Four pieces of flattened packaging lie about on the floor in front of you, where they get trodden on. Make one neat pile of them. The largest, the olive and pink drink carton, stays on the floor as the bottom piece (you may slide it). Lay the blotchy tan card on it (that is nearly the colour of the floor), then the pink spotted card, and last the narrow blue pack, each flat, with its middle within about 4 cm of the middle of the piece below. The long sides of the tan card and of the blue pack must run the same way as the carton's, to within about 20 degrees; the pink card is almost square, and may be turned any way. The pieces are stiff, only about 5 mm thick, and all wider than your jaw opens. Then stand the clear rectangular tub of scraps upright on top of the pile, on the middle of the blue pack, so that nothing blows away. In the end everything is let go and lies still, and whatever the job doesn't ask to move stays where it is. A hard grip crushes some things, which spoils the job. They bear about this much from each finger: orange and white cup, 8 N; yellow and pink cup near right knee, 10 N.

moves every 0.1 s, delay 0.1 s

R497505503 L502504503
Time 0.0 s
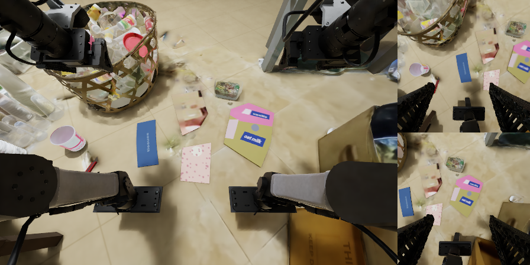C560 R564562334501588547600499500094 L432565334500590543600499501094

R495509506499499501500 L504509505499499499500
R489519514498498501494 L507519511499498498494
R484525522499498502494 L511526516499498497494
R484524523499498502500 L511523517499497497500
R485526526499499502494 L510522520500496498494
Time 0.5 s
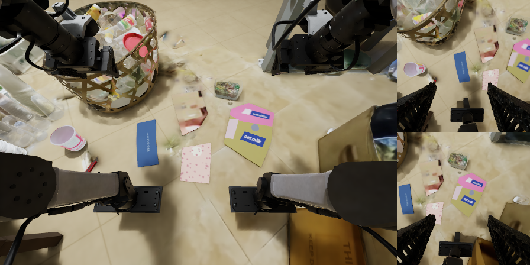C560 R560568336498590543600500504089 L435572336503592540600497501089

R485525528500499502494 L510524523501495498494
R482529530500499503500 L512530524500495497500
R486523524 L508523519500496498500
R485523525501500502493 L508522521500495498494
R484523526501500502493 L509523522501495498494
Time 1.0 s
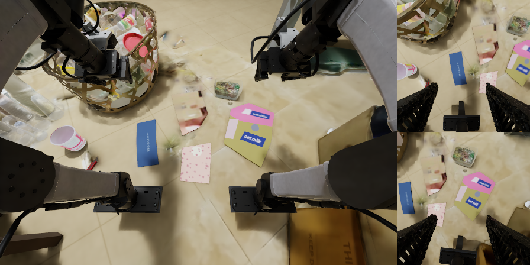C560 R554580344494592539600503508082 L439582342504592538600494503082

R480529529499499503500 L513529523500495497500
R485525524 L510524518499496497500
R485525524500499503494 L510523519500496497493
R483525525500499503494 L510524521500496497493
R479530528499498503500 L514530522499496497500
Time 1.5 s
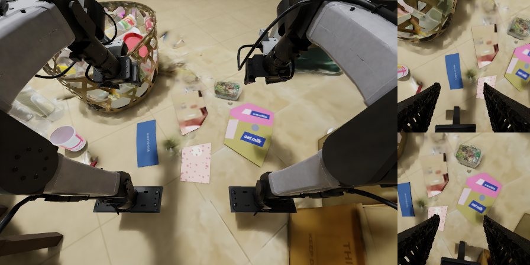C560 R549590352492593537599505510074 L443592348506593536599491507073

R482526523499498503500 L511525518499496498500
R482527522499498503493 L511525518500496497494
R480526523499498504493 L511525520500496497494
R476531527498498505500 L514530522499496497500
R479526521498498505500 L513526517499496497500
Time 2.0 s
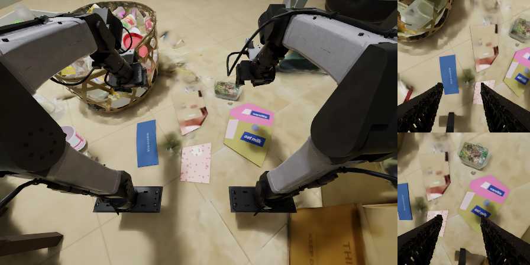C560 R543601360490594533599506514066 L447602355508594534599488510066

R478524522499498505494 L513526517499496497494
R477521525500498505494 L512526518500496497494
R473526529500497506500 L514531522499496497500
R477520525500497506500 L513526516498497497500
R477518526501498506493 L513526516498497497494
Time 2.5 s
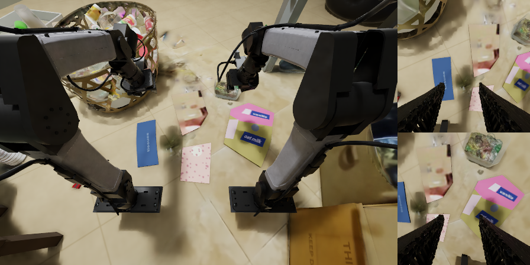C560 R537615366487596527598509516061 L451613362510594532598485514060

R475516529501497506493 L514526518499496496494
R471522533501497506500 L516530521499496496500
R475519525500497506500 L514524517499497496500
R476521523499497506494 L514522519500497496493
R476520525499497506494 L515521522501497496493
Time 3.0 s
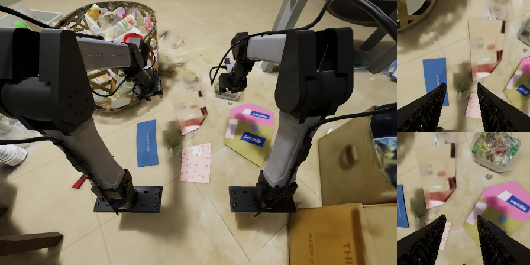C560 R531625374484596524597512520053 L455625366510595528597484518053

R472524531499497506500 L519526525500497495500
R475521522499497506500 L517519522500497495500
R475523520498497506493 L518518523501497495494
R475523522498497506493 L518517525501497494494
R472527528498497506500 L521523528501497494500
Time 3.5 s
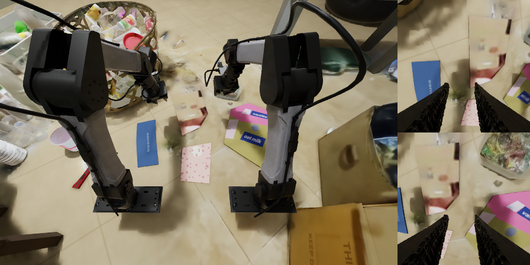C560 R525635383480596521596515523044 L458636372511596526596483522044

R476524519497497505500 L518520522500498494500
R477528514496497505495 L518522519500498495495
R477529514496497505495 L518524520500498494495
R476532515496497505500 L520527522500498494500
R479528508495498505500 L518522517500498495500
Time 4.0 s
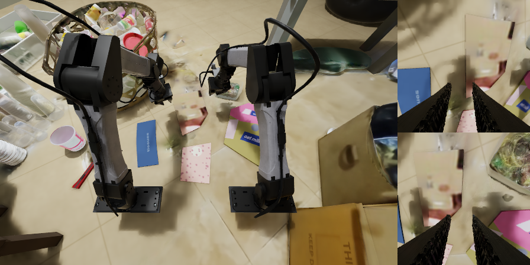C560 R519645393477595520595518526038 L462646379514596525595480525038

R482526501495498504500 L516520512500499496500
R485522500496499504500 L514516511501499496500
R486520501497499504500 L513516512501499496500
R486520502497499504500 L513516510501499496500
R486518502498499504500 L512514509501500496500
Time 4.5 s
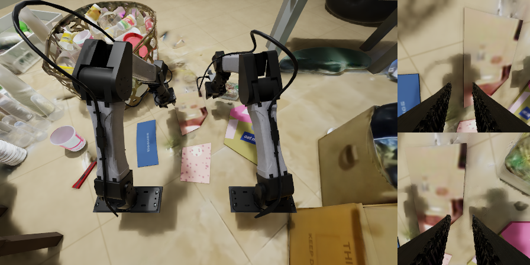C560 R516654394476596516594519527038 L464655381515596525594479527038

R486514503498499504500 L512510508501500496500
R487512501499499504500 L511509507500500497500
R488511501499500503500 L511509507
R489512499499500503500 L511509506
R489515498498500503500 L511510504
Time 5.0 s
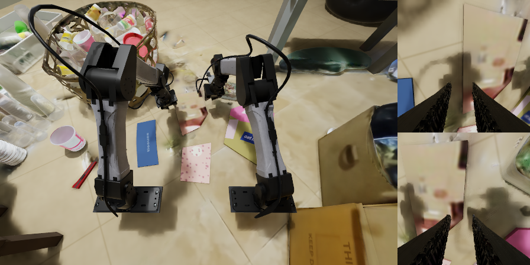C560 R515658395475595516594520527038 L465659383516596525594478527038

R491515497497500503500 L509508504
R492514496497500503500 L509505504
R492511497497500503500 L508503503
R491507498498500503500 L508502503
R491507498498500503500 L508502503
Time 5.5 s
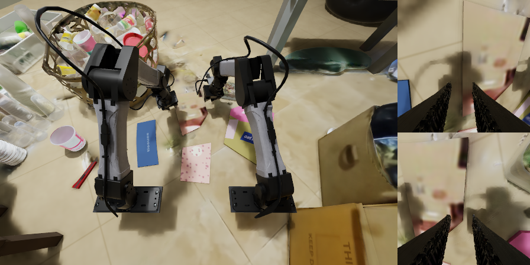C560 R514660395475595516594520527038 L466661383516595525594478527038

R491507498498500503500 L508502503
R492507498498500503500 L508502503
R492507497498500503500 L508502502
R492506498498500503500 L507502502
R493503499 L506502501
R493503499 L506502501
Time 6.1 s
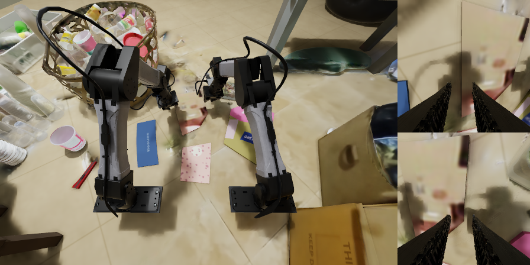C560 R514661395474595515594521527038 L466661383516595525594477527038

R494503499 L506501501
R494503499 L506502501
R494504499 L506502501
R494503499 L506501501
R494503499 L506501501
R494503499 L506501501
R494503499 L506502501
R494503499 L506502501
R494504499 L505501501
R494503499 L504501501
R495503499 L503501501
R495501500 L503501501
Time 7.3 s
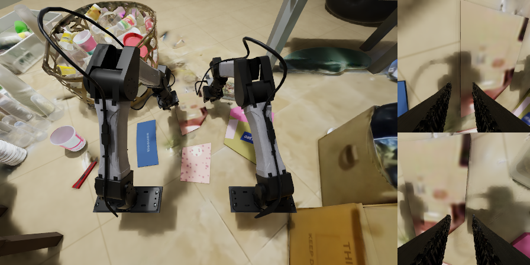C560 R513661395474595515594522527038 L467661383517595525593477527038

R496501500 L503501501
R496501500 L503501501
R496501500 L503501501
R496505502 L504506502
R496509503 L505510503
R496517505 L506519504
R496523505 L506526505
R496526504 L506528505
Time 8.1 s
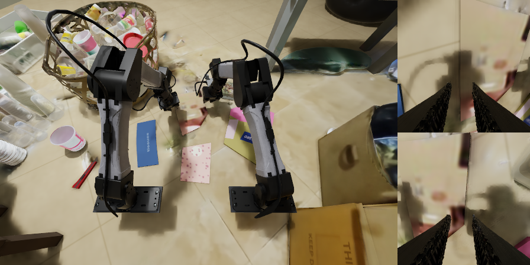C560 R513664396473595515594522527038 L468665384517595525593477527038

R497526502 L505526504
R497521500499500501500 L503520502
R497517501 L503515502501499499500
R498514500499500500500 L502512500
R498513499 L501512497499499500500
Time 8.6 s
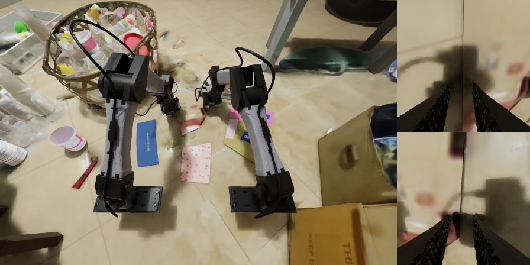C560 R513674395474596513594522526038 L468674384517596524593477528038

R499512498 L501513495
R499515495498500500500 L500516494498500500500
R500517494 L500518493
R500520493497500499500 L500520492497500500500
R501522492497500499500 L500523491496500501500
R501523492497500499500 L500523490496500501500
R501524491496500499500 L499524488496500501500
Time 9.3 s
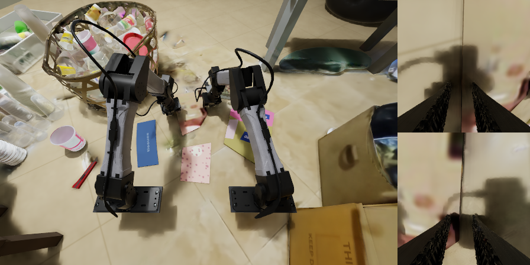C560 R513674396474596513594522526038 L469674385517595525593476528038

R501525490496500499500 L499525486495501501500
R502525490496500499500 L499525486495501501500
R502525488496500499500 L499525486495501501500
R502525488496500499500 L499525486495500501500
R502525488496500499500 L499525485495500501500
R502525488495500498500 L499525485495501501500
R502525488496500498500 L499525485495501501500
R502525488496500499500 L499525485495501501500
R502525488495500499500 L499525485495500501500
R502525487495500498500 L499525485495500501500
R502524487495500498500 L499523485495501501500
R502523487495500499500 L499522485495501501500
R501521487495500499500 L500519486495501500500
R500519487495500499500 L501516486496501500500
R498518486495500501500 L503515487496501499500
R495517486494499502500 L505514487496501498500
R493517485494499503500 L507514488497501497500
R491517484494499504500 L510513489497501496500
R488517484493499505500 L512513490497501495500
R486516483493499506500 L514513490498502494500
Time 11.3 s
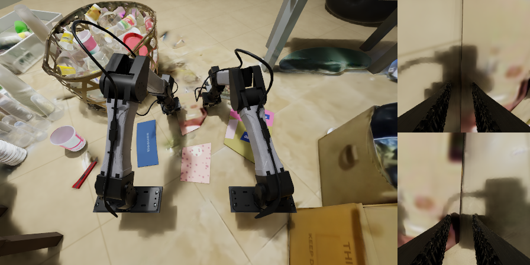C560 R513674397473595514594523526038 L469674385517595525593475528038

R485516482493499507500 L515512491498502494500
R484516482493498507500 L516512490498502494500
R484516481493498506500 L515512490498502495500
R484516481492498506500 L514511489498502495500
R483516480492498506500 L514510489498502495500
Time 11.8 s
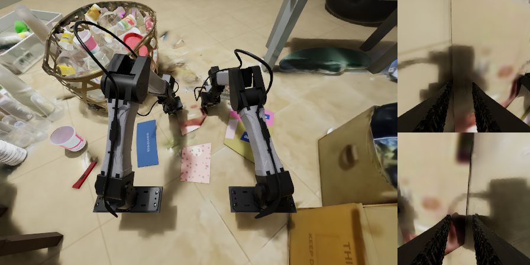C560 R510674397468594513592528526038 L472674387523593527592470527038

R483516479492497506500 L513510489498502495500
R481515478492497506500 L515508491498503494500
R477515476492496507500 L518506492499504493500
R473511477492495509500 L523499496500504492500
R468507477492494510500 L526493499502505491500
R466497480494494511500 L528481503504505490500
R464488482495494512500 L530470506505506489500
R464475483495494513500 L530456507506506489500
R464463484495493514500 L530443508506506488500
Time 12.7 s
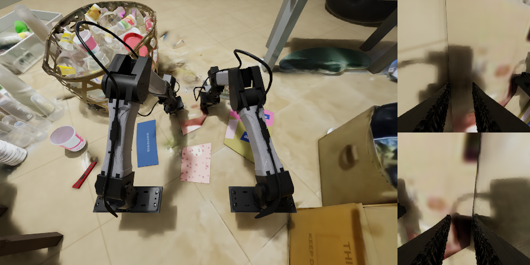C560 R509674396466593513592530526038 L474674387525593528591468526038

R466452480495494514500 L530431505507506488500
R467440478496494514500 L531425503507507487500
R473437467496495514500 L533434490507507487500
R478440458496496515500 L535447476505508487500
R482453450496497515500 L537464463504510487500
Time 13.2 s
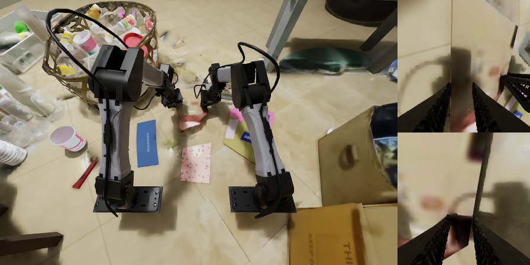C560 R509666391465593510592532524038 L474659386526592530591466525038

R486464453498498514500 L539474462504510488500
R487470461501498514500 L539477467506510488500
R494471470503500514500 L545476475507511488500
R500470476504502514500 L549474481508511488500
R502469482505503513500 L550474487509511488500
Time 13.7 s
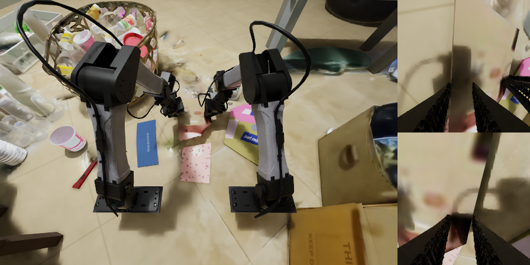C560 R515663371464593503592534519038 L479658369529593524592466522038

R508470487505504513500 L556475491508512488500
R512473491506505513500 L560476496507513488500
R517475493506506513500 L565477498506514489500
R506476497505503512500 L555478501506511489500
R507477498506503512500 L555480504505511489500
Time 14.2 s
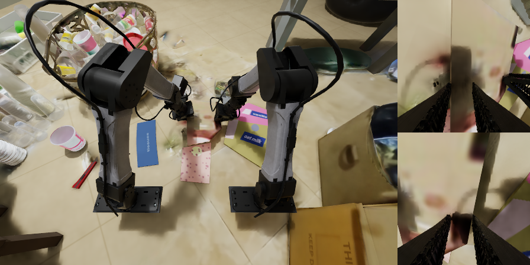C560 R528662363464593508593535508038 L492657364533591523593464510038

R509478497506503512500 L557485503503512490500
R518479492505505512500 L565487502503514490500
R511478495504503511500 L559491497501513490500
R510478496505502511500 L557494492499513491500
R510478496506501511500 L557496490498513492500
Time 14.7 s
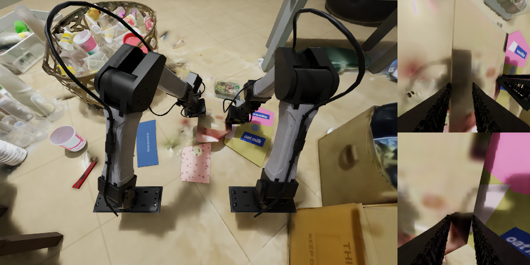C560 R542663360465593513593536496038 L506655366538589524592461499038

R518479493506503511500 L564496489497515492500
R511479496507501511500 L556495486497513492500
R510479496507501511500 L555495484496513492500
R511479497507501511500 L556497483496514493500
R519480495507503511500 L563498483495516493500
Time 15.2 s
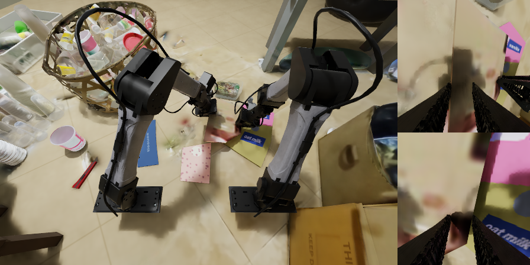C560 R555663356466593517592536486038 L520655367540589521591461490038

R511480497507501510500 L555497482496514493500
R510481496507501510500 L554498479495514493500
R511481496507501510500 L553499478494515494500
R520482495508503510500 L562500478495517494500
R511482496507501510500 L552499476495516494500
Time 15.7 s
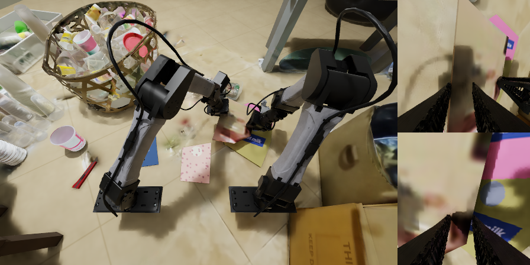C560 R569663353468592522590537476038 L536656368543588517590460481038

R507485495506500509500 L546503473495515495500
R503488496506499509500 L541506473494513496500
R505489496506499509500 L542507475494513495500
R503491497506499509500 L540506473495512496500
R498494498505497509500 L533506473495511496500
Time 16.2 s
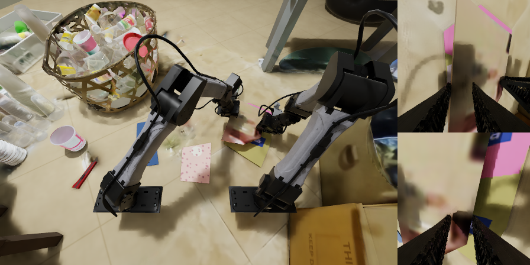C560 R581663351470592527588537469038 L548659367545588513587459474038

R494496499505496509500 L528505475495509496500
R492498499505496509500 L526505478496508496500
R491499500504496509500 L525504479496508495500
R491499500504497509500 L525502480497507495500
R490498501504497509500 L524501481497507495500
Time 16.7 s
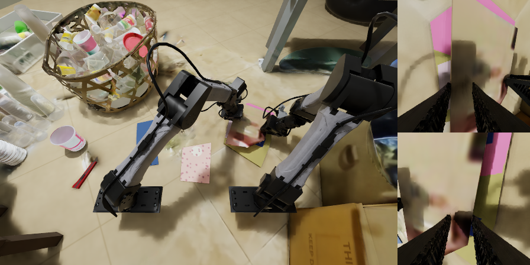C560 R585664349471591528587538469038 L552662364544589510587460472038

R491498501504497508500 L524500482497506495500
R491499501504496508500 L524501483497506495500
R490499501504496508500 L522500483497506495500
R488497502503496508500 L520499483497505495500
R487496502503497508500 L519497484497505495500
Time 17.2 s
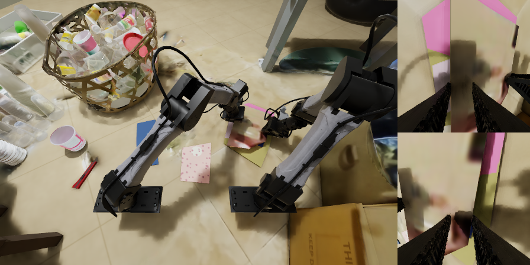C560 R587666348471591528587538469038 L554664363544589509587460471038

R486495503503497508500 L518496485497505495500
R485495502503497509500 L518496485497505495500
R485495501503497509500 L518496485497505495500
R485495501503497509500 L518496485497505495500
R485495501503497509500 L518496485497505495500
R485495501503497509500 L518496485497505495500
R485495501503497509500 L517496486497505495500
R484495502503497509500 L516496487497504496500
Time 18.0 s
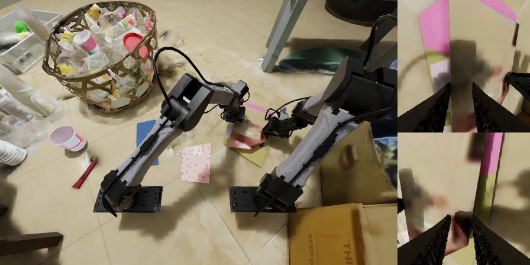C560 R588666348471591529588537470038 L555665362545589508586459470038

R482495502502497509500 L514495489498504496500
R482495502502498509500 L514494490498504496500
R481496501502498509500 L514494490499504495500
R481496501502498509500 L514494491499504495500
R481496500502498509500 L514494491499504495500
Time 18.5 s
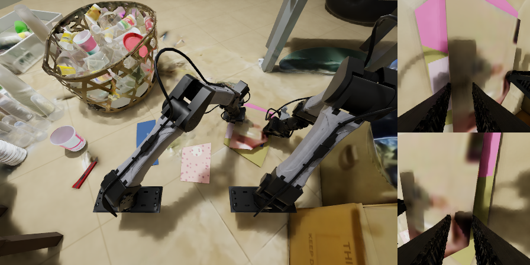C560 R589666348471591529588537470038 L555665362544589507587460470038

R481497500501498509500 L513497491499503495500
R481499500501497509500 L512499492499502496500
R482503500501497509500 L511505492499502496500
R483507499501497509500 L509510493499501497500
R484510499501497508500 L508514494499500497500
R485510500501497507500 L507516495500500497500
R488507502502498507500 L507513498501500496500
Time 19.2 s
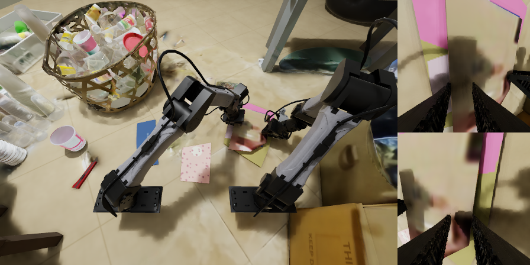C560 R588669348470591528588538471038 L554669360543590506587460472038

R489505502502498506500 L506510499502500496500
R492502501502498506500 L502507500502500497500
R496499500502499505500 L498506501
R501495500502499504500 L492502503501500499500
R506492498501500503500 L485500505501499501500
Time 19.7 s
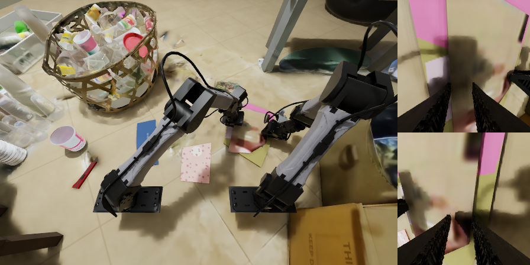C560 R589671348470591528588538472038 L554672360544589506587459472038

R507482496 L480489506
R507474493499500501500 L474479507501498504500
R497467487498499499500 L464470501501497506500
R491459485498498497500 L455461499501496507500
R479465480498497496500 L448461495502496507500
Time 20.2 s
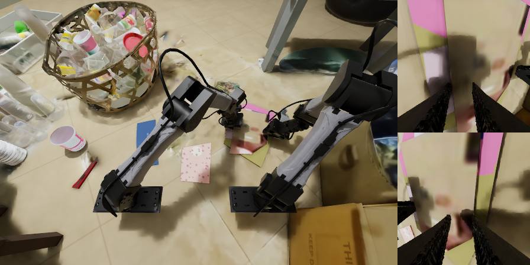C560 R589667348467590529587541474038 L552671356544590502587458473038

R468478472495496496500 L447466495503495506500
R462491468493496497500 L445477495504495506500
R464496469493497496500 L444486496504494506500
R470495474495498494500 L445489497504494506500
R472494478497499492500 L445488497505493506500
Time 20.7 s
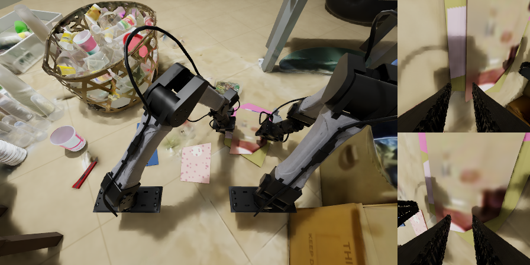C560 R573661338463590522589541479038 L538664344539592497589461476038

R484494486499500492500 L456485506507494504500
R484496487499501492495 L456485505507494504495
R483497485498501492495 L454487504507494505495
R475497480498500492500 L446489496506494506500
R482497485498501492500 L453490502506494506500
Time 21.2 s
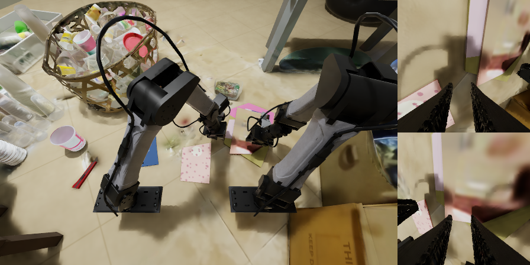C560 R560660330464592516591539483034 L527664336538593496590463479033

R484497487499502492500 L453490502506494506500
R482498486499502492500 L452491500506494506500
R475498481499501492500 L444492493505494507500
R483498486499502493500 L452492498506495507500
R484498488500503493500 L453493498506495507500
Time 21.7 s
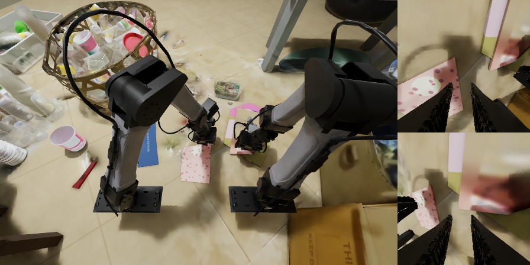C560 R545660321464593508592536488034 L514663327535594494592465484033

R482498489500503492500 L452494496506495507500
R475498483500501492500 L444495490505494508500
R483498488500502493500 L451495495505495508500
R485499489500504493500 L452496495505495508500
R482500489501504493500 L450497493505495508500
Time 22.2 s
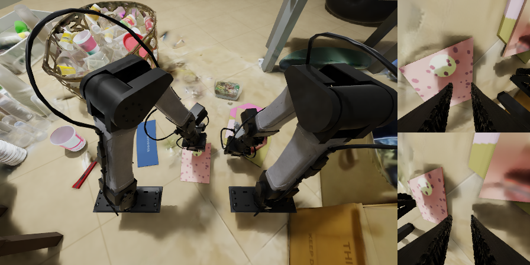C560 R534660315466594503594534492034 L504662320534594493593466486033

R476499485501503493500 L444498487504495509500
R483499489501504493500 L450498491504495509500
R489498495502506494500 L456497494505496509500
R492499498503506494500 L459498496505497508500
R491499497503505494500 L458499495505496509500
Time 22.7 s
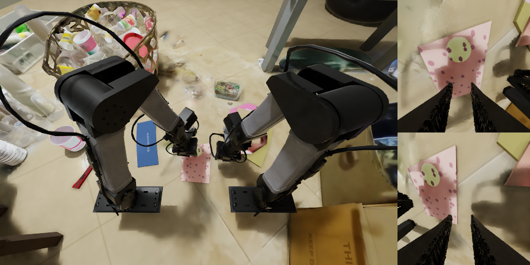C560 R523661308469595498595531494034 L494662313532594493594467489033

R493499498504505494500 L460500496505496509500
R497499500504505495500 L464500497505497509500
R500498502504505495500 L466499499505497509500
R504498504504505495500 L469499502505497508500
R503498504505504495500 L469500501505497508500
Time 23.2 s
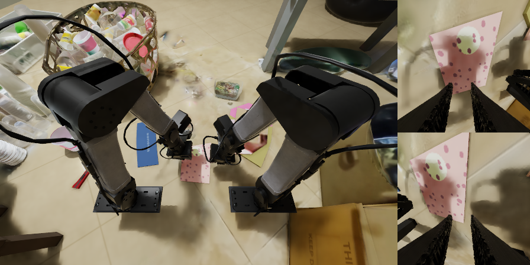C560 R518661305470595496595530494034 L489661310531595493594468490033

R502498504505504495500 L468500500504497509500
R500498504505503495500 L467501498504497509500
R500498504505503496500 L467500498504497509500
R502498507505504496500 L469500498504497509500
R504498509506504496500 L471500500504497509500
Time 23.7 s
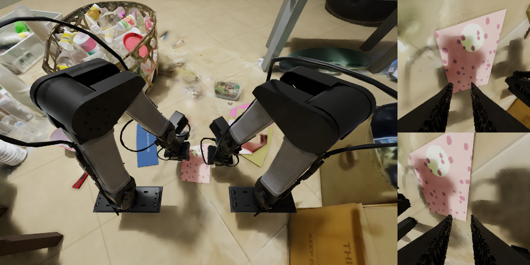C560 R515661303471595494596529495034 L487661309531595493594468490033

R506498510506504496500 L473500502504497509500
R506498510506504496500 L473501502504497509500
R506498510506503496500 L473501502503497509500
R506498510506503496500 L473501502503497509500
R506498510506503496500 L474501502503497509500
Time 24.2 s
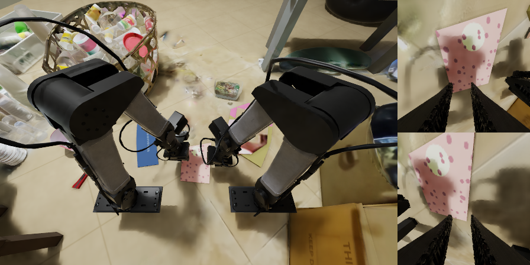C560 R515661303471596494596529494034 L486661309531595493594468490033

R506498510506503496500 L474501502504497508500
R506498510506503496500 L474501502504497508500
R506498510506503496500 L474501502504497508500
R506498510506503497500 L474501501503497509500
R505498509505503497500 L474501502503497509500
R504498507504502498500 L474501502503497509500
R504499505503502498500 L475501502503497508500
R503498504503501499500 L475501502504497508500
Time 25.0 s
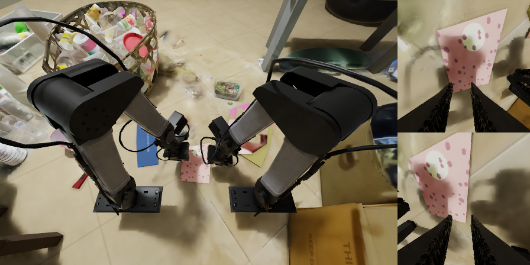C560 R516661304473596497596527493034 L486661309531595493594468490033

R503498504503501499500 L475501502504497508500
R503498504503501499500 L474501502503497509500
R503498504503501499500 L474501501503497509500
R503498503503501499500 L474501501503497509500
R503498504503501499500 L474501502503497509500
R503499502 L475501502504497508500
R503501500 L475501502504497508500
R503501500 L475501502503497508500
R503501500 L474501501503497509500
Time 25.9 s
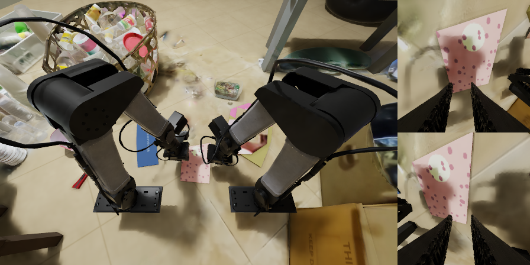C560 R515660305472596499596527493034 L486661309531595493594468490033

R504501499 L474501501503497509500
R504501499 L474501501503497509500
R504505500 L472505503503496509500
R504509502 L469509504503496509500
R504519503 L469518505503497508500
R505527503 L470525505503498508500
R505524503 L472525501502499508500
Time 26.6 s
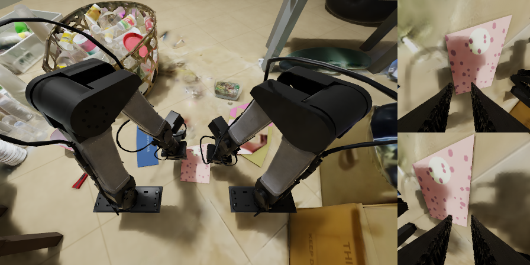C560 R515663306472596499596527494034 L483663310530595495595470492033

R503520506501501499500 L475524500502499508500
R502517509 L478521502502499507500
R503517507 L478520501502499507500
R504515507 L479518500502498507500
R503513507 L481515501502499507500
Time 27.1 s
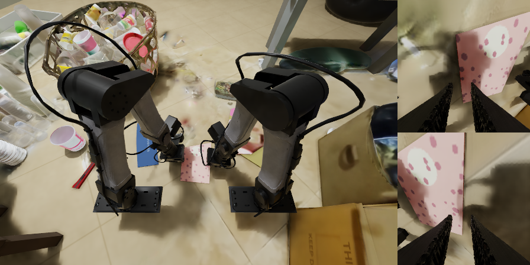C560 R516670305474596498596526493034 L480671311529596495595471492033

R503509506 L481511499501498507500
R504508504501501498500 L480510497501498508500
R505508504 L480510498501498508500
R506510501500501497500 L479512496500498508500
R506511501500501497500 L478513494499498509500
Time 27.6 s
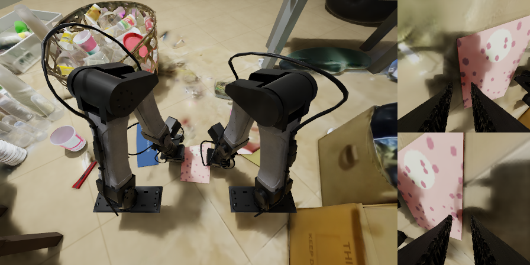C560 R516673306473596499596527493034 L480673312529596497595470491033

R506510502 L479511495499498509500
R505509502 L479510496500498508500
R505508502 L480509497500498508500
R505507502 L480508497500498508500
R505506501 L480508497500498508500
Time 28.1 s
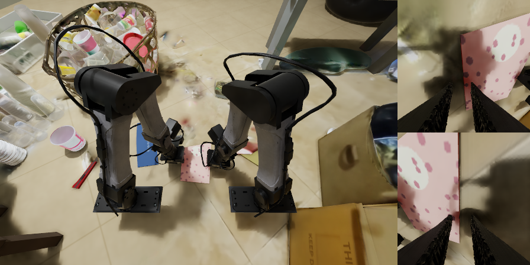C560 R516674306474597499596526493034 L480675311528596495595471492033

R505506501 L480508497500498508500
R505506501 L481508497500498508500
R505506501 L481508497500498508500
R505506501 L481508497500498508500
R505506501 L481508497500498508500
R505506501 L481508497500498508500
R505506501 L481508497500498508500
R505506501 L481507497500498507500
R505506501 L481507497500498507500
R504505502 L483507497500498507500
R503504502 L484506497500498507500
R501504503500501499500 L488506497500498506500
R499504504 L491506497500498505500
R497503505500501501500 L495506497500498504500
R495503507 L499505497500498503500
R494503508501501502500 L503505497
R491503509 L507505497501499501500
R492503506500500503500 L511504498500500499500
R493504502 L511504498500499498500
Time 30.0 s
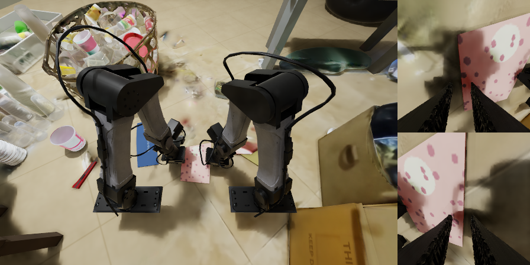C560 R515674309472596501596528493034 L481675310527596496596472492033

R493503500499500503500 L509504499499499497500
R500500500500500500500 L500500500500500500500
R500500500 L500500500500500500500
L495500499
L494501499
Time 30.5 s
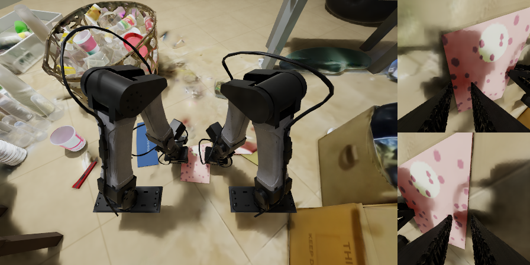C560 R513674310471596502596529493034 L485674310532595496594468491033

L493501500500499503500
L492501500500499503500
L492501500500499503500
L492502500500499503500
R500501500 L492502500500499504500
R501502499 L491503499500499504500
R502503499 L490504499500499504500
R503504498499500499500 L489505497500498505500
R505505496 L488506496499498505500
R505506495498500498500 L487507496499498506500
R505507494498500498500 L486508495499498506500
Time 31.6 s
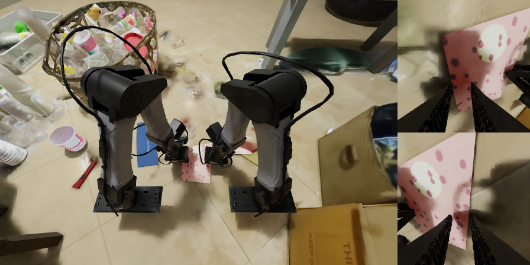C560 R513674310471596502596529493034 L485674310532594496594467491033

R504507494 L486507496499497506500
R503506494498500499500 L486507497500497507500
R499505495498500501500 L488506498500496506500
R496504496498500502500 L490505499500496505500
R491503498499500505500 L494504500501497503500
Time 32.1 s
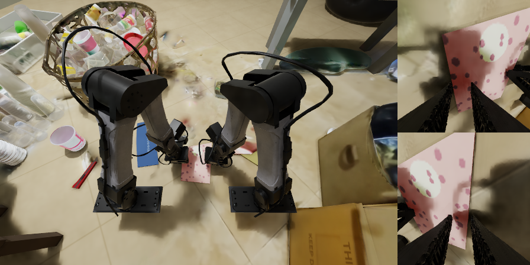C560 R513674309471596502596529493034 L485674310532595495594467492033

R486501501500499507500 L499503502501497500500
R479498504502498510500 L505501504502499498500
R500500500500500500500 L500500500500500500500
R500500500 L500500500500500500500
hold
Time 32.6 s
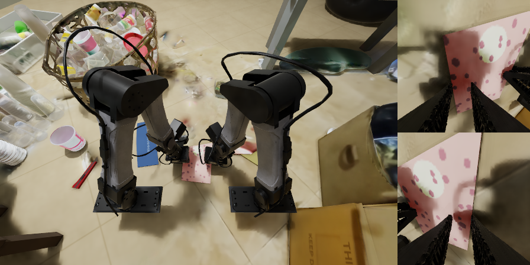C560 R513674310471596502595529492034 L486674311534594496594466492033

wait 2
R499500501 L499501500
R500501500 L499502499
R500502500 L498502499499500501500
R502503499 L497504498
R503504497499500499500 L496505497499499502500
R504505496 L495505497
R504506495 L494506496499499503500
R503506495 L492506496499499504500
R501505495499500500500 L491506497499499505500
R498504496499499502500 L493505497499499504500
R494503497499499503500 L494505498500498503500
R489501500501498506500 L498503500500499501500
R483500503502498508500 L503501502501499499500
R476496507503497511500 L509499504501500496500
R470493510504496514500 L515497506502501494500
R466489513505496516500 L518493508503501492500
R461484516506495518500 L522489510504502490500
R460476516507495519500 L523481510504502489500
R460467517507495520500 L524472511504502488500
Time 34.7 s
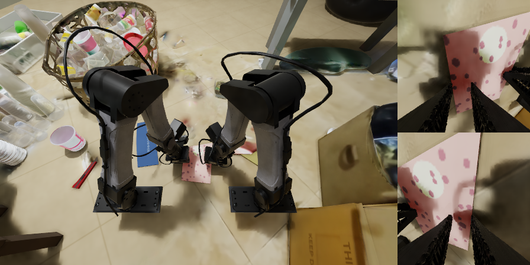C560 R513674310471596502595529492034 L486674311534594496594466493033

R460453516507495521500 L523459510504502487500
R461442515507495522500 L523448510504503486500
R469441516507495522500 L528445512504503485500
R476444515505494523500 L533447512503503484500
R488457519504495522500 L544458517502504484500
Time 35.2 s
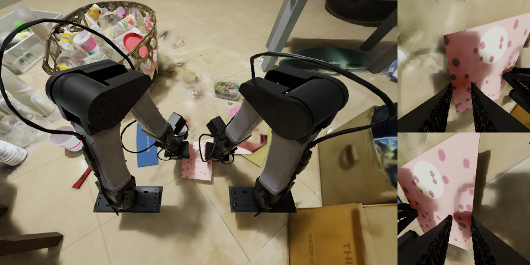C560 R513663311470595505595530491034 L487664313534594499594466492034

R500468519503494521500 L554466520501505484500
R501478517502493519500 L555473519501505484500
R503482517503492518500 L557479519500505485500
R504484520504491518500 L556486518499504487500
R508485524505492518500 L559489522499504488500
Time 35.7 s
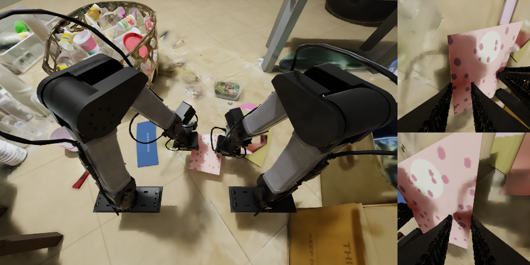C560 R525658316467594506593533485034 L499657320540592500591460488034

R498486520505491518500 L549488518500503488500
R498489517504491518500 L549489517500503488500
R501491515502491519500 L551489516500504489500
R509493517501493519500 L560489521501505488500
R499493512502493518500 L551488516501505489500
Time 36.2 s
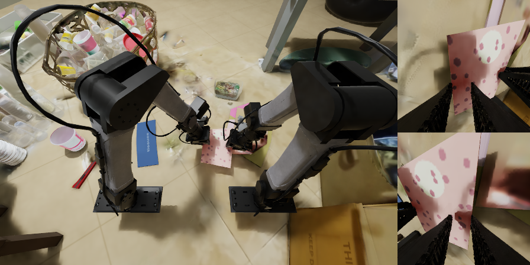C560 R538658324466594509592535484034 L512657328542591499590458487034

R498493510502493518500 L549488515500505489500
R499493509501494518500 L551489514500505490500
R507494513500495519500 L560490518500505489500
R498494507500495518500 L550489512500505490500
R496494505500495519500 L549489511500505490500
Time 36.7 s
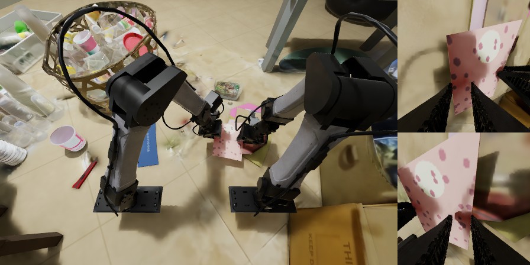C560 R552658332466593512592536484034 L525657336544590500589456485034

R497495504499495520500 L551490510499505491500
R505496509499497520500 L559491515500506490500
R495496503499497519500 L549491509500506490500
R493496502499496520500 L548491508500506491500
R495497502498497520500 L549492507499505492500
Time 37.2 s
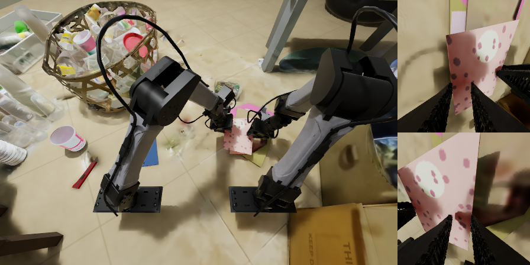C560 R564658339465593514592537484034 L538657344546589500587454483034

R503498508498498520500 L558493512500506491500
R503500507498498520500 L558496511500506491500
R497502504498498520500 L551498508499505492500
R491504500498497520500 L544500503498505494500
R483503495497497520500 L536500498497505494500
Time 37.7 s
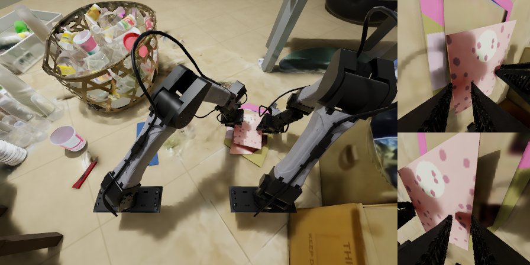C560 R578660347465592516591538483034 L552659352549587500586452480034

R479503493497497520500 L531500496498504495500
R476504493497497519500 L527501495498504495500
R476505492497498519500 L526502495499504495500
R475505492497498518500 L525502495499504495500
R475504491497498518500 L524502494499504495500
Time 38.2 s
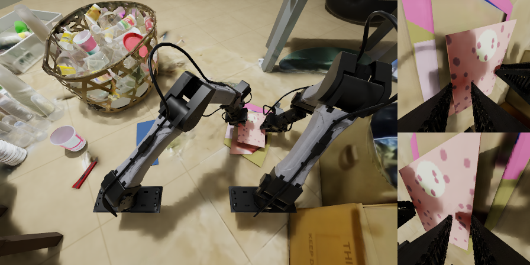C560 R583662350463592516591539483034 L557661355548588499586452481034

R474502491497498518500 L523500494499504495500
R474503491497499518500 L523501494500504495500
R474504490497499518500 L522502494500503495500
R473504490497499518500 L521502493500503495500
R472503489497499517500 L519500492500503495500
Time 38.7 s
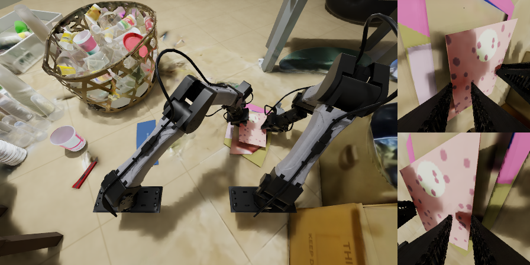C560 R585664351463592515591539483034 L559663356548588498586452481034

R471501489498499517500 L519498492500503495500
R471500489498499517500 L518496493500503495500
R470500489498499517500 L518496493500504495500
R470500489498499517500 L518497493500504495500
R470500489498499517500 L518497493500504495500
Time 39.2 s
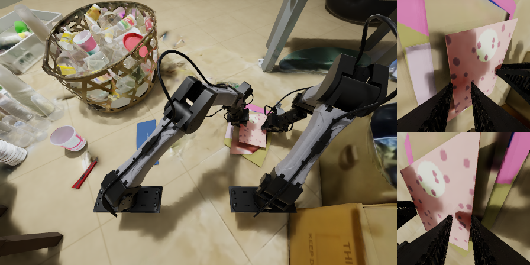C560 R586664351463592515590539483034 L559663356548588498586453481034

R470500489498499517500 L518497493500503494500
R470500489498499517500 L518497493500503494500
R471499490498499517500 L518497493501503494500
R471499490498499517500 L519497493501504494500
R471499490498499516500 L519497493501504494500
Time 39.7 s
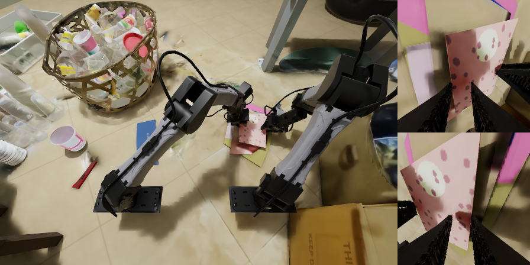C560 R586665351462591515590540484034 L559663355547588497586453482034

R471498490498499516500 L519497493501504494500
R472498490498499516500 L519496494501503494500
R472498490498499516500 L519496494501503494500
R472499491498499516500 L518499494501503494500
R473501491498499515500 L518501494501503494500
R474504491498499515500 L516507495501502495500
R475507492498498514500 L515512495501501495500
R477510493498498514500 L514515496501501495500
R479511495499498513500 L514517497502501495500
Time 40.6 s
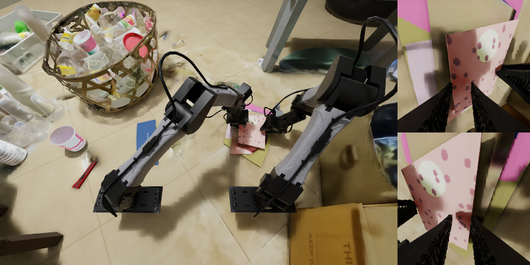C560 R585667350461591514590541484034 L558666355546589496587454483034

R480509495500499512500 L513516498502501496500
R482508495500499511500 L511515498502501496500
R487505496501500510500 L507512500502501497500
R492504497501500509500 L502509502503500497500
R499501498502500507500 L495506503502500499500
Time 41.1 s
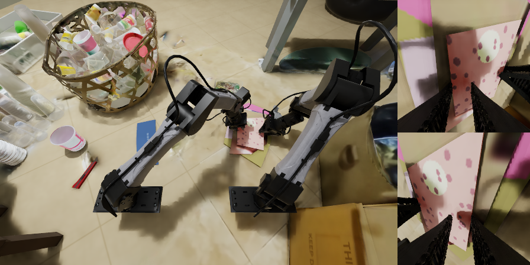C560 R584670349459591512589542484034 L558670354546589496587454484034

R505498498502500505500 L488505504502499501500
R507489496501500504500 L481496505502498503500
R509481495500501502500 L475486505501498506500
R502473494500500500500 L466475504501497507500
R494465496501499498500 L460464504502497508500
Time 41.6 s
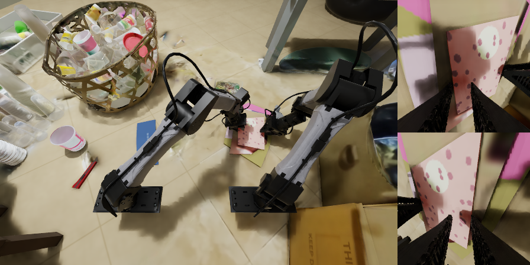C560 R585668348457590512588544484034 L557670353547588495587453484033

R480466497502498497495 L451463506504496507500
R466475493501498498495 L446466511506494505500
R462487491499498499500 L447477513506494505500
R463495494500499499500 L448488514507494505495
R467497499502500497500 L449493513508494504495
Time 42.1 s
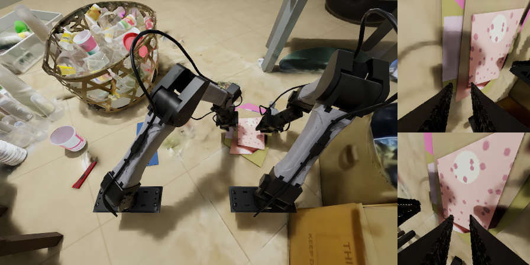C560 R574660346457590509589544489030 L543662348543590493589457488032

R465496503504500497500 L446493510508494504500
R476494506505501497500 L459489515509495503500
R477495507506501497500 L460487518510495502500
R474495507506502497500 L458488516511495502500
R466496504505501498500 L448491510509495504500
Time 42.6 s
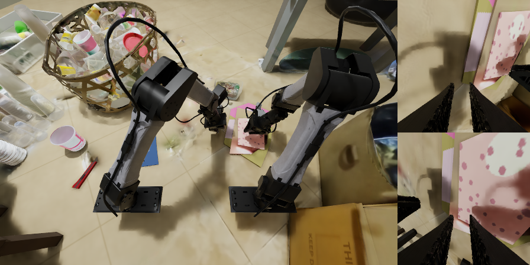C560 R560660344457590507590543492030 L529662346542591495590458492029

R473495507505501498500 L457491513508495504500
R474495508506502498500 L458491514509495504500
R472495508506502498500 L455492511509495504500
R465495505506501498500 L447493507508495505500
R473495507505501498500 L455493510508495505500
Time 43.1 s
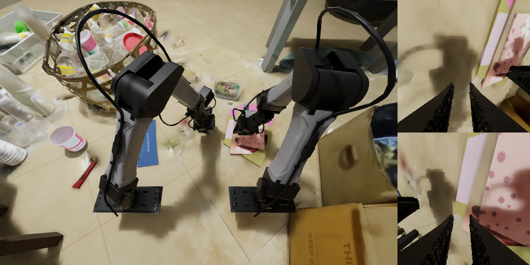C560 R545660342458591505590542496030 L515662344541591498591459496029

R474495508506502498500 L456493511508496504500
R473496509506503498500 L454493508508496504500
R466496507506502498500 L446494504507495505500
R473495508506501498500 L455494506507496505500
R474495508506502499495 L457494506507496505500
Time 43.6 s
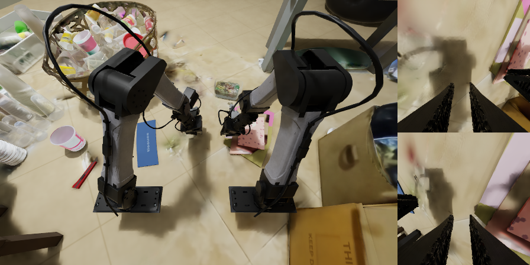C560 R528661340458591502591542501030 L499661343540591502591460501029

R472495509506503498495 L455495504507497505500
R465495508506502498500 L446496500506496505500
R472495508506502499500 L454496502505496505500
R473495510506503499500 L456496502506497505495
R471495512506503499500 L456496500506497505495
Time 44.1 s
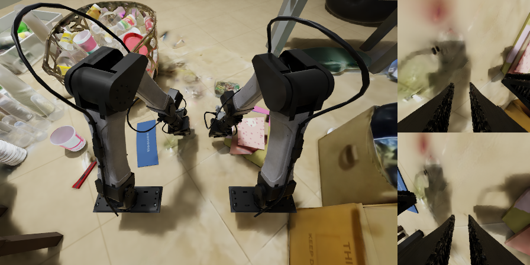C560 R516661339459591502591541504025 L488661342539592505592460504028

R463496512507502499500 L448496496505496505500
R469495513507501500500 L455496498504497505500
R469496516507502500500 L457496498504498505500
R468499516506503500500 L456497495504498504500
R460501515506502499500 L448498491503497504500
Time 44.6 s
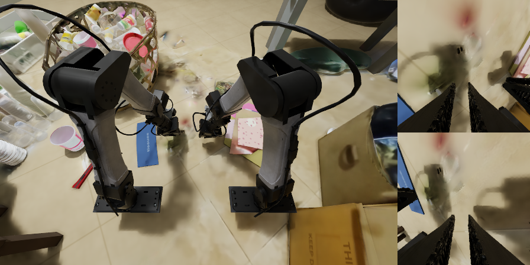C560 R504660337460591502591540507025 L475661341538592509592461507024

R468502511505502500500 L457498493503497504500
R469503511505502500500 L460497493503499504500
R468503512505503499500 L459497491503499504500
R461503514505502499500 L452497488502498504500
R467502511505501500500 L459498489501498504500
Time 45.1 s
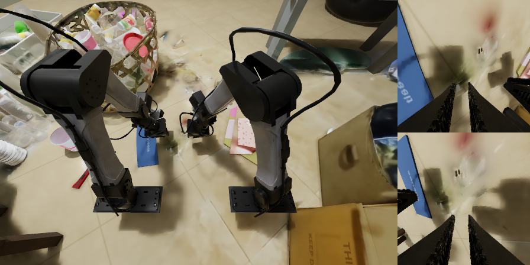C560 R489660337460592502591539511025 L460662340536592513592462511024

R469502509504502500500 L461498487501499504500
R470504508503503499500 L461498484500500504500
R462505509503502498500 L453498481500498504500
R470505506503501498500 L462498482499498503500
R471505505502501498495 L464498480498499503500
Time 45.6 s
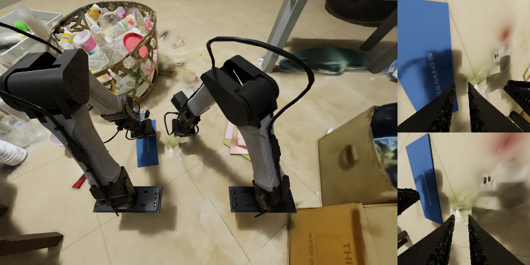C560 R473660338459591504590540516025 L445662340534592519592463514024

R472507505502502497495 L464499479497500503500
R467507506502502497500 L459499478497499502500
R472506504502502498500 L464499481497499502500
R478506503501502498500 L470499484497500502495
R484507505501503497500 L475499485497501502495
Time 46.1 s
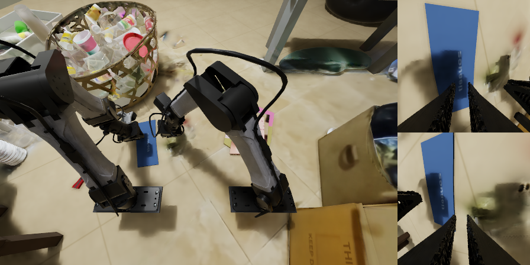C560 R459660337458591503589540520021 L432661337532592521592465517023

R485508507501503497500 L477501484496500501500
R486507505502502498500 L479502483496499501500
R489507505502502498500 L483503483495499500500
R492507506502502498500 L486504483495500500500
R495507507502502498500 L490504484495500500500
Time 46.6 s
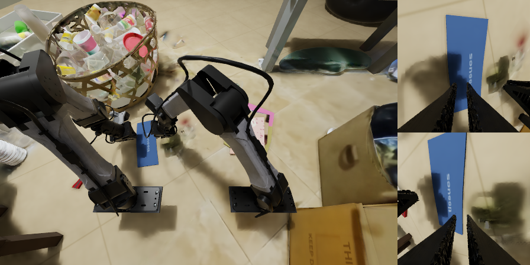C560 R452660336459591502589540520021 L424661337530592524592466517020

R496507507502502498500 L491504484495500500500
R495506507502502498500 L491504483494499499500
R493506507502502498500 L489504483494499499500
R492506507502502498500 L488505483494499499500
R496507507502502498500 L492505484494499499500
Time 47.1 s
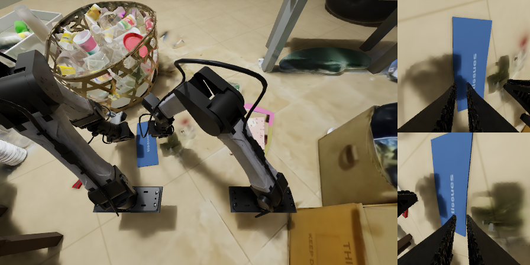C560 R449660336459591502589539521021 L421660336529593524593466517020

R499507507502503498500 L495505484494499499500
R502508507502503498500 L497504484494499499500
R502507507502503499500 L498504485494499499500
R501507507502503499500 L498504485494499499500
R501507507502503499500 L497504485494499499500
R501507508503503499500 L497504485494499499500
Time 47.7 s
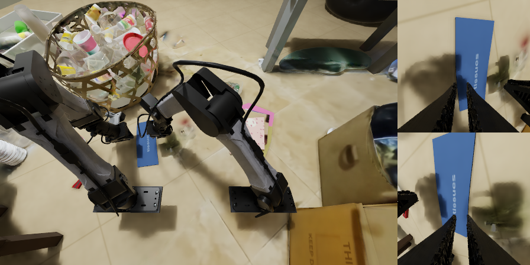C560 R448660336460592502590539521021 L420661336529593524593466517020

R501507508503502499500 L497504485495499499500
R501507507503502499500 L497504485495499499500
R501507507503502499500 L497504485495499499500
R501507507503502499500 L497504485494499499500
R501507507502502499500 L497504485494499500500
R501507507502502499500 L497504485494499500500
R501506507502502499500 L497504485494499500500
R500505507502502500500 L497504485494499500500
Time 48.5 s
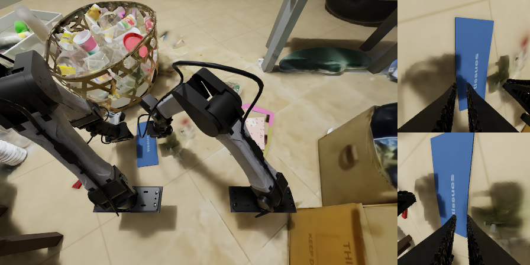C560 R449661336461592502590538520021 L420661336530592524592466517020

R500503507502502500500 L497504485494499500500
R500504507502502500500 L497504486495499500500
R499504507502502500500 L497504488496500500500
R500504507502502500500 L498503491497500501500
R499503507502502500500 L499503493497500501500
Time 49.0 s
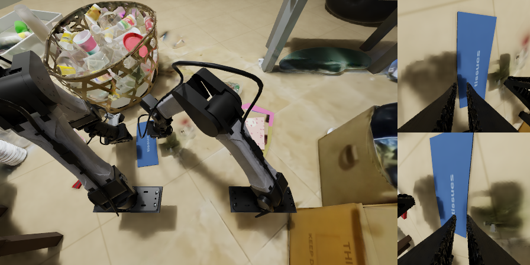C560 R449661336461592502590538520021 L420661334530593522592465519020

R499504507502502500500 L499503494
R500504507 L499503494
R499503507 L499503494
R499503507 L499503494
R499504507 L500503495
R499503507 L500502496
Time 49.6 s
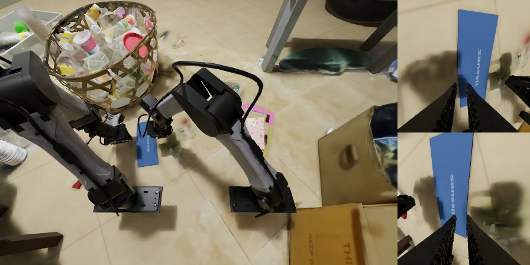C560 R449661336461592502590538520021 L419661333530593521592466519020

R499503507 L501502496
R500503507 L501502497
R499503507 L501501497
R500504507 L501501497
R499507509502502500500 L501505498
R498511511502502500500 L501509498
R497520514502502500500 L500517499
R497525517503502500500 L499522502
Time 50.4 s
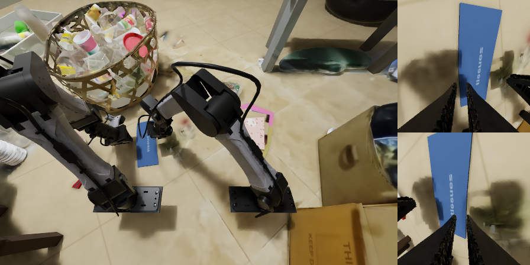C560 R449663336461592501590538520021 L420663332530593519592466520020

R497527517503502501500 L497524504
R497525516504502501500 L495523506503499502500
R497520515504502502500 L494518507504499503500
R497515515504502502500 L494514507504499503500
R498512514504502502500 L494511507503499503500
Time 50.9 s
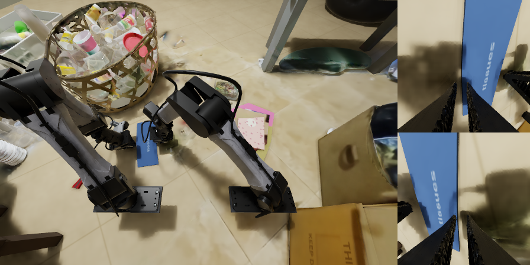C560 R449673335464593499592535519021 L421672330532593516591465521020

R499511514504502501500 L495510505503499503500
R500512513504502501500 L495509504502499503500
R502515512503502500500 L495507504502499503500
R504517510503502500500 L496506504
R506520509503502499500 L496507503
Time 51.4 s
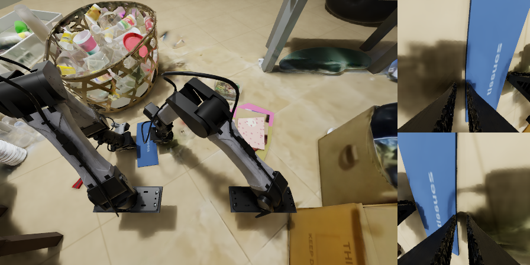C560 R449674336464593500591536519021 L420675330531594516592466521020

R507523508502502498500 L496509503
R508523508502502498500 L497509502
R508524507502502498500 L497510501
R510525506502502498500 L497511501
R510525506502502498500 L497510501
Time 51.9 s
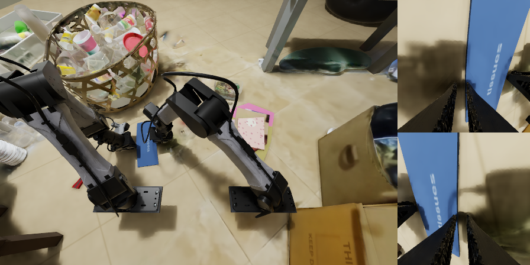C560 R448674336463593500591536519021 L420675330531594517592466521019

R510525506502502497500 L497510501
R510525506502502498500 L498511501
R510525506502502498500 L498511501
R510525506502502498500 L498510501
R510525506502502498500 L497510501
R510525506501502497500 L498511501
R510525506501502497500 L498511501
R510523506502502498500 L497510501
R511521505501502497500 L498509501
R510519505501502498500 L498507501
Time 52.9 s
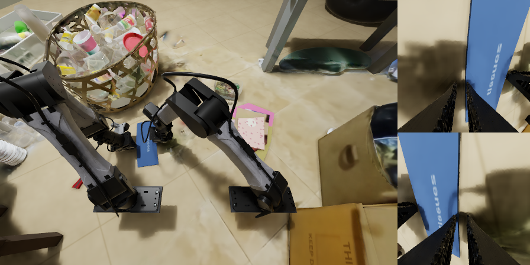C560 R448674337463593500591536519021 L420675330531593517591466521019

R509516505501502498500 L499506502500500501500
R507515505 L501505503
R505513506501502499500 L502505504501500500500
R502513506501502500500 L503505507502500499500
R500513506 L505505508502500498500
R497513507501502502500 L506505509502500497500
R496512508 L508505510502500496500
R496512508501502503500 L510504511503500495500
R495512507501501503500 L512504511503500494500
R494511506501501503500 L514504510504500493500
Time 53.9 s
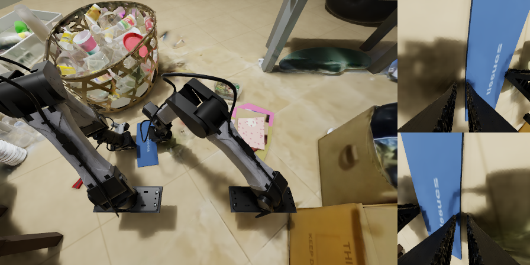C560 R447674338462593501591537519021 L420675331533593515591465522019

R492510505501501504500 L515504510504500493500
R492510504500501504500 L516504509504500493500
R491509503500500505500 L516504508504500492500
R488507502500500506500 L518504507503500492500
R486505500500499507500 L519503505503501491500
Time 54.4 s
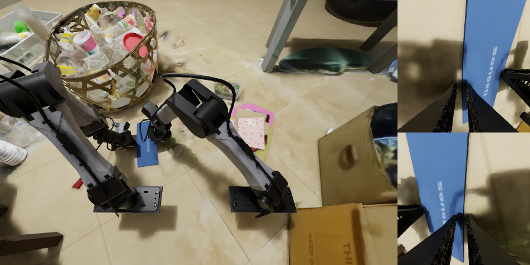C560 R445674338460592501590539519021 L421675332536592518589461521019

R482502500501499508500 L521502504502501491500
R478498499501498509500 L524502502501501491500
R500500500500500500500 L500500500500500500500
R500500500500500500500
hold
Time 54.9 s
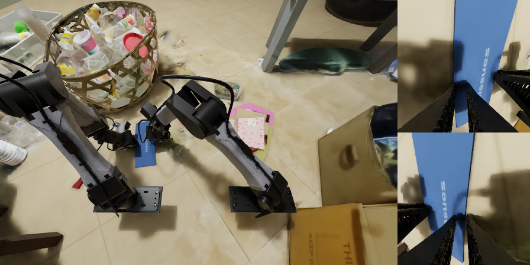C560 R442674338457590501588542520021 L423674333539590519588457521019

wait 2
R501501501
R502502501
R503505499499500499500 L501501499
R505508498 L500502498
R507512497499500497500 L500503498499500501500
R510516495498501496500 L500504497
R512519495498501496500 L501505497
R514522494498501495500 L500506496498500502500
R515523494498501495500 L502506496
R516524494498502495500 L503506497499501502500
R514523494499502496500 L506505498500501501500
R512522494499502498500 L509505498501501499500
R505519493500501500500 L514504497501501497500
R499516493500500502500 L518504496501501495500
R491511492500499505500 L523503495501502493500
R484505491501498508500 L528501495501502490500
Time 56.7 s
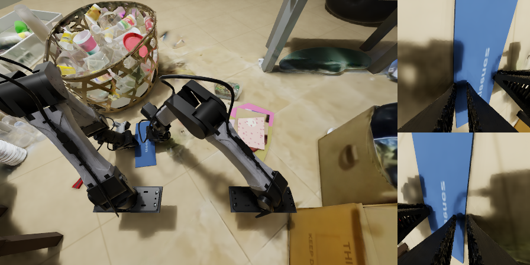C560 R442674338456590501588543519021 L423674333539590519588457521019

R477496492502497510500 L529498497501502489500
R471487493502496513500 L532495497502502488500
R468474495503495514500 L532488498502502487500
R465462496504495516500 L533480499503502486500
R466449496504495517500 L532467501503502486500
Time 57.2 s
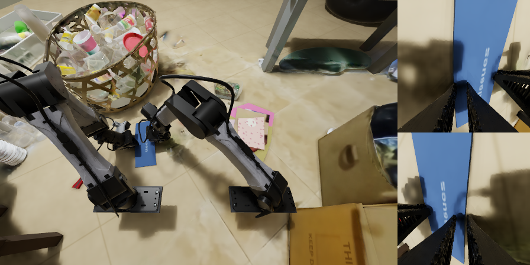C560 R442674338456590502588543519021 L423674333539590519588457521019

R466435496504494517500 L532454501503502485500
R463436498504494518500 L530457502504502485500
R466429500504495518500 L532455504504502485500
R473429499503495518500 L537455502503502483500
R487433500502497518500 L550457504503504483500
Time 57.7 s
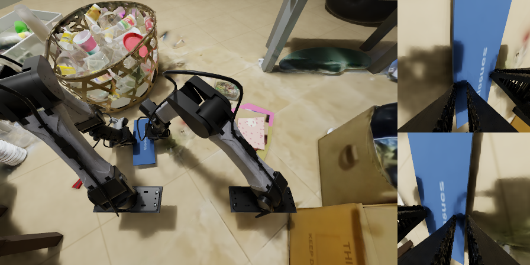C560 R443667337456590502588543519021 L423666333539590519588457520019

R499436504503498518500 L560460508504505484500
R497446505502498518500 L558469507504504484500
R498456507503498518500 L560478506503503484500
R499461508504497519500 L559482507502503485500
R506463509505498519500 L565483510503504486500
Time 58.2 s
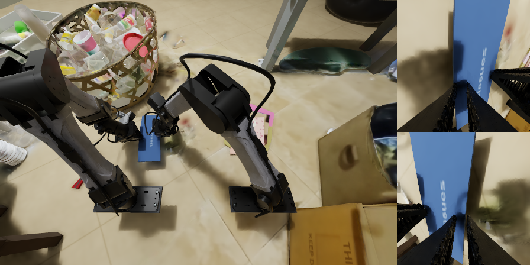C560 R455660337457590502590543513021 L435659334543589516588455513019

R496460513507497520500 L555482513505503487500
R494459516509497521500 L552481516507502487500
R496459518510497521500 L552481517507501487500
R504460518510498520500 L560482518507503487500
R497460518510497519500 L553481517508503488500
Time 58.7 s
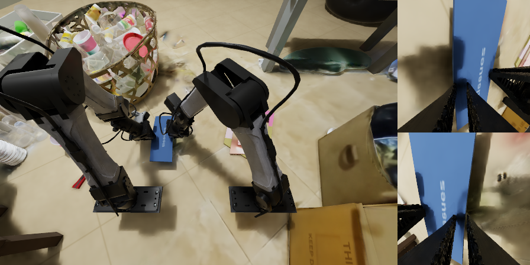C560 R472661337457590503590543505021 L452659336545589510588454508019

R497461519510497519500 L552481518508503488500
R499463519510496520500 L554481518507503488500
R507464519510497519500 L560481519507504487500
R500464519510497519500 L553481517507504488500
R500465520511497518500 L553481519506503488500
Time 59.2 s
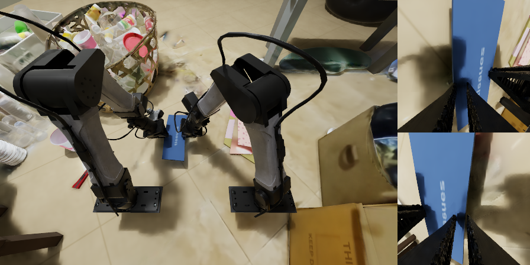C560 R485661338457590505590543499021 L465659338547588509588453502019

R503466521512497518500 L555482521506503488500
R511468521512498517500 L562482523507505488500
R504468520511496517500 L555484522507504488500
R503469519511496517500 L555485521506504488500
R506470518511496516500 L556486520505504489500
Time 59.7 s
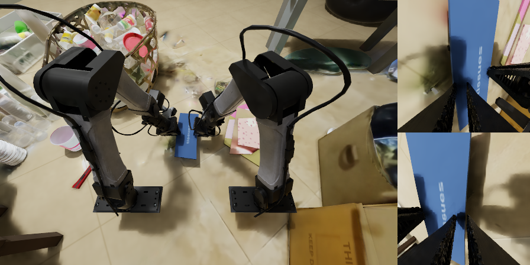C560 R499660340457590508590544494021 L478658340549587508587451497019

R513471517511497516500 L564485521505506489500
R506471517511496516500 L556485520506505489500
R506472517511496516500 L556485519506505489500
R508473516511496515500 L558485518505505489500
R516474516510497515500 L566485519506506489500
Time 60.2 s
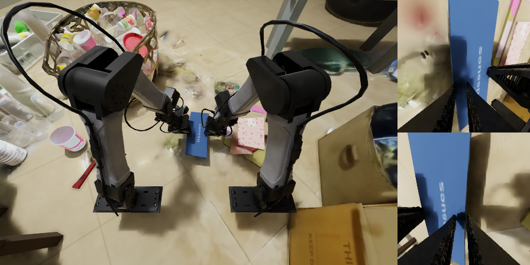C560 R512660342456589511589545489021 L492658343550587505587451493019

R508474515510496514500 L558485517505505489500
R508475513509495514500 L558485514505505489500
R511476509508495514500 L561485513504506488500
R519478508507497514500 L569485513504508488500
R510478506507496513500 L561485510503507488500
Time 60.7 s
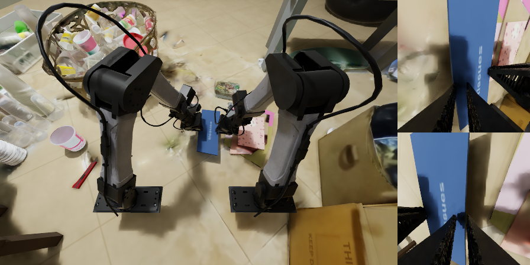C560 R527660345456588517587546485021 L506658347551586504586450487019

R509479503506496513500 L560484507502507489500
R511480502506496513500 L562485506501507489500
R519481503505498514500 L570484507502508489500
R510481504505497513500 L561484504502507489500
R508482504505496513500 L560484503502507489500
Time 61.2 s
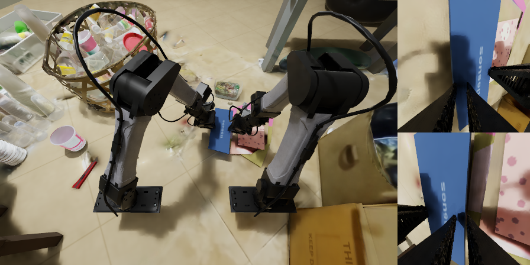C560 R542660346457588521586547479021 L522659350552585501584449482019

R510482506505496513500 L562484504501507489500
R519484508505498514500 L571484505502508489500
R510486505504498513500 L563484501502507489500
R508490502503497513500 L561485497501508490500
R509492501502497514500 L562486496499508490500
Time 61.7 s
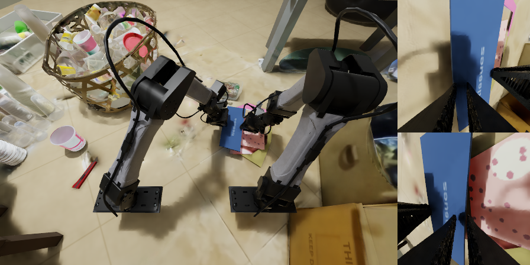C560 R556658348457587525584548477021 L536659353553585499583449477019

R518493503502499514500 L572485498500509489500
R508492501502499513500 L562484495500508489500
R505495499502498513500 L558486492500508490500
R502497498501497513500 L554488491499507490500
R505499500501498513500 L557490493500507490500
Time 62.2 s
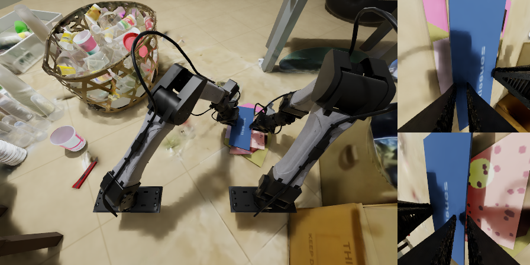C560 R568658350457586527583549474021 L548660355552585496582449473019

R501498498501498513500 L553489491500506489500
R495499498501497512500 L547490490500505490500
R491499498502497512500 L542490491500505490500
R490500499502497512500 L540490492500505490500
R490499498502498512500 L539489491500505490500
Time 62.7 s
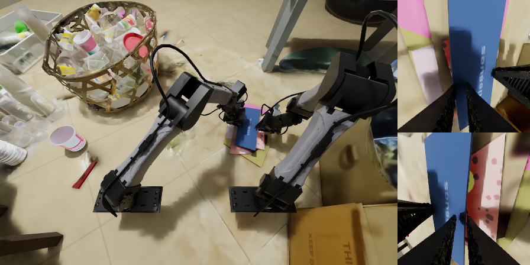C560 R576661350457586528583550473021 L556663356552585495581448472019

R489499499501498512500 L538488491501504490500
R488497499501498512500 L537487491501504490500
R488498499501498511500 L536488492501504490500
R489499498502498511500 L536489493501504490500
R487499498501499511500 L535489492501504490500
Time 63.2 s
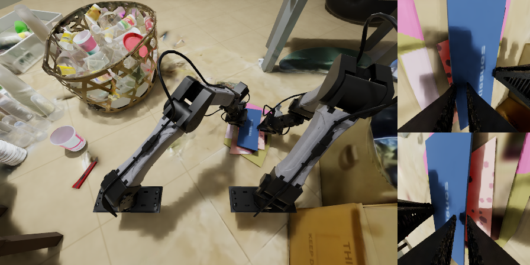C560 R579663351457586527582550473021 L559665356552585494581448472019

R486498497501499511500 L533487491501504490500
R484496498501499511500 L531485492501504490500
R484495498502498511500 L531484492502504490500
R484495498502498511500 L531483493502504490500
R484495498502498511500 L531484493502504490500
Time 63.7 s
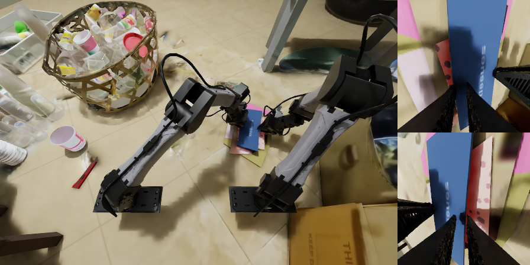C560 R579663351457586527582550473021 L560666356552585493581449472019

R484495498501499511500 L531483493502504490500
R484495498501499511500 L531484493502504490500
R484495498501499510500 L532484493502504490500
R484495499501499510500 L532483493502504489500
R485495499501499510500 L532483493502504489500
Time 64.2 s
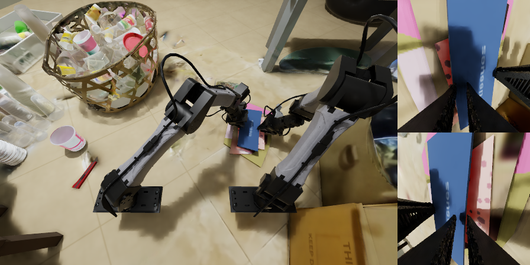C560 R579664351456585527582551474021 L559666356551586493582449473019

R485495499501499510500 L532483493502504489500
R485495499501499510500 L532483493502504489500
R485495498501499510500 L532483493502504489500
R485494499501499510500 L532483493502504489500
R485495498501499510500 L532483493502504489500
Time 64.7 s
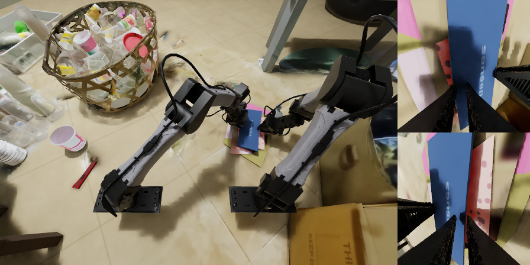C560 R579664351455585527582551474021 L559666356551586493582449473019

R484495498501500510500 L531483494502504489500
R482495498501499510500 L529484494503504490500
R481495498501499510500 L527484495503504490500
R480495498501499510500 L527484495503504490500
R481498498501499510500 L526486496503504490500
R481500497501500510500 L526487496503505490500
R482505497500500509500 L524491497503505491500
R482510496500501509500 L523494498502505491500
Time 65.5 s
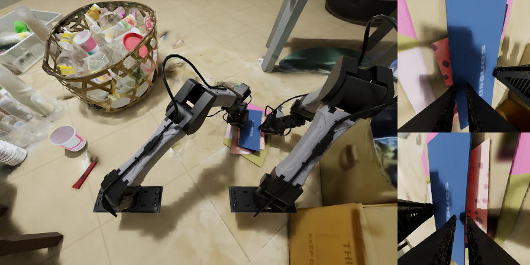C560 R580664351456585528582551473021 L560666355551585493582449473019

R483514496500501509500 L522497498502505492500
R484515495500502508500 L521498499503505492500
R485513495500502508500 L519496499503505492500
R486510495500502508500 L517495500503505492500
R491506495500502507500 L512495503503504493500
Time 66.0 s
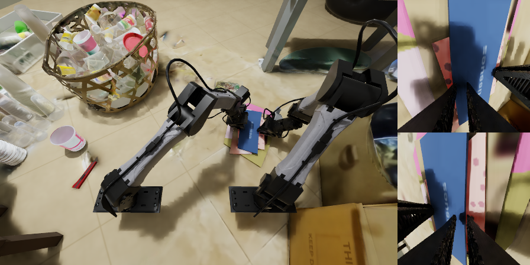C560 R580669351456585528582551473021 L560670355551586492582449474019

R495503494500502506500 L507496505503503494500
R502498493500502504500 L499494508503502495500
R508494492500502503500 L492492510503501497500
R509483494499502501500 L485483511503501499500
R510472497499503499500 L478472513503500501500
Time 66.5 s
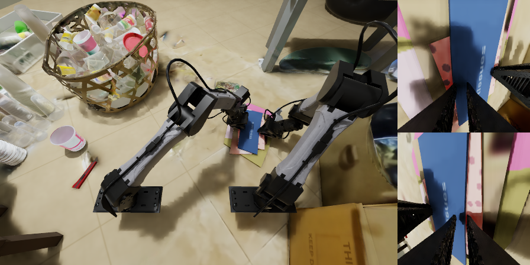C560 R581669349455585528580552471021 L561670355552585492581448472019

R506462509500507498500 L467461510503499504500
R504455520501511496500 L460451509503498505500
R497462530500517496500 L451450510504496505500
R488473533497521497500 L445456512505495506500
R489484529497520498500 L449470512504495506500
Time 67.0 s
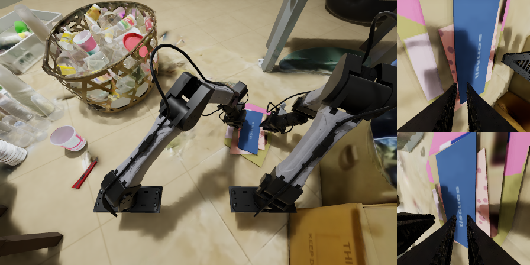C560 R580659353457585530577552463021 L553660352550586490582450472019

R492487532498523497507 L448479510504496507500
R495485537499526496507 L446482506504496508500
R498484536501524495505 L449482505504496508500
R495482541502524495500 L448476508505496507500
R497479546503526494500 L446474508506496507500
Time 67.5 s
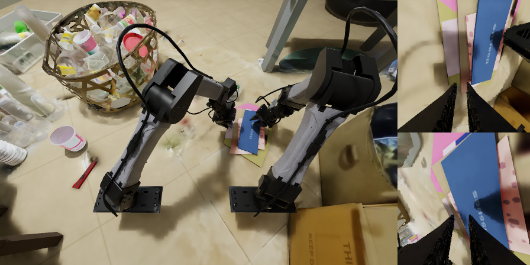C560 R570659361462588529566548442027 L540656349545589490585454475019

R501478545504524494500 L448477506505496507500
R499477549505525494507 L446478505505496507500
R498478549505527494507 L444479503504496508500
R500481544504524495500 L447482502504497508500
R497482545504525495500 L445481502504496508500
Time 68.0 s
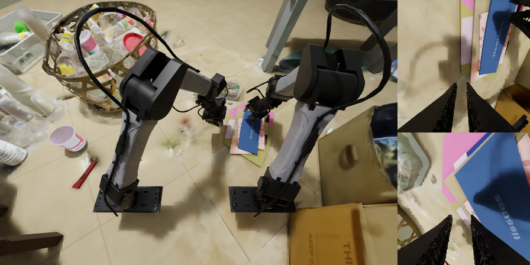C560 R563656372472590533552543426033 L526650348541591492588458476019

R497486545502527496500 L442481499503497509500
R498491538501525496500 L445483497502497509500
R494495535499525497507 L443482496502497509500
R494497532497527497507 L441482494502497510500
R497498529497525497500 L444485492501497509500
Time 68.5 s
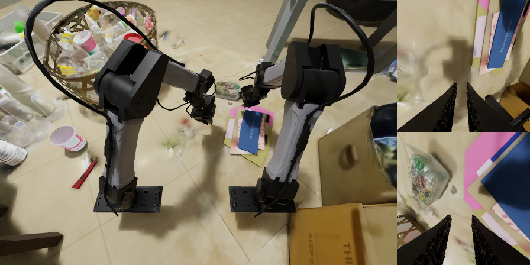C560 R557651387481590539534543417038 L513645346537593494590462478019

R495496530497526497500 L442484492501497510500
R494497529497527497500 L440484491501497510500
R496498526497525497500 L444486490500497510500
R494498526497525497507 L442485488500497510500
R496498524496525497507 L444486488500498510500
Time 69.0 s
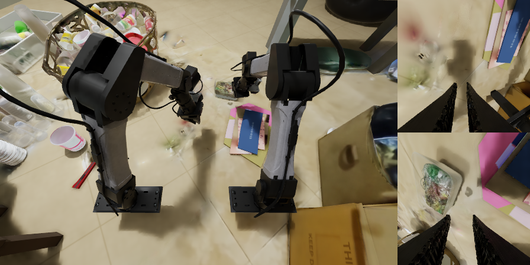C560 R549650400490591539513540409041 L499640345533594496592467480019

R497499524496524496500 L444487485500498510500
R502500514497519496500 L455490488500498509500
R504502508496517496500 L459492488499499509500
R506502506496516496500 L462493488499499508500
R505501511498515496500 L461493488499498508500
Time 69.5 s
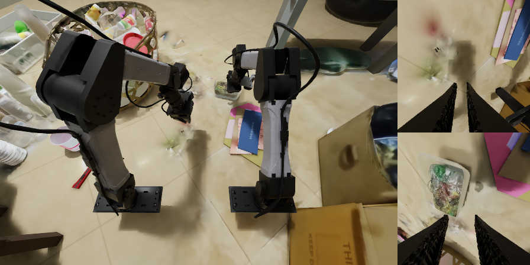C560 R545648408497593537495537407046 L489637343529596496594471481019

R504501510498513496500 L461492488499498508500
R504501507498511495500 L465492489499498508500
R505502506499510495500 L467494489499498507500
R506502505499510495500 L468495488499498507500
R506502506499510496500 L468495487499498507500
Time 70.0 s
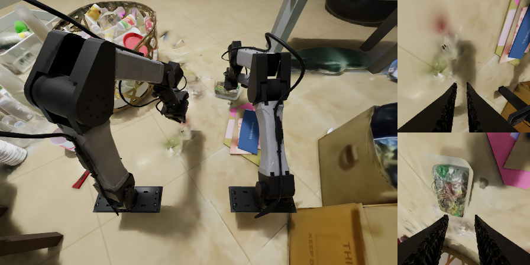C560 R543648412500594535486535407046 L484636342527596496595473482019

R505501508499509496500 L468494488499498507500
R507501505500508495500 L471494489499498507500
R508502502499506495500 L473495490499498507500
R509503500499505495500 L476496489499498506500
R509502502500504495500 L477497490499498506500
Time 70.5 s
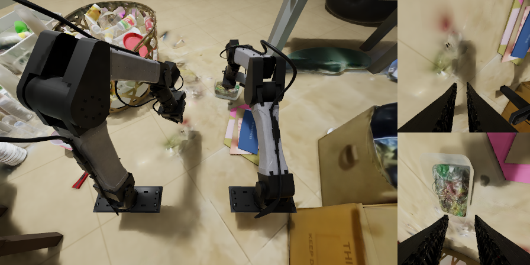C560 R542647414502594534481534408046 L481635341525597497595475482019

R509502502501504495500 L477497490499498506500
R509502502501504495500 L477496491499498506500
R509502503502504496500 L477496491499498506500
R509502503502504496500 L477496491499498505500
R509502503501504496500 L478496491499498505500
R509502502501504496500 L478496491499498505500
R509502503501503496500 L478496491499498505500
R509502503502503496500 L478496491499498505500
R509502503502503495500 L478496491499498505500
R509502503502503496500 L478496491499498505500
R509502502501503496500 L478496491499498505500
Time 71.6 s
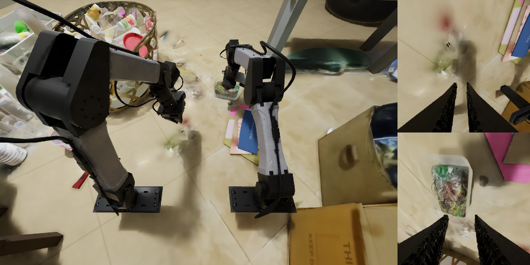C560 R542648413503594533481533408046 L480635341525597496595475482019

R509502502501503495500 L481497492499499505500
R509502502501503495500 L488499494499500504500
R509502503502503496500 L495501496
R509502503502503496500 L497502497
R509502503502503496500 L498502497
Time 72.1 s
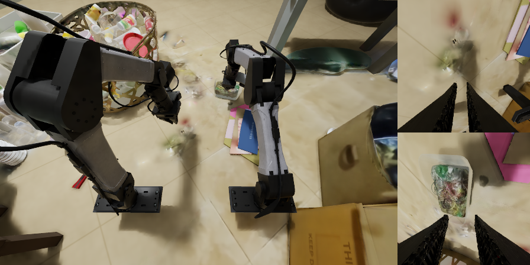C560 R542648413503594533481533408046 L476634340522598496596478483019

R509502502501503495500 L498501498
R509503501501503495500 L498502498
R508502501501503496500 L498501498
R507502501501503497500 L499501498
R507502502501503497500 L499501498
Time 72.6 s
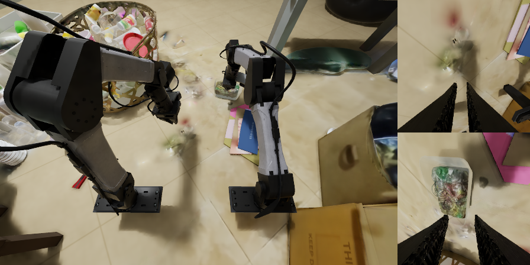C560 R542648413504594533480533408046 L476634339521598496596478483019

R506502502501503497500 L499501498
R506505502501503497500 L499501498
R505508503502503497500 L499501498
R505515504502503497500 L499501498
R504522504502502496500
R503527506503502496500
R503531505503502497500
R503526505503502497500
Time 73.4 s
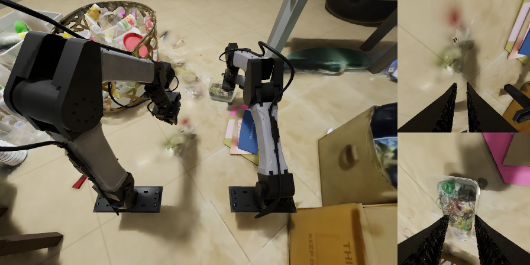C560 R542652413505595532480533408046 L475634339521598495596479483019

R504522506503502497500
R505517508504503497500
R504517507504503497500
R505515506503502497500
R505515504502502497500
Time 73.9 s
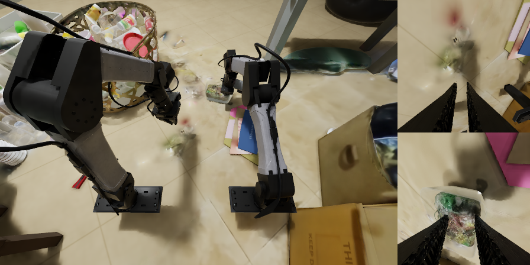C560 R542659413505594533480533408046 L475634339521598496596479483019

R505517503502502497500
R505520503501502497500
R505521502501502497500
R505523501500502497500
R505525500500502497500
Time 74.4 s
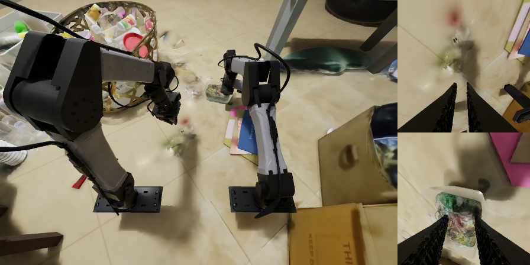C560 R542659414505594534480535408046 L475634339521598496596479483019

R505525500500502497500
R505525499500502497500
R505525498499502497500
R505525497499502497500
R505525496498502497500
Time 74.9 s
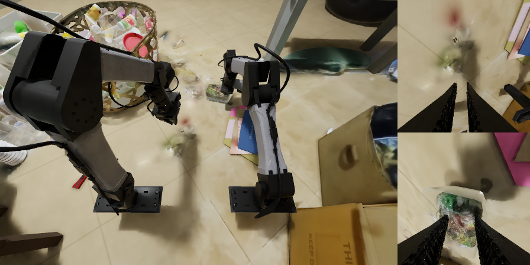C560 R542658415505593536480536409046 L475634339521598496596479483019

R505525496498502497500
R505525496498502497500
R505525496498502497500
R504520496498502497500
R504514497498502497500
R503499497498502497500
R502483498498502497500
R501472501499502498500
R501464503500502498500
R494470500501502498500
R487478495500502498500
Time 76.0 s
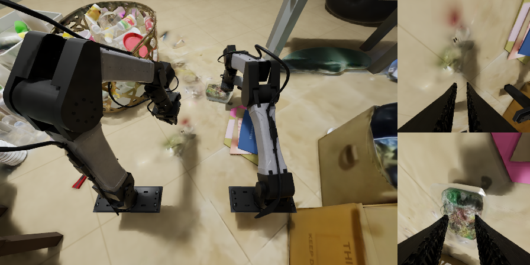C560 R541653415505594534480534408046 L475634339521598496596479483019

R481483492
R480481494501502498500
R485481495502503498500
R491478498503503498500
R496478500503504497500
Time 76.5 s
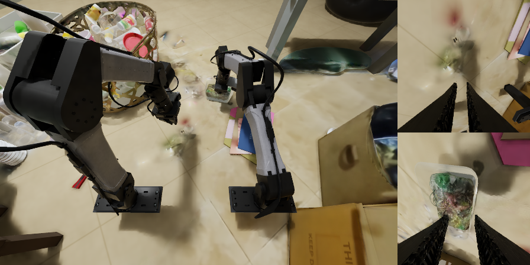C560 R532654411504595530482530406046 L475634339521598496596479483019

R499475502504504497500
R498474503504503498500
R497474504505503498500
R496474504505503498500
R496473504505503498500
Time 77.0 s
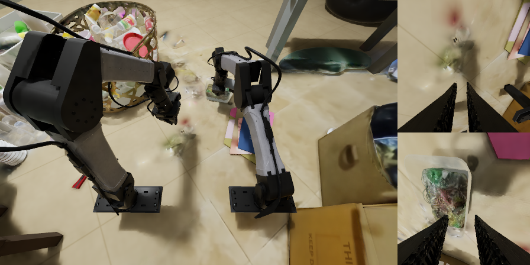C560 R529655409504596529481529406046 L475634339521598496596479483019

R498473504505502498500
R502473505505502498500
R504473505505503498500
R505473506505503498500
R505473506505503498500
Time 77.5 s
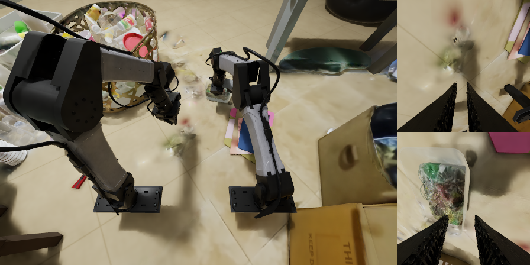C560 R527655409504596528481529406046 L475634339521598496596479483019

R505473506505502498500
R505473506505502498500
R505473506505502498500
R505473506505502498500
R505473506505502498500
R505476506505502498500
R504484504503502498500
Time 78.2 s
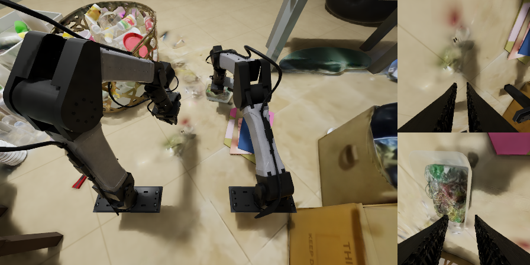C560 R528651409505595531481531407046 L475634339521598496596479483019

R503496501
R502504499
R501505499
R501505500
R500505501
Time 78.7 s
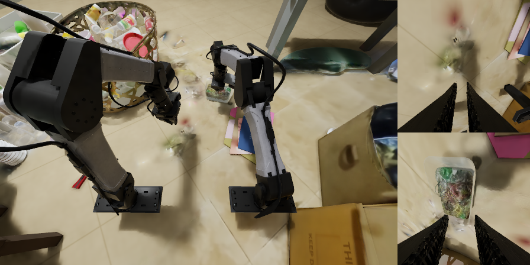C560 R528647410507594532480533408046 L475634339521598496596479483019

R500505501
R500504501
R500504501
R500505501
R500505501
R500505501
R500505501
R500504501
R500508501
R500511500
R501519499
R501527498498500500500
R501533498
R500534501
R500535500
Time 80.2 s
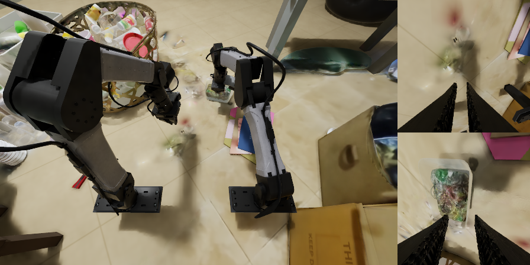C560 R529649409507595531480532407046 L475634339521598496596479483019

R501540498
R500540499
R500541499
R501540497497500500500
R501539496496500500500
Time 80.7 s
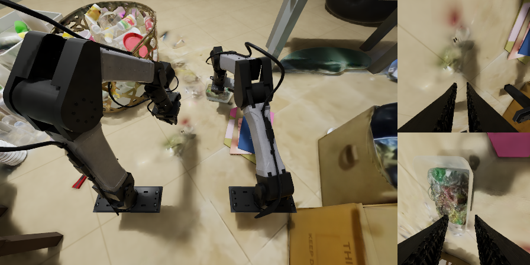C560 R529653409507594532480533408046 L475634339521598496596479483019

R501538496497500500500
R500537497
R500534499
R501535497
R501536496497500500500
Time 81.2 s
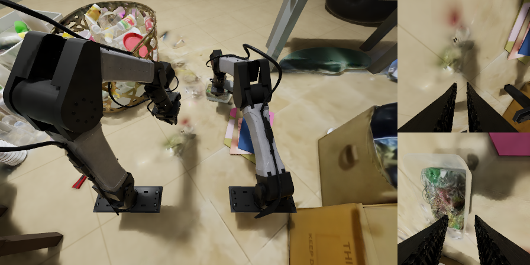C560 R529657409507595532480533408046 L475634339521598496596479483019

R501535495497500500500
R501533495497500500500
R501530496
R501529496
R501529496
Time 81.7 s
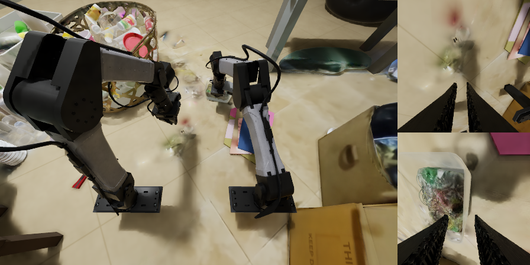C560 R529659409507595532480533408046 L475634339521598496596479483019

R501526495497500500500
R501517496
R500500500500500500500
hold
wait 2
R500500500500500500482
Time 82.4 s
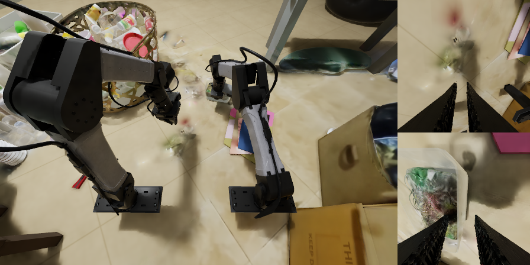C560 R529663409508595531480532407046 L475634339521598496596479483019

R500500500500500500482
R500499499500500500467
R499500495498500500477
R499500492496499501483
R499500491495499501485
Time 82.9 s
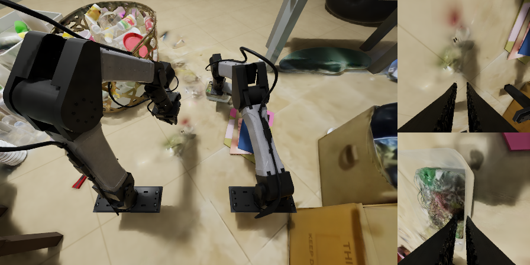C560 R529661412508593535479536409016 L475634339521598496596479483019

R499499491495499501485
R499498491496499501485
R499492490495499501487
R499485491495499501493
R499470491495498501495
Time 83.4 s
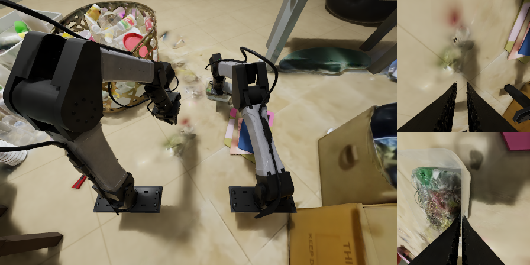C560 R529661411508593535479536409005 L475634339521598496596479483019

R499455491496498501500
R503446490497494501500
R507438490500491501496
R515442487501483501496
R523451481502478501496
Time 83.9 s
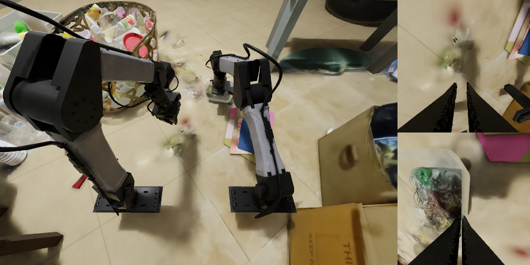C560 R529655405508596526483527405005 L475634339521598496596479483019

R530464479502474501496
R533473482503471501496
R529474487505469502496
R526473489507467502496
R524471489508466503496
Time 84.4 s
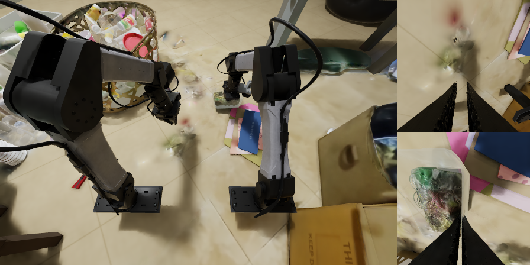C560 R542652388502599516510516402005 L475634339521598496596479483019

R525470489508466503496
R526471489508466502496
R527473487507466502496
R527475485507466502496
R527477484506466502496
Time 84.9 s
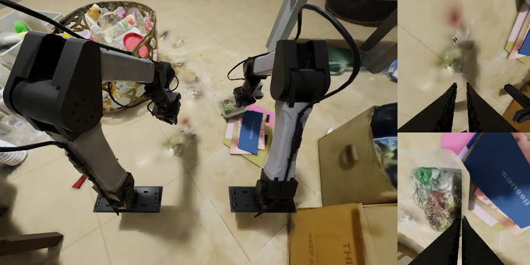C560 R554650376494599512543513411005 L475634339521598496596479483019

R527478482506466501496
R527478480506466501496
R527479478505465501496
R528479478505465502496
R528480475503466502496
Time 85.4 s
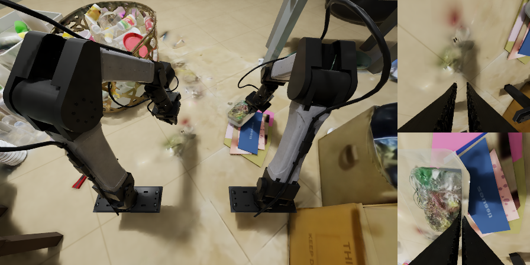C560 R567650365490599508571513431005 L475634339521598496596479483019

R527481471502466502496
R516482479502474502496
R512484481502477502496
R510485483503480502496
R511486482502481502496
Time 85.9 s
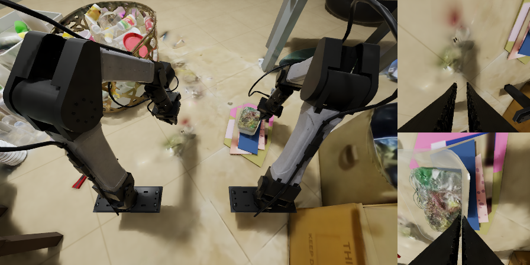C560 R576649356489599503589511455005 L475634339521598496596479483019

R513488483503486502496
R510489487503490502496
R506489490503492502496
R505490494504494501496
R505491495504495501496
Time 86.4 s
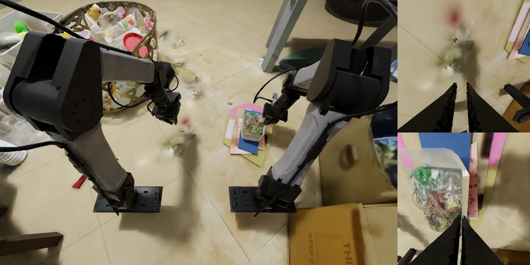C560 R581650349488599499593512466005 L475634339521598496596479483019

R504490496504496501496
R504491497504497501496
R504492496504498501496
R504492496504498501496
R503491498504498501497
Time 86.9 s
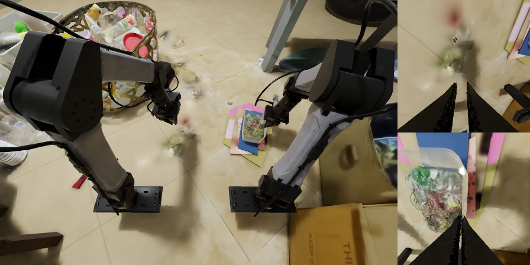C560 R582651347487599499594512469004 L475634339521598496596479483019

R502490500504498501497
R501489501503498501497
R501489501503499501497
R501489501503499501497
R501489501503499501497
R501489501503499501497
R501489501503499501497
R501489501503499501497
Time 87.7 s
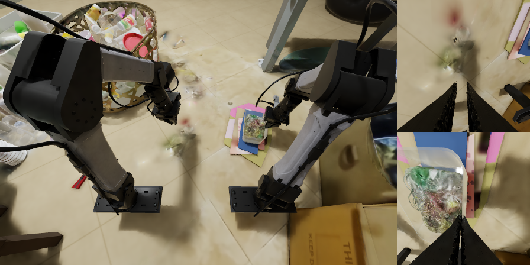C560 R582652346487599500594512469004 L475634339521598496596479483019

R500490502503499501497
R498494501
R497498499
R497499499
R497498500
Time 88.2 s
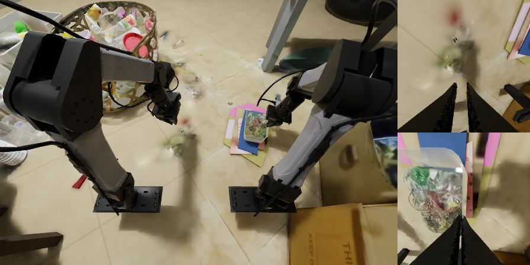C560 R583649346488599502595512470004 L475634339521598496596479483019

R497498500
R497498500
R497498500
R497498500
R497498500
R497498500
R498498500
R498499500
hold
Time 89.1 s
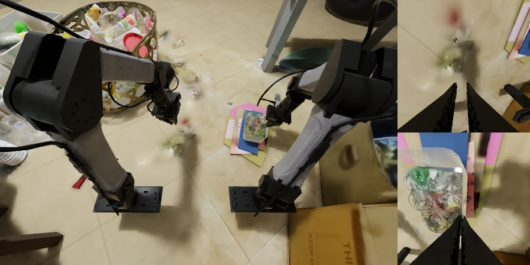C560 R583649346487599502595513471004 L475634339521598496596479483019

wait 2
R500502500
R500504500
R500507501
R500510502
R500512503
R500513503
R500516504
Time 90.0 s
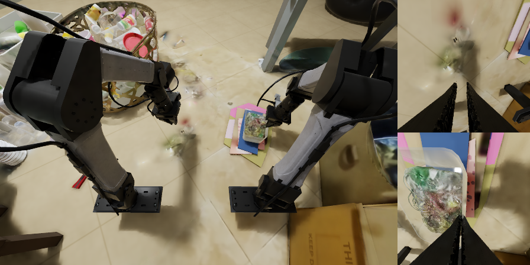C560 R582650346486599502595514470004 L475634339521598496596479483019

R500518504
R500520504
R499523503
R499525502
R499525502
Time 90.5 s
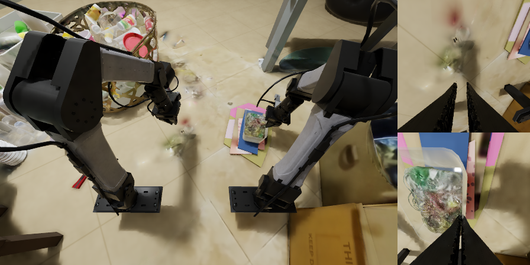C560 R582651346487599503595513471004 L475634339521598496596479483019

R499525502
R499524503
R499523503
R499525501
R499527500
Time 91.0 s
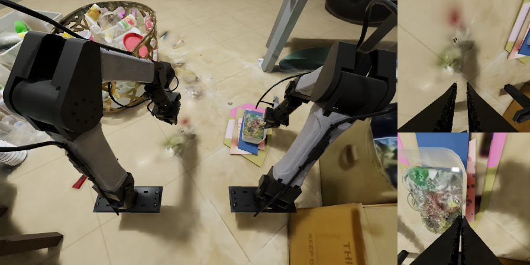C560 R582654347487599504595514471004 L475634339521598496596479483019

R499527499
R500500500500500500497
R500500500
hold
hold
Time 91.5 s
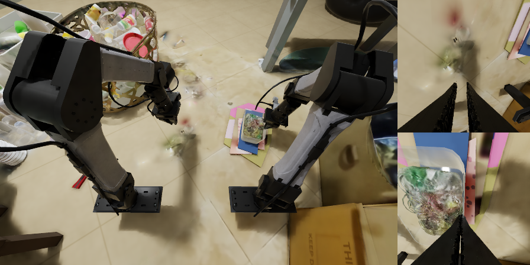C560 R582655347487599504595514471003 L475634339521598496596479483019

R500501500500500500515
R500501500500500500515
R500501500500500500512
hold
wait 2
R501500500500500499521
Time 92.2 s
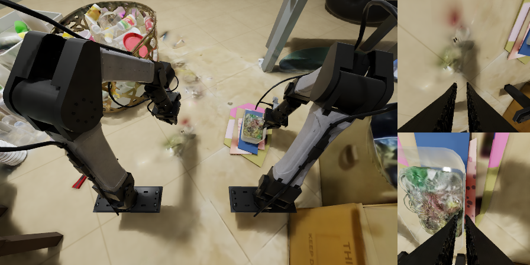C560 R582655347486599504595515471016 L475634339521598496596479483019

R501500500500500500521
R501498500500500500512
R501497500
R501489500
R501481500
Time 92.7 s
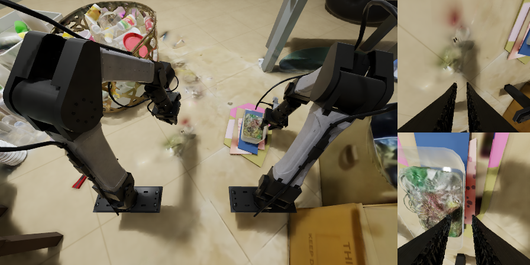C560 R582655347486599504595515471037 L475634339521598496596479483019

R502468500
R504458501
R515453500
R525452497
R536458490
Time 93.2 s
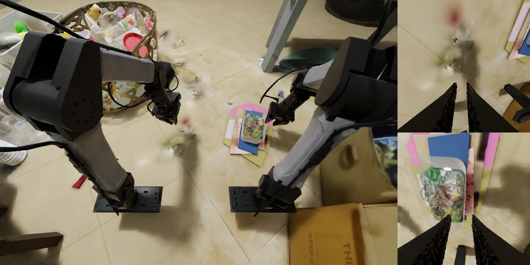C560 R585643347486599506594515471038 L475634339521598496596479483019

R541464485
R530475487497498500500
R518483491498497500500
R507490495498496500500
R506491497498497500500
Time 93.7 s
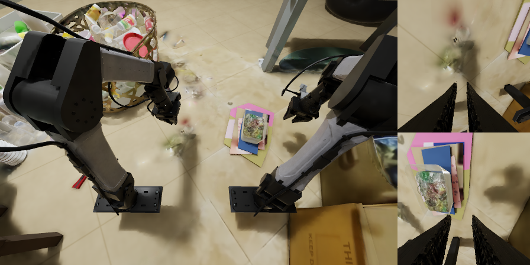C560 R597632342486599506594515468038 L475634339521598496596479483019

R508491501
R509492502
R507495502
R505496502
R504497503
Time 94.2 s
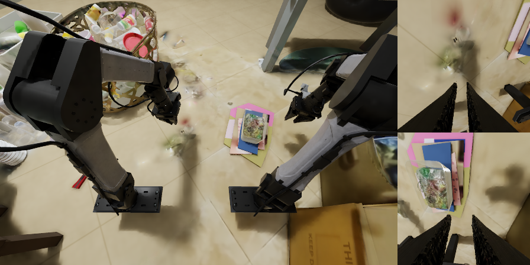C560 R598631341485599504594516470038 L475634339521598496596479483019

R505497504
R505497504
R505497504
R505497504
R505497504
R505497504
R504498503
R503501500
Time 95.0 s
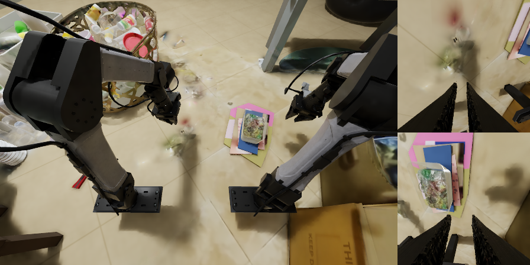C560 R599629342486599505594515470038 L475634339521598496596479483019

R501502498
R501503498
R502503499
R502503499
R502503499
R502503499
R502503499
R501503499
R501503499
R500503499
R500503499
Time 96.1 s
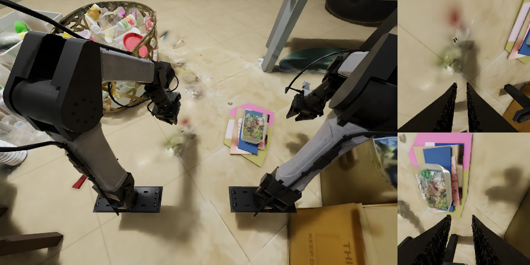C560 R599629342486599505594514471038 L475634339521598496596479483019

R500503499
R500504499
R500503499
R500503499
R500503499
R500503499
R500503499
R500503500
R500503500
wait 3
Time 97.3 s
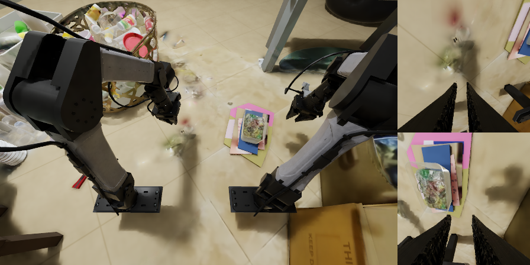C560 R599630342486599504594514470038 L475634339521598496596479483019

done
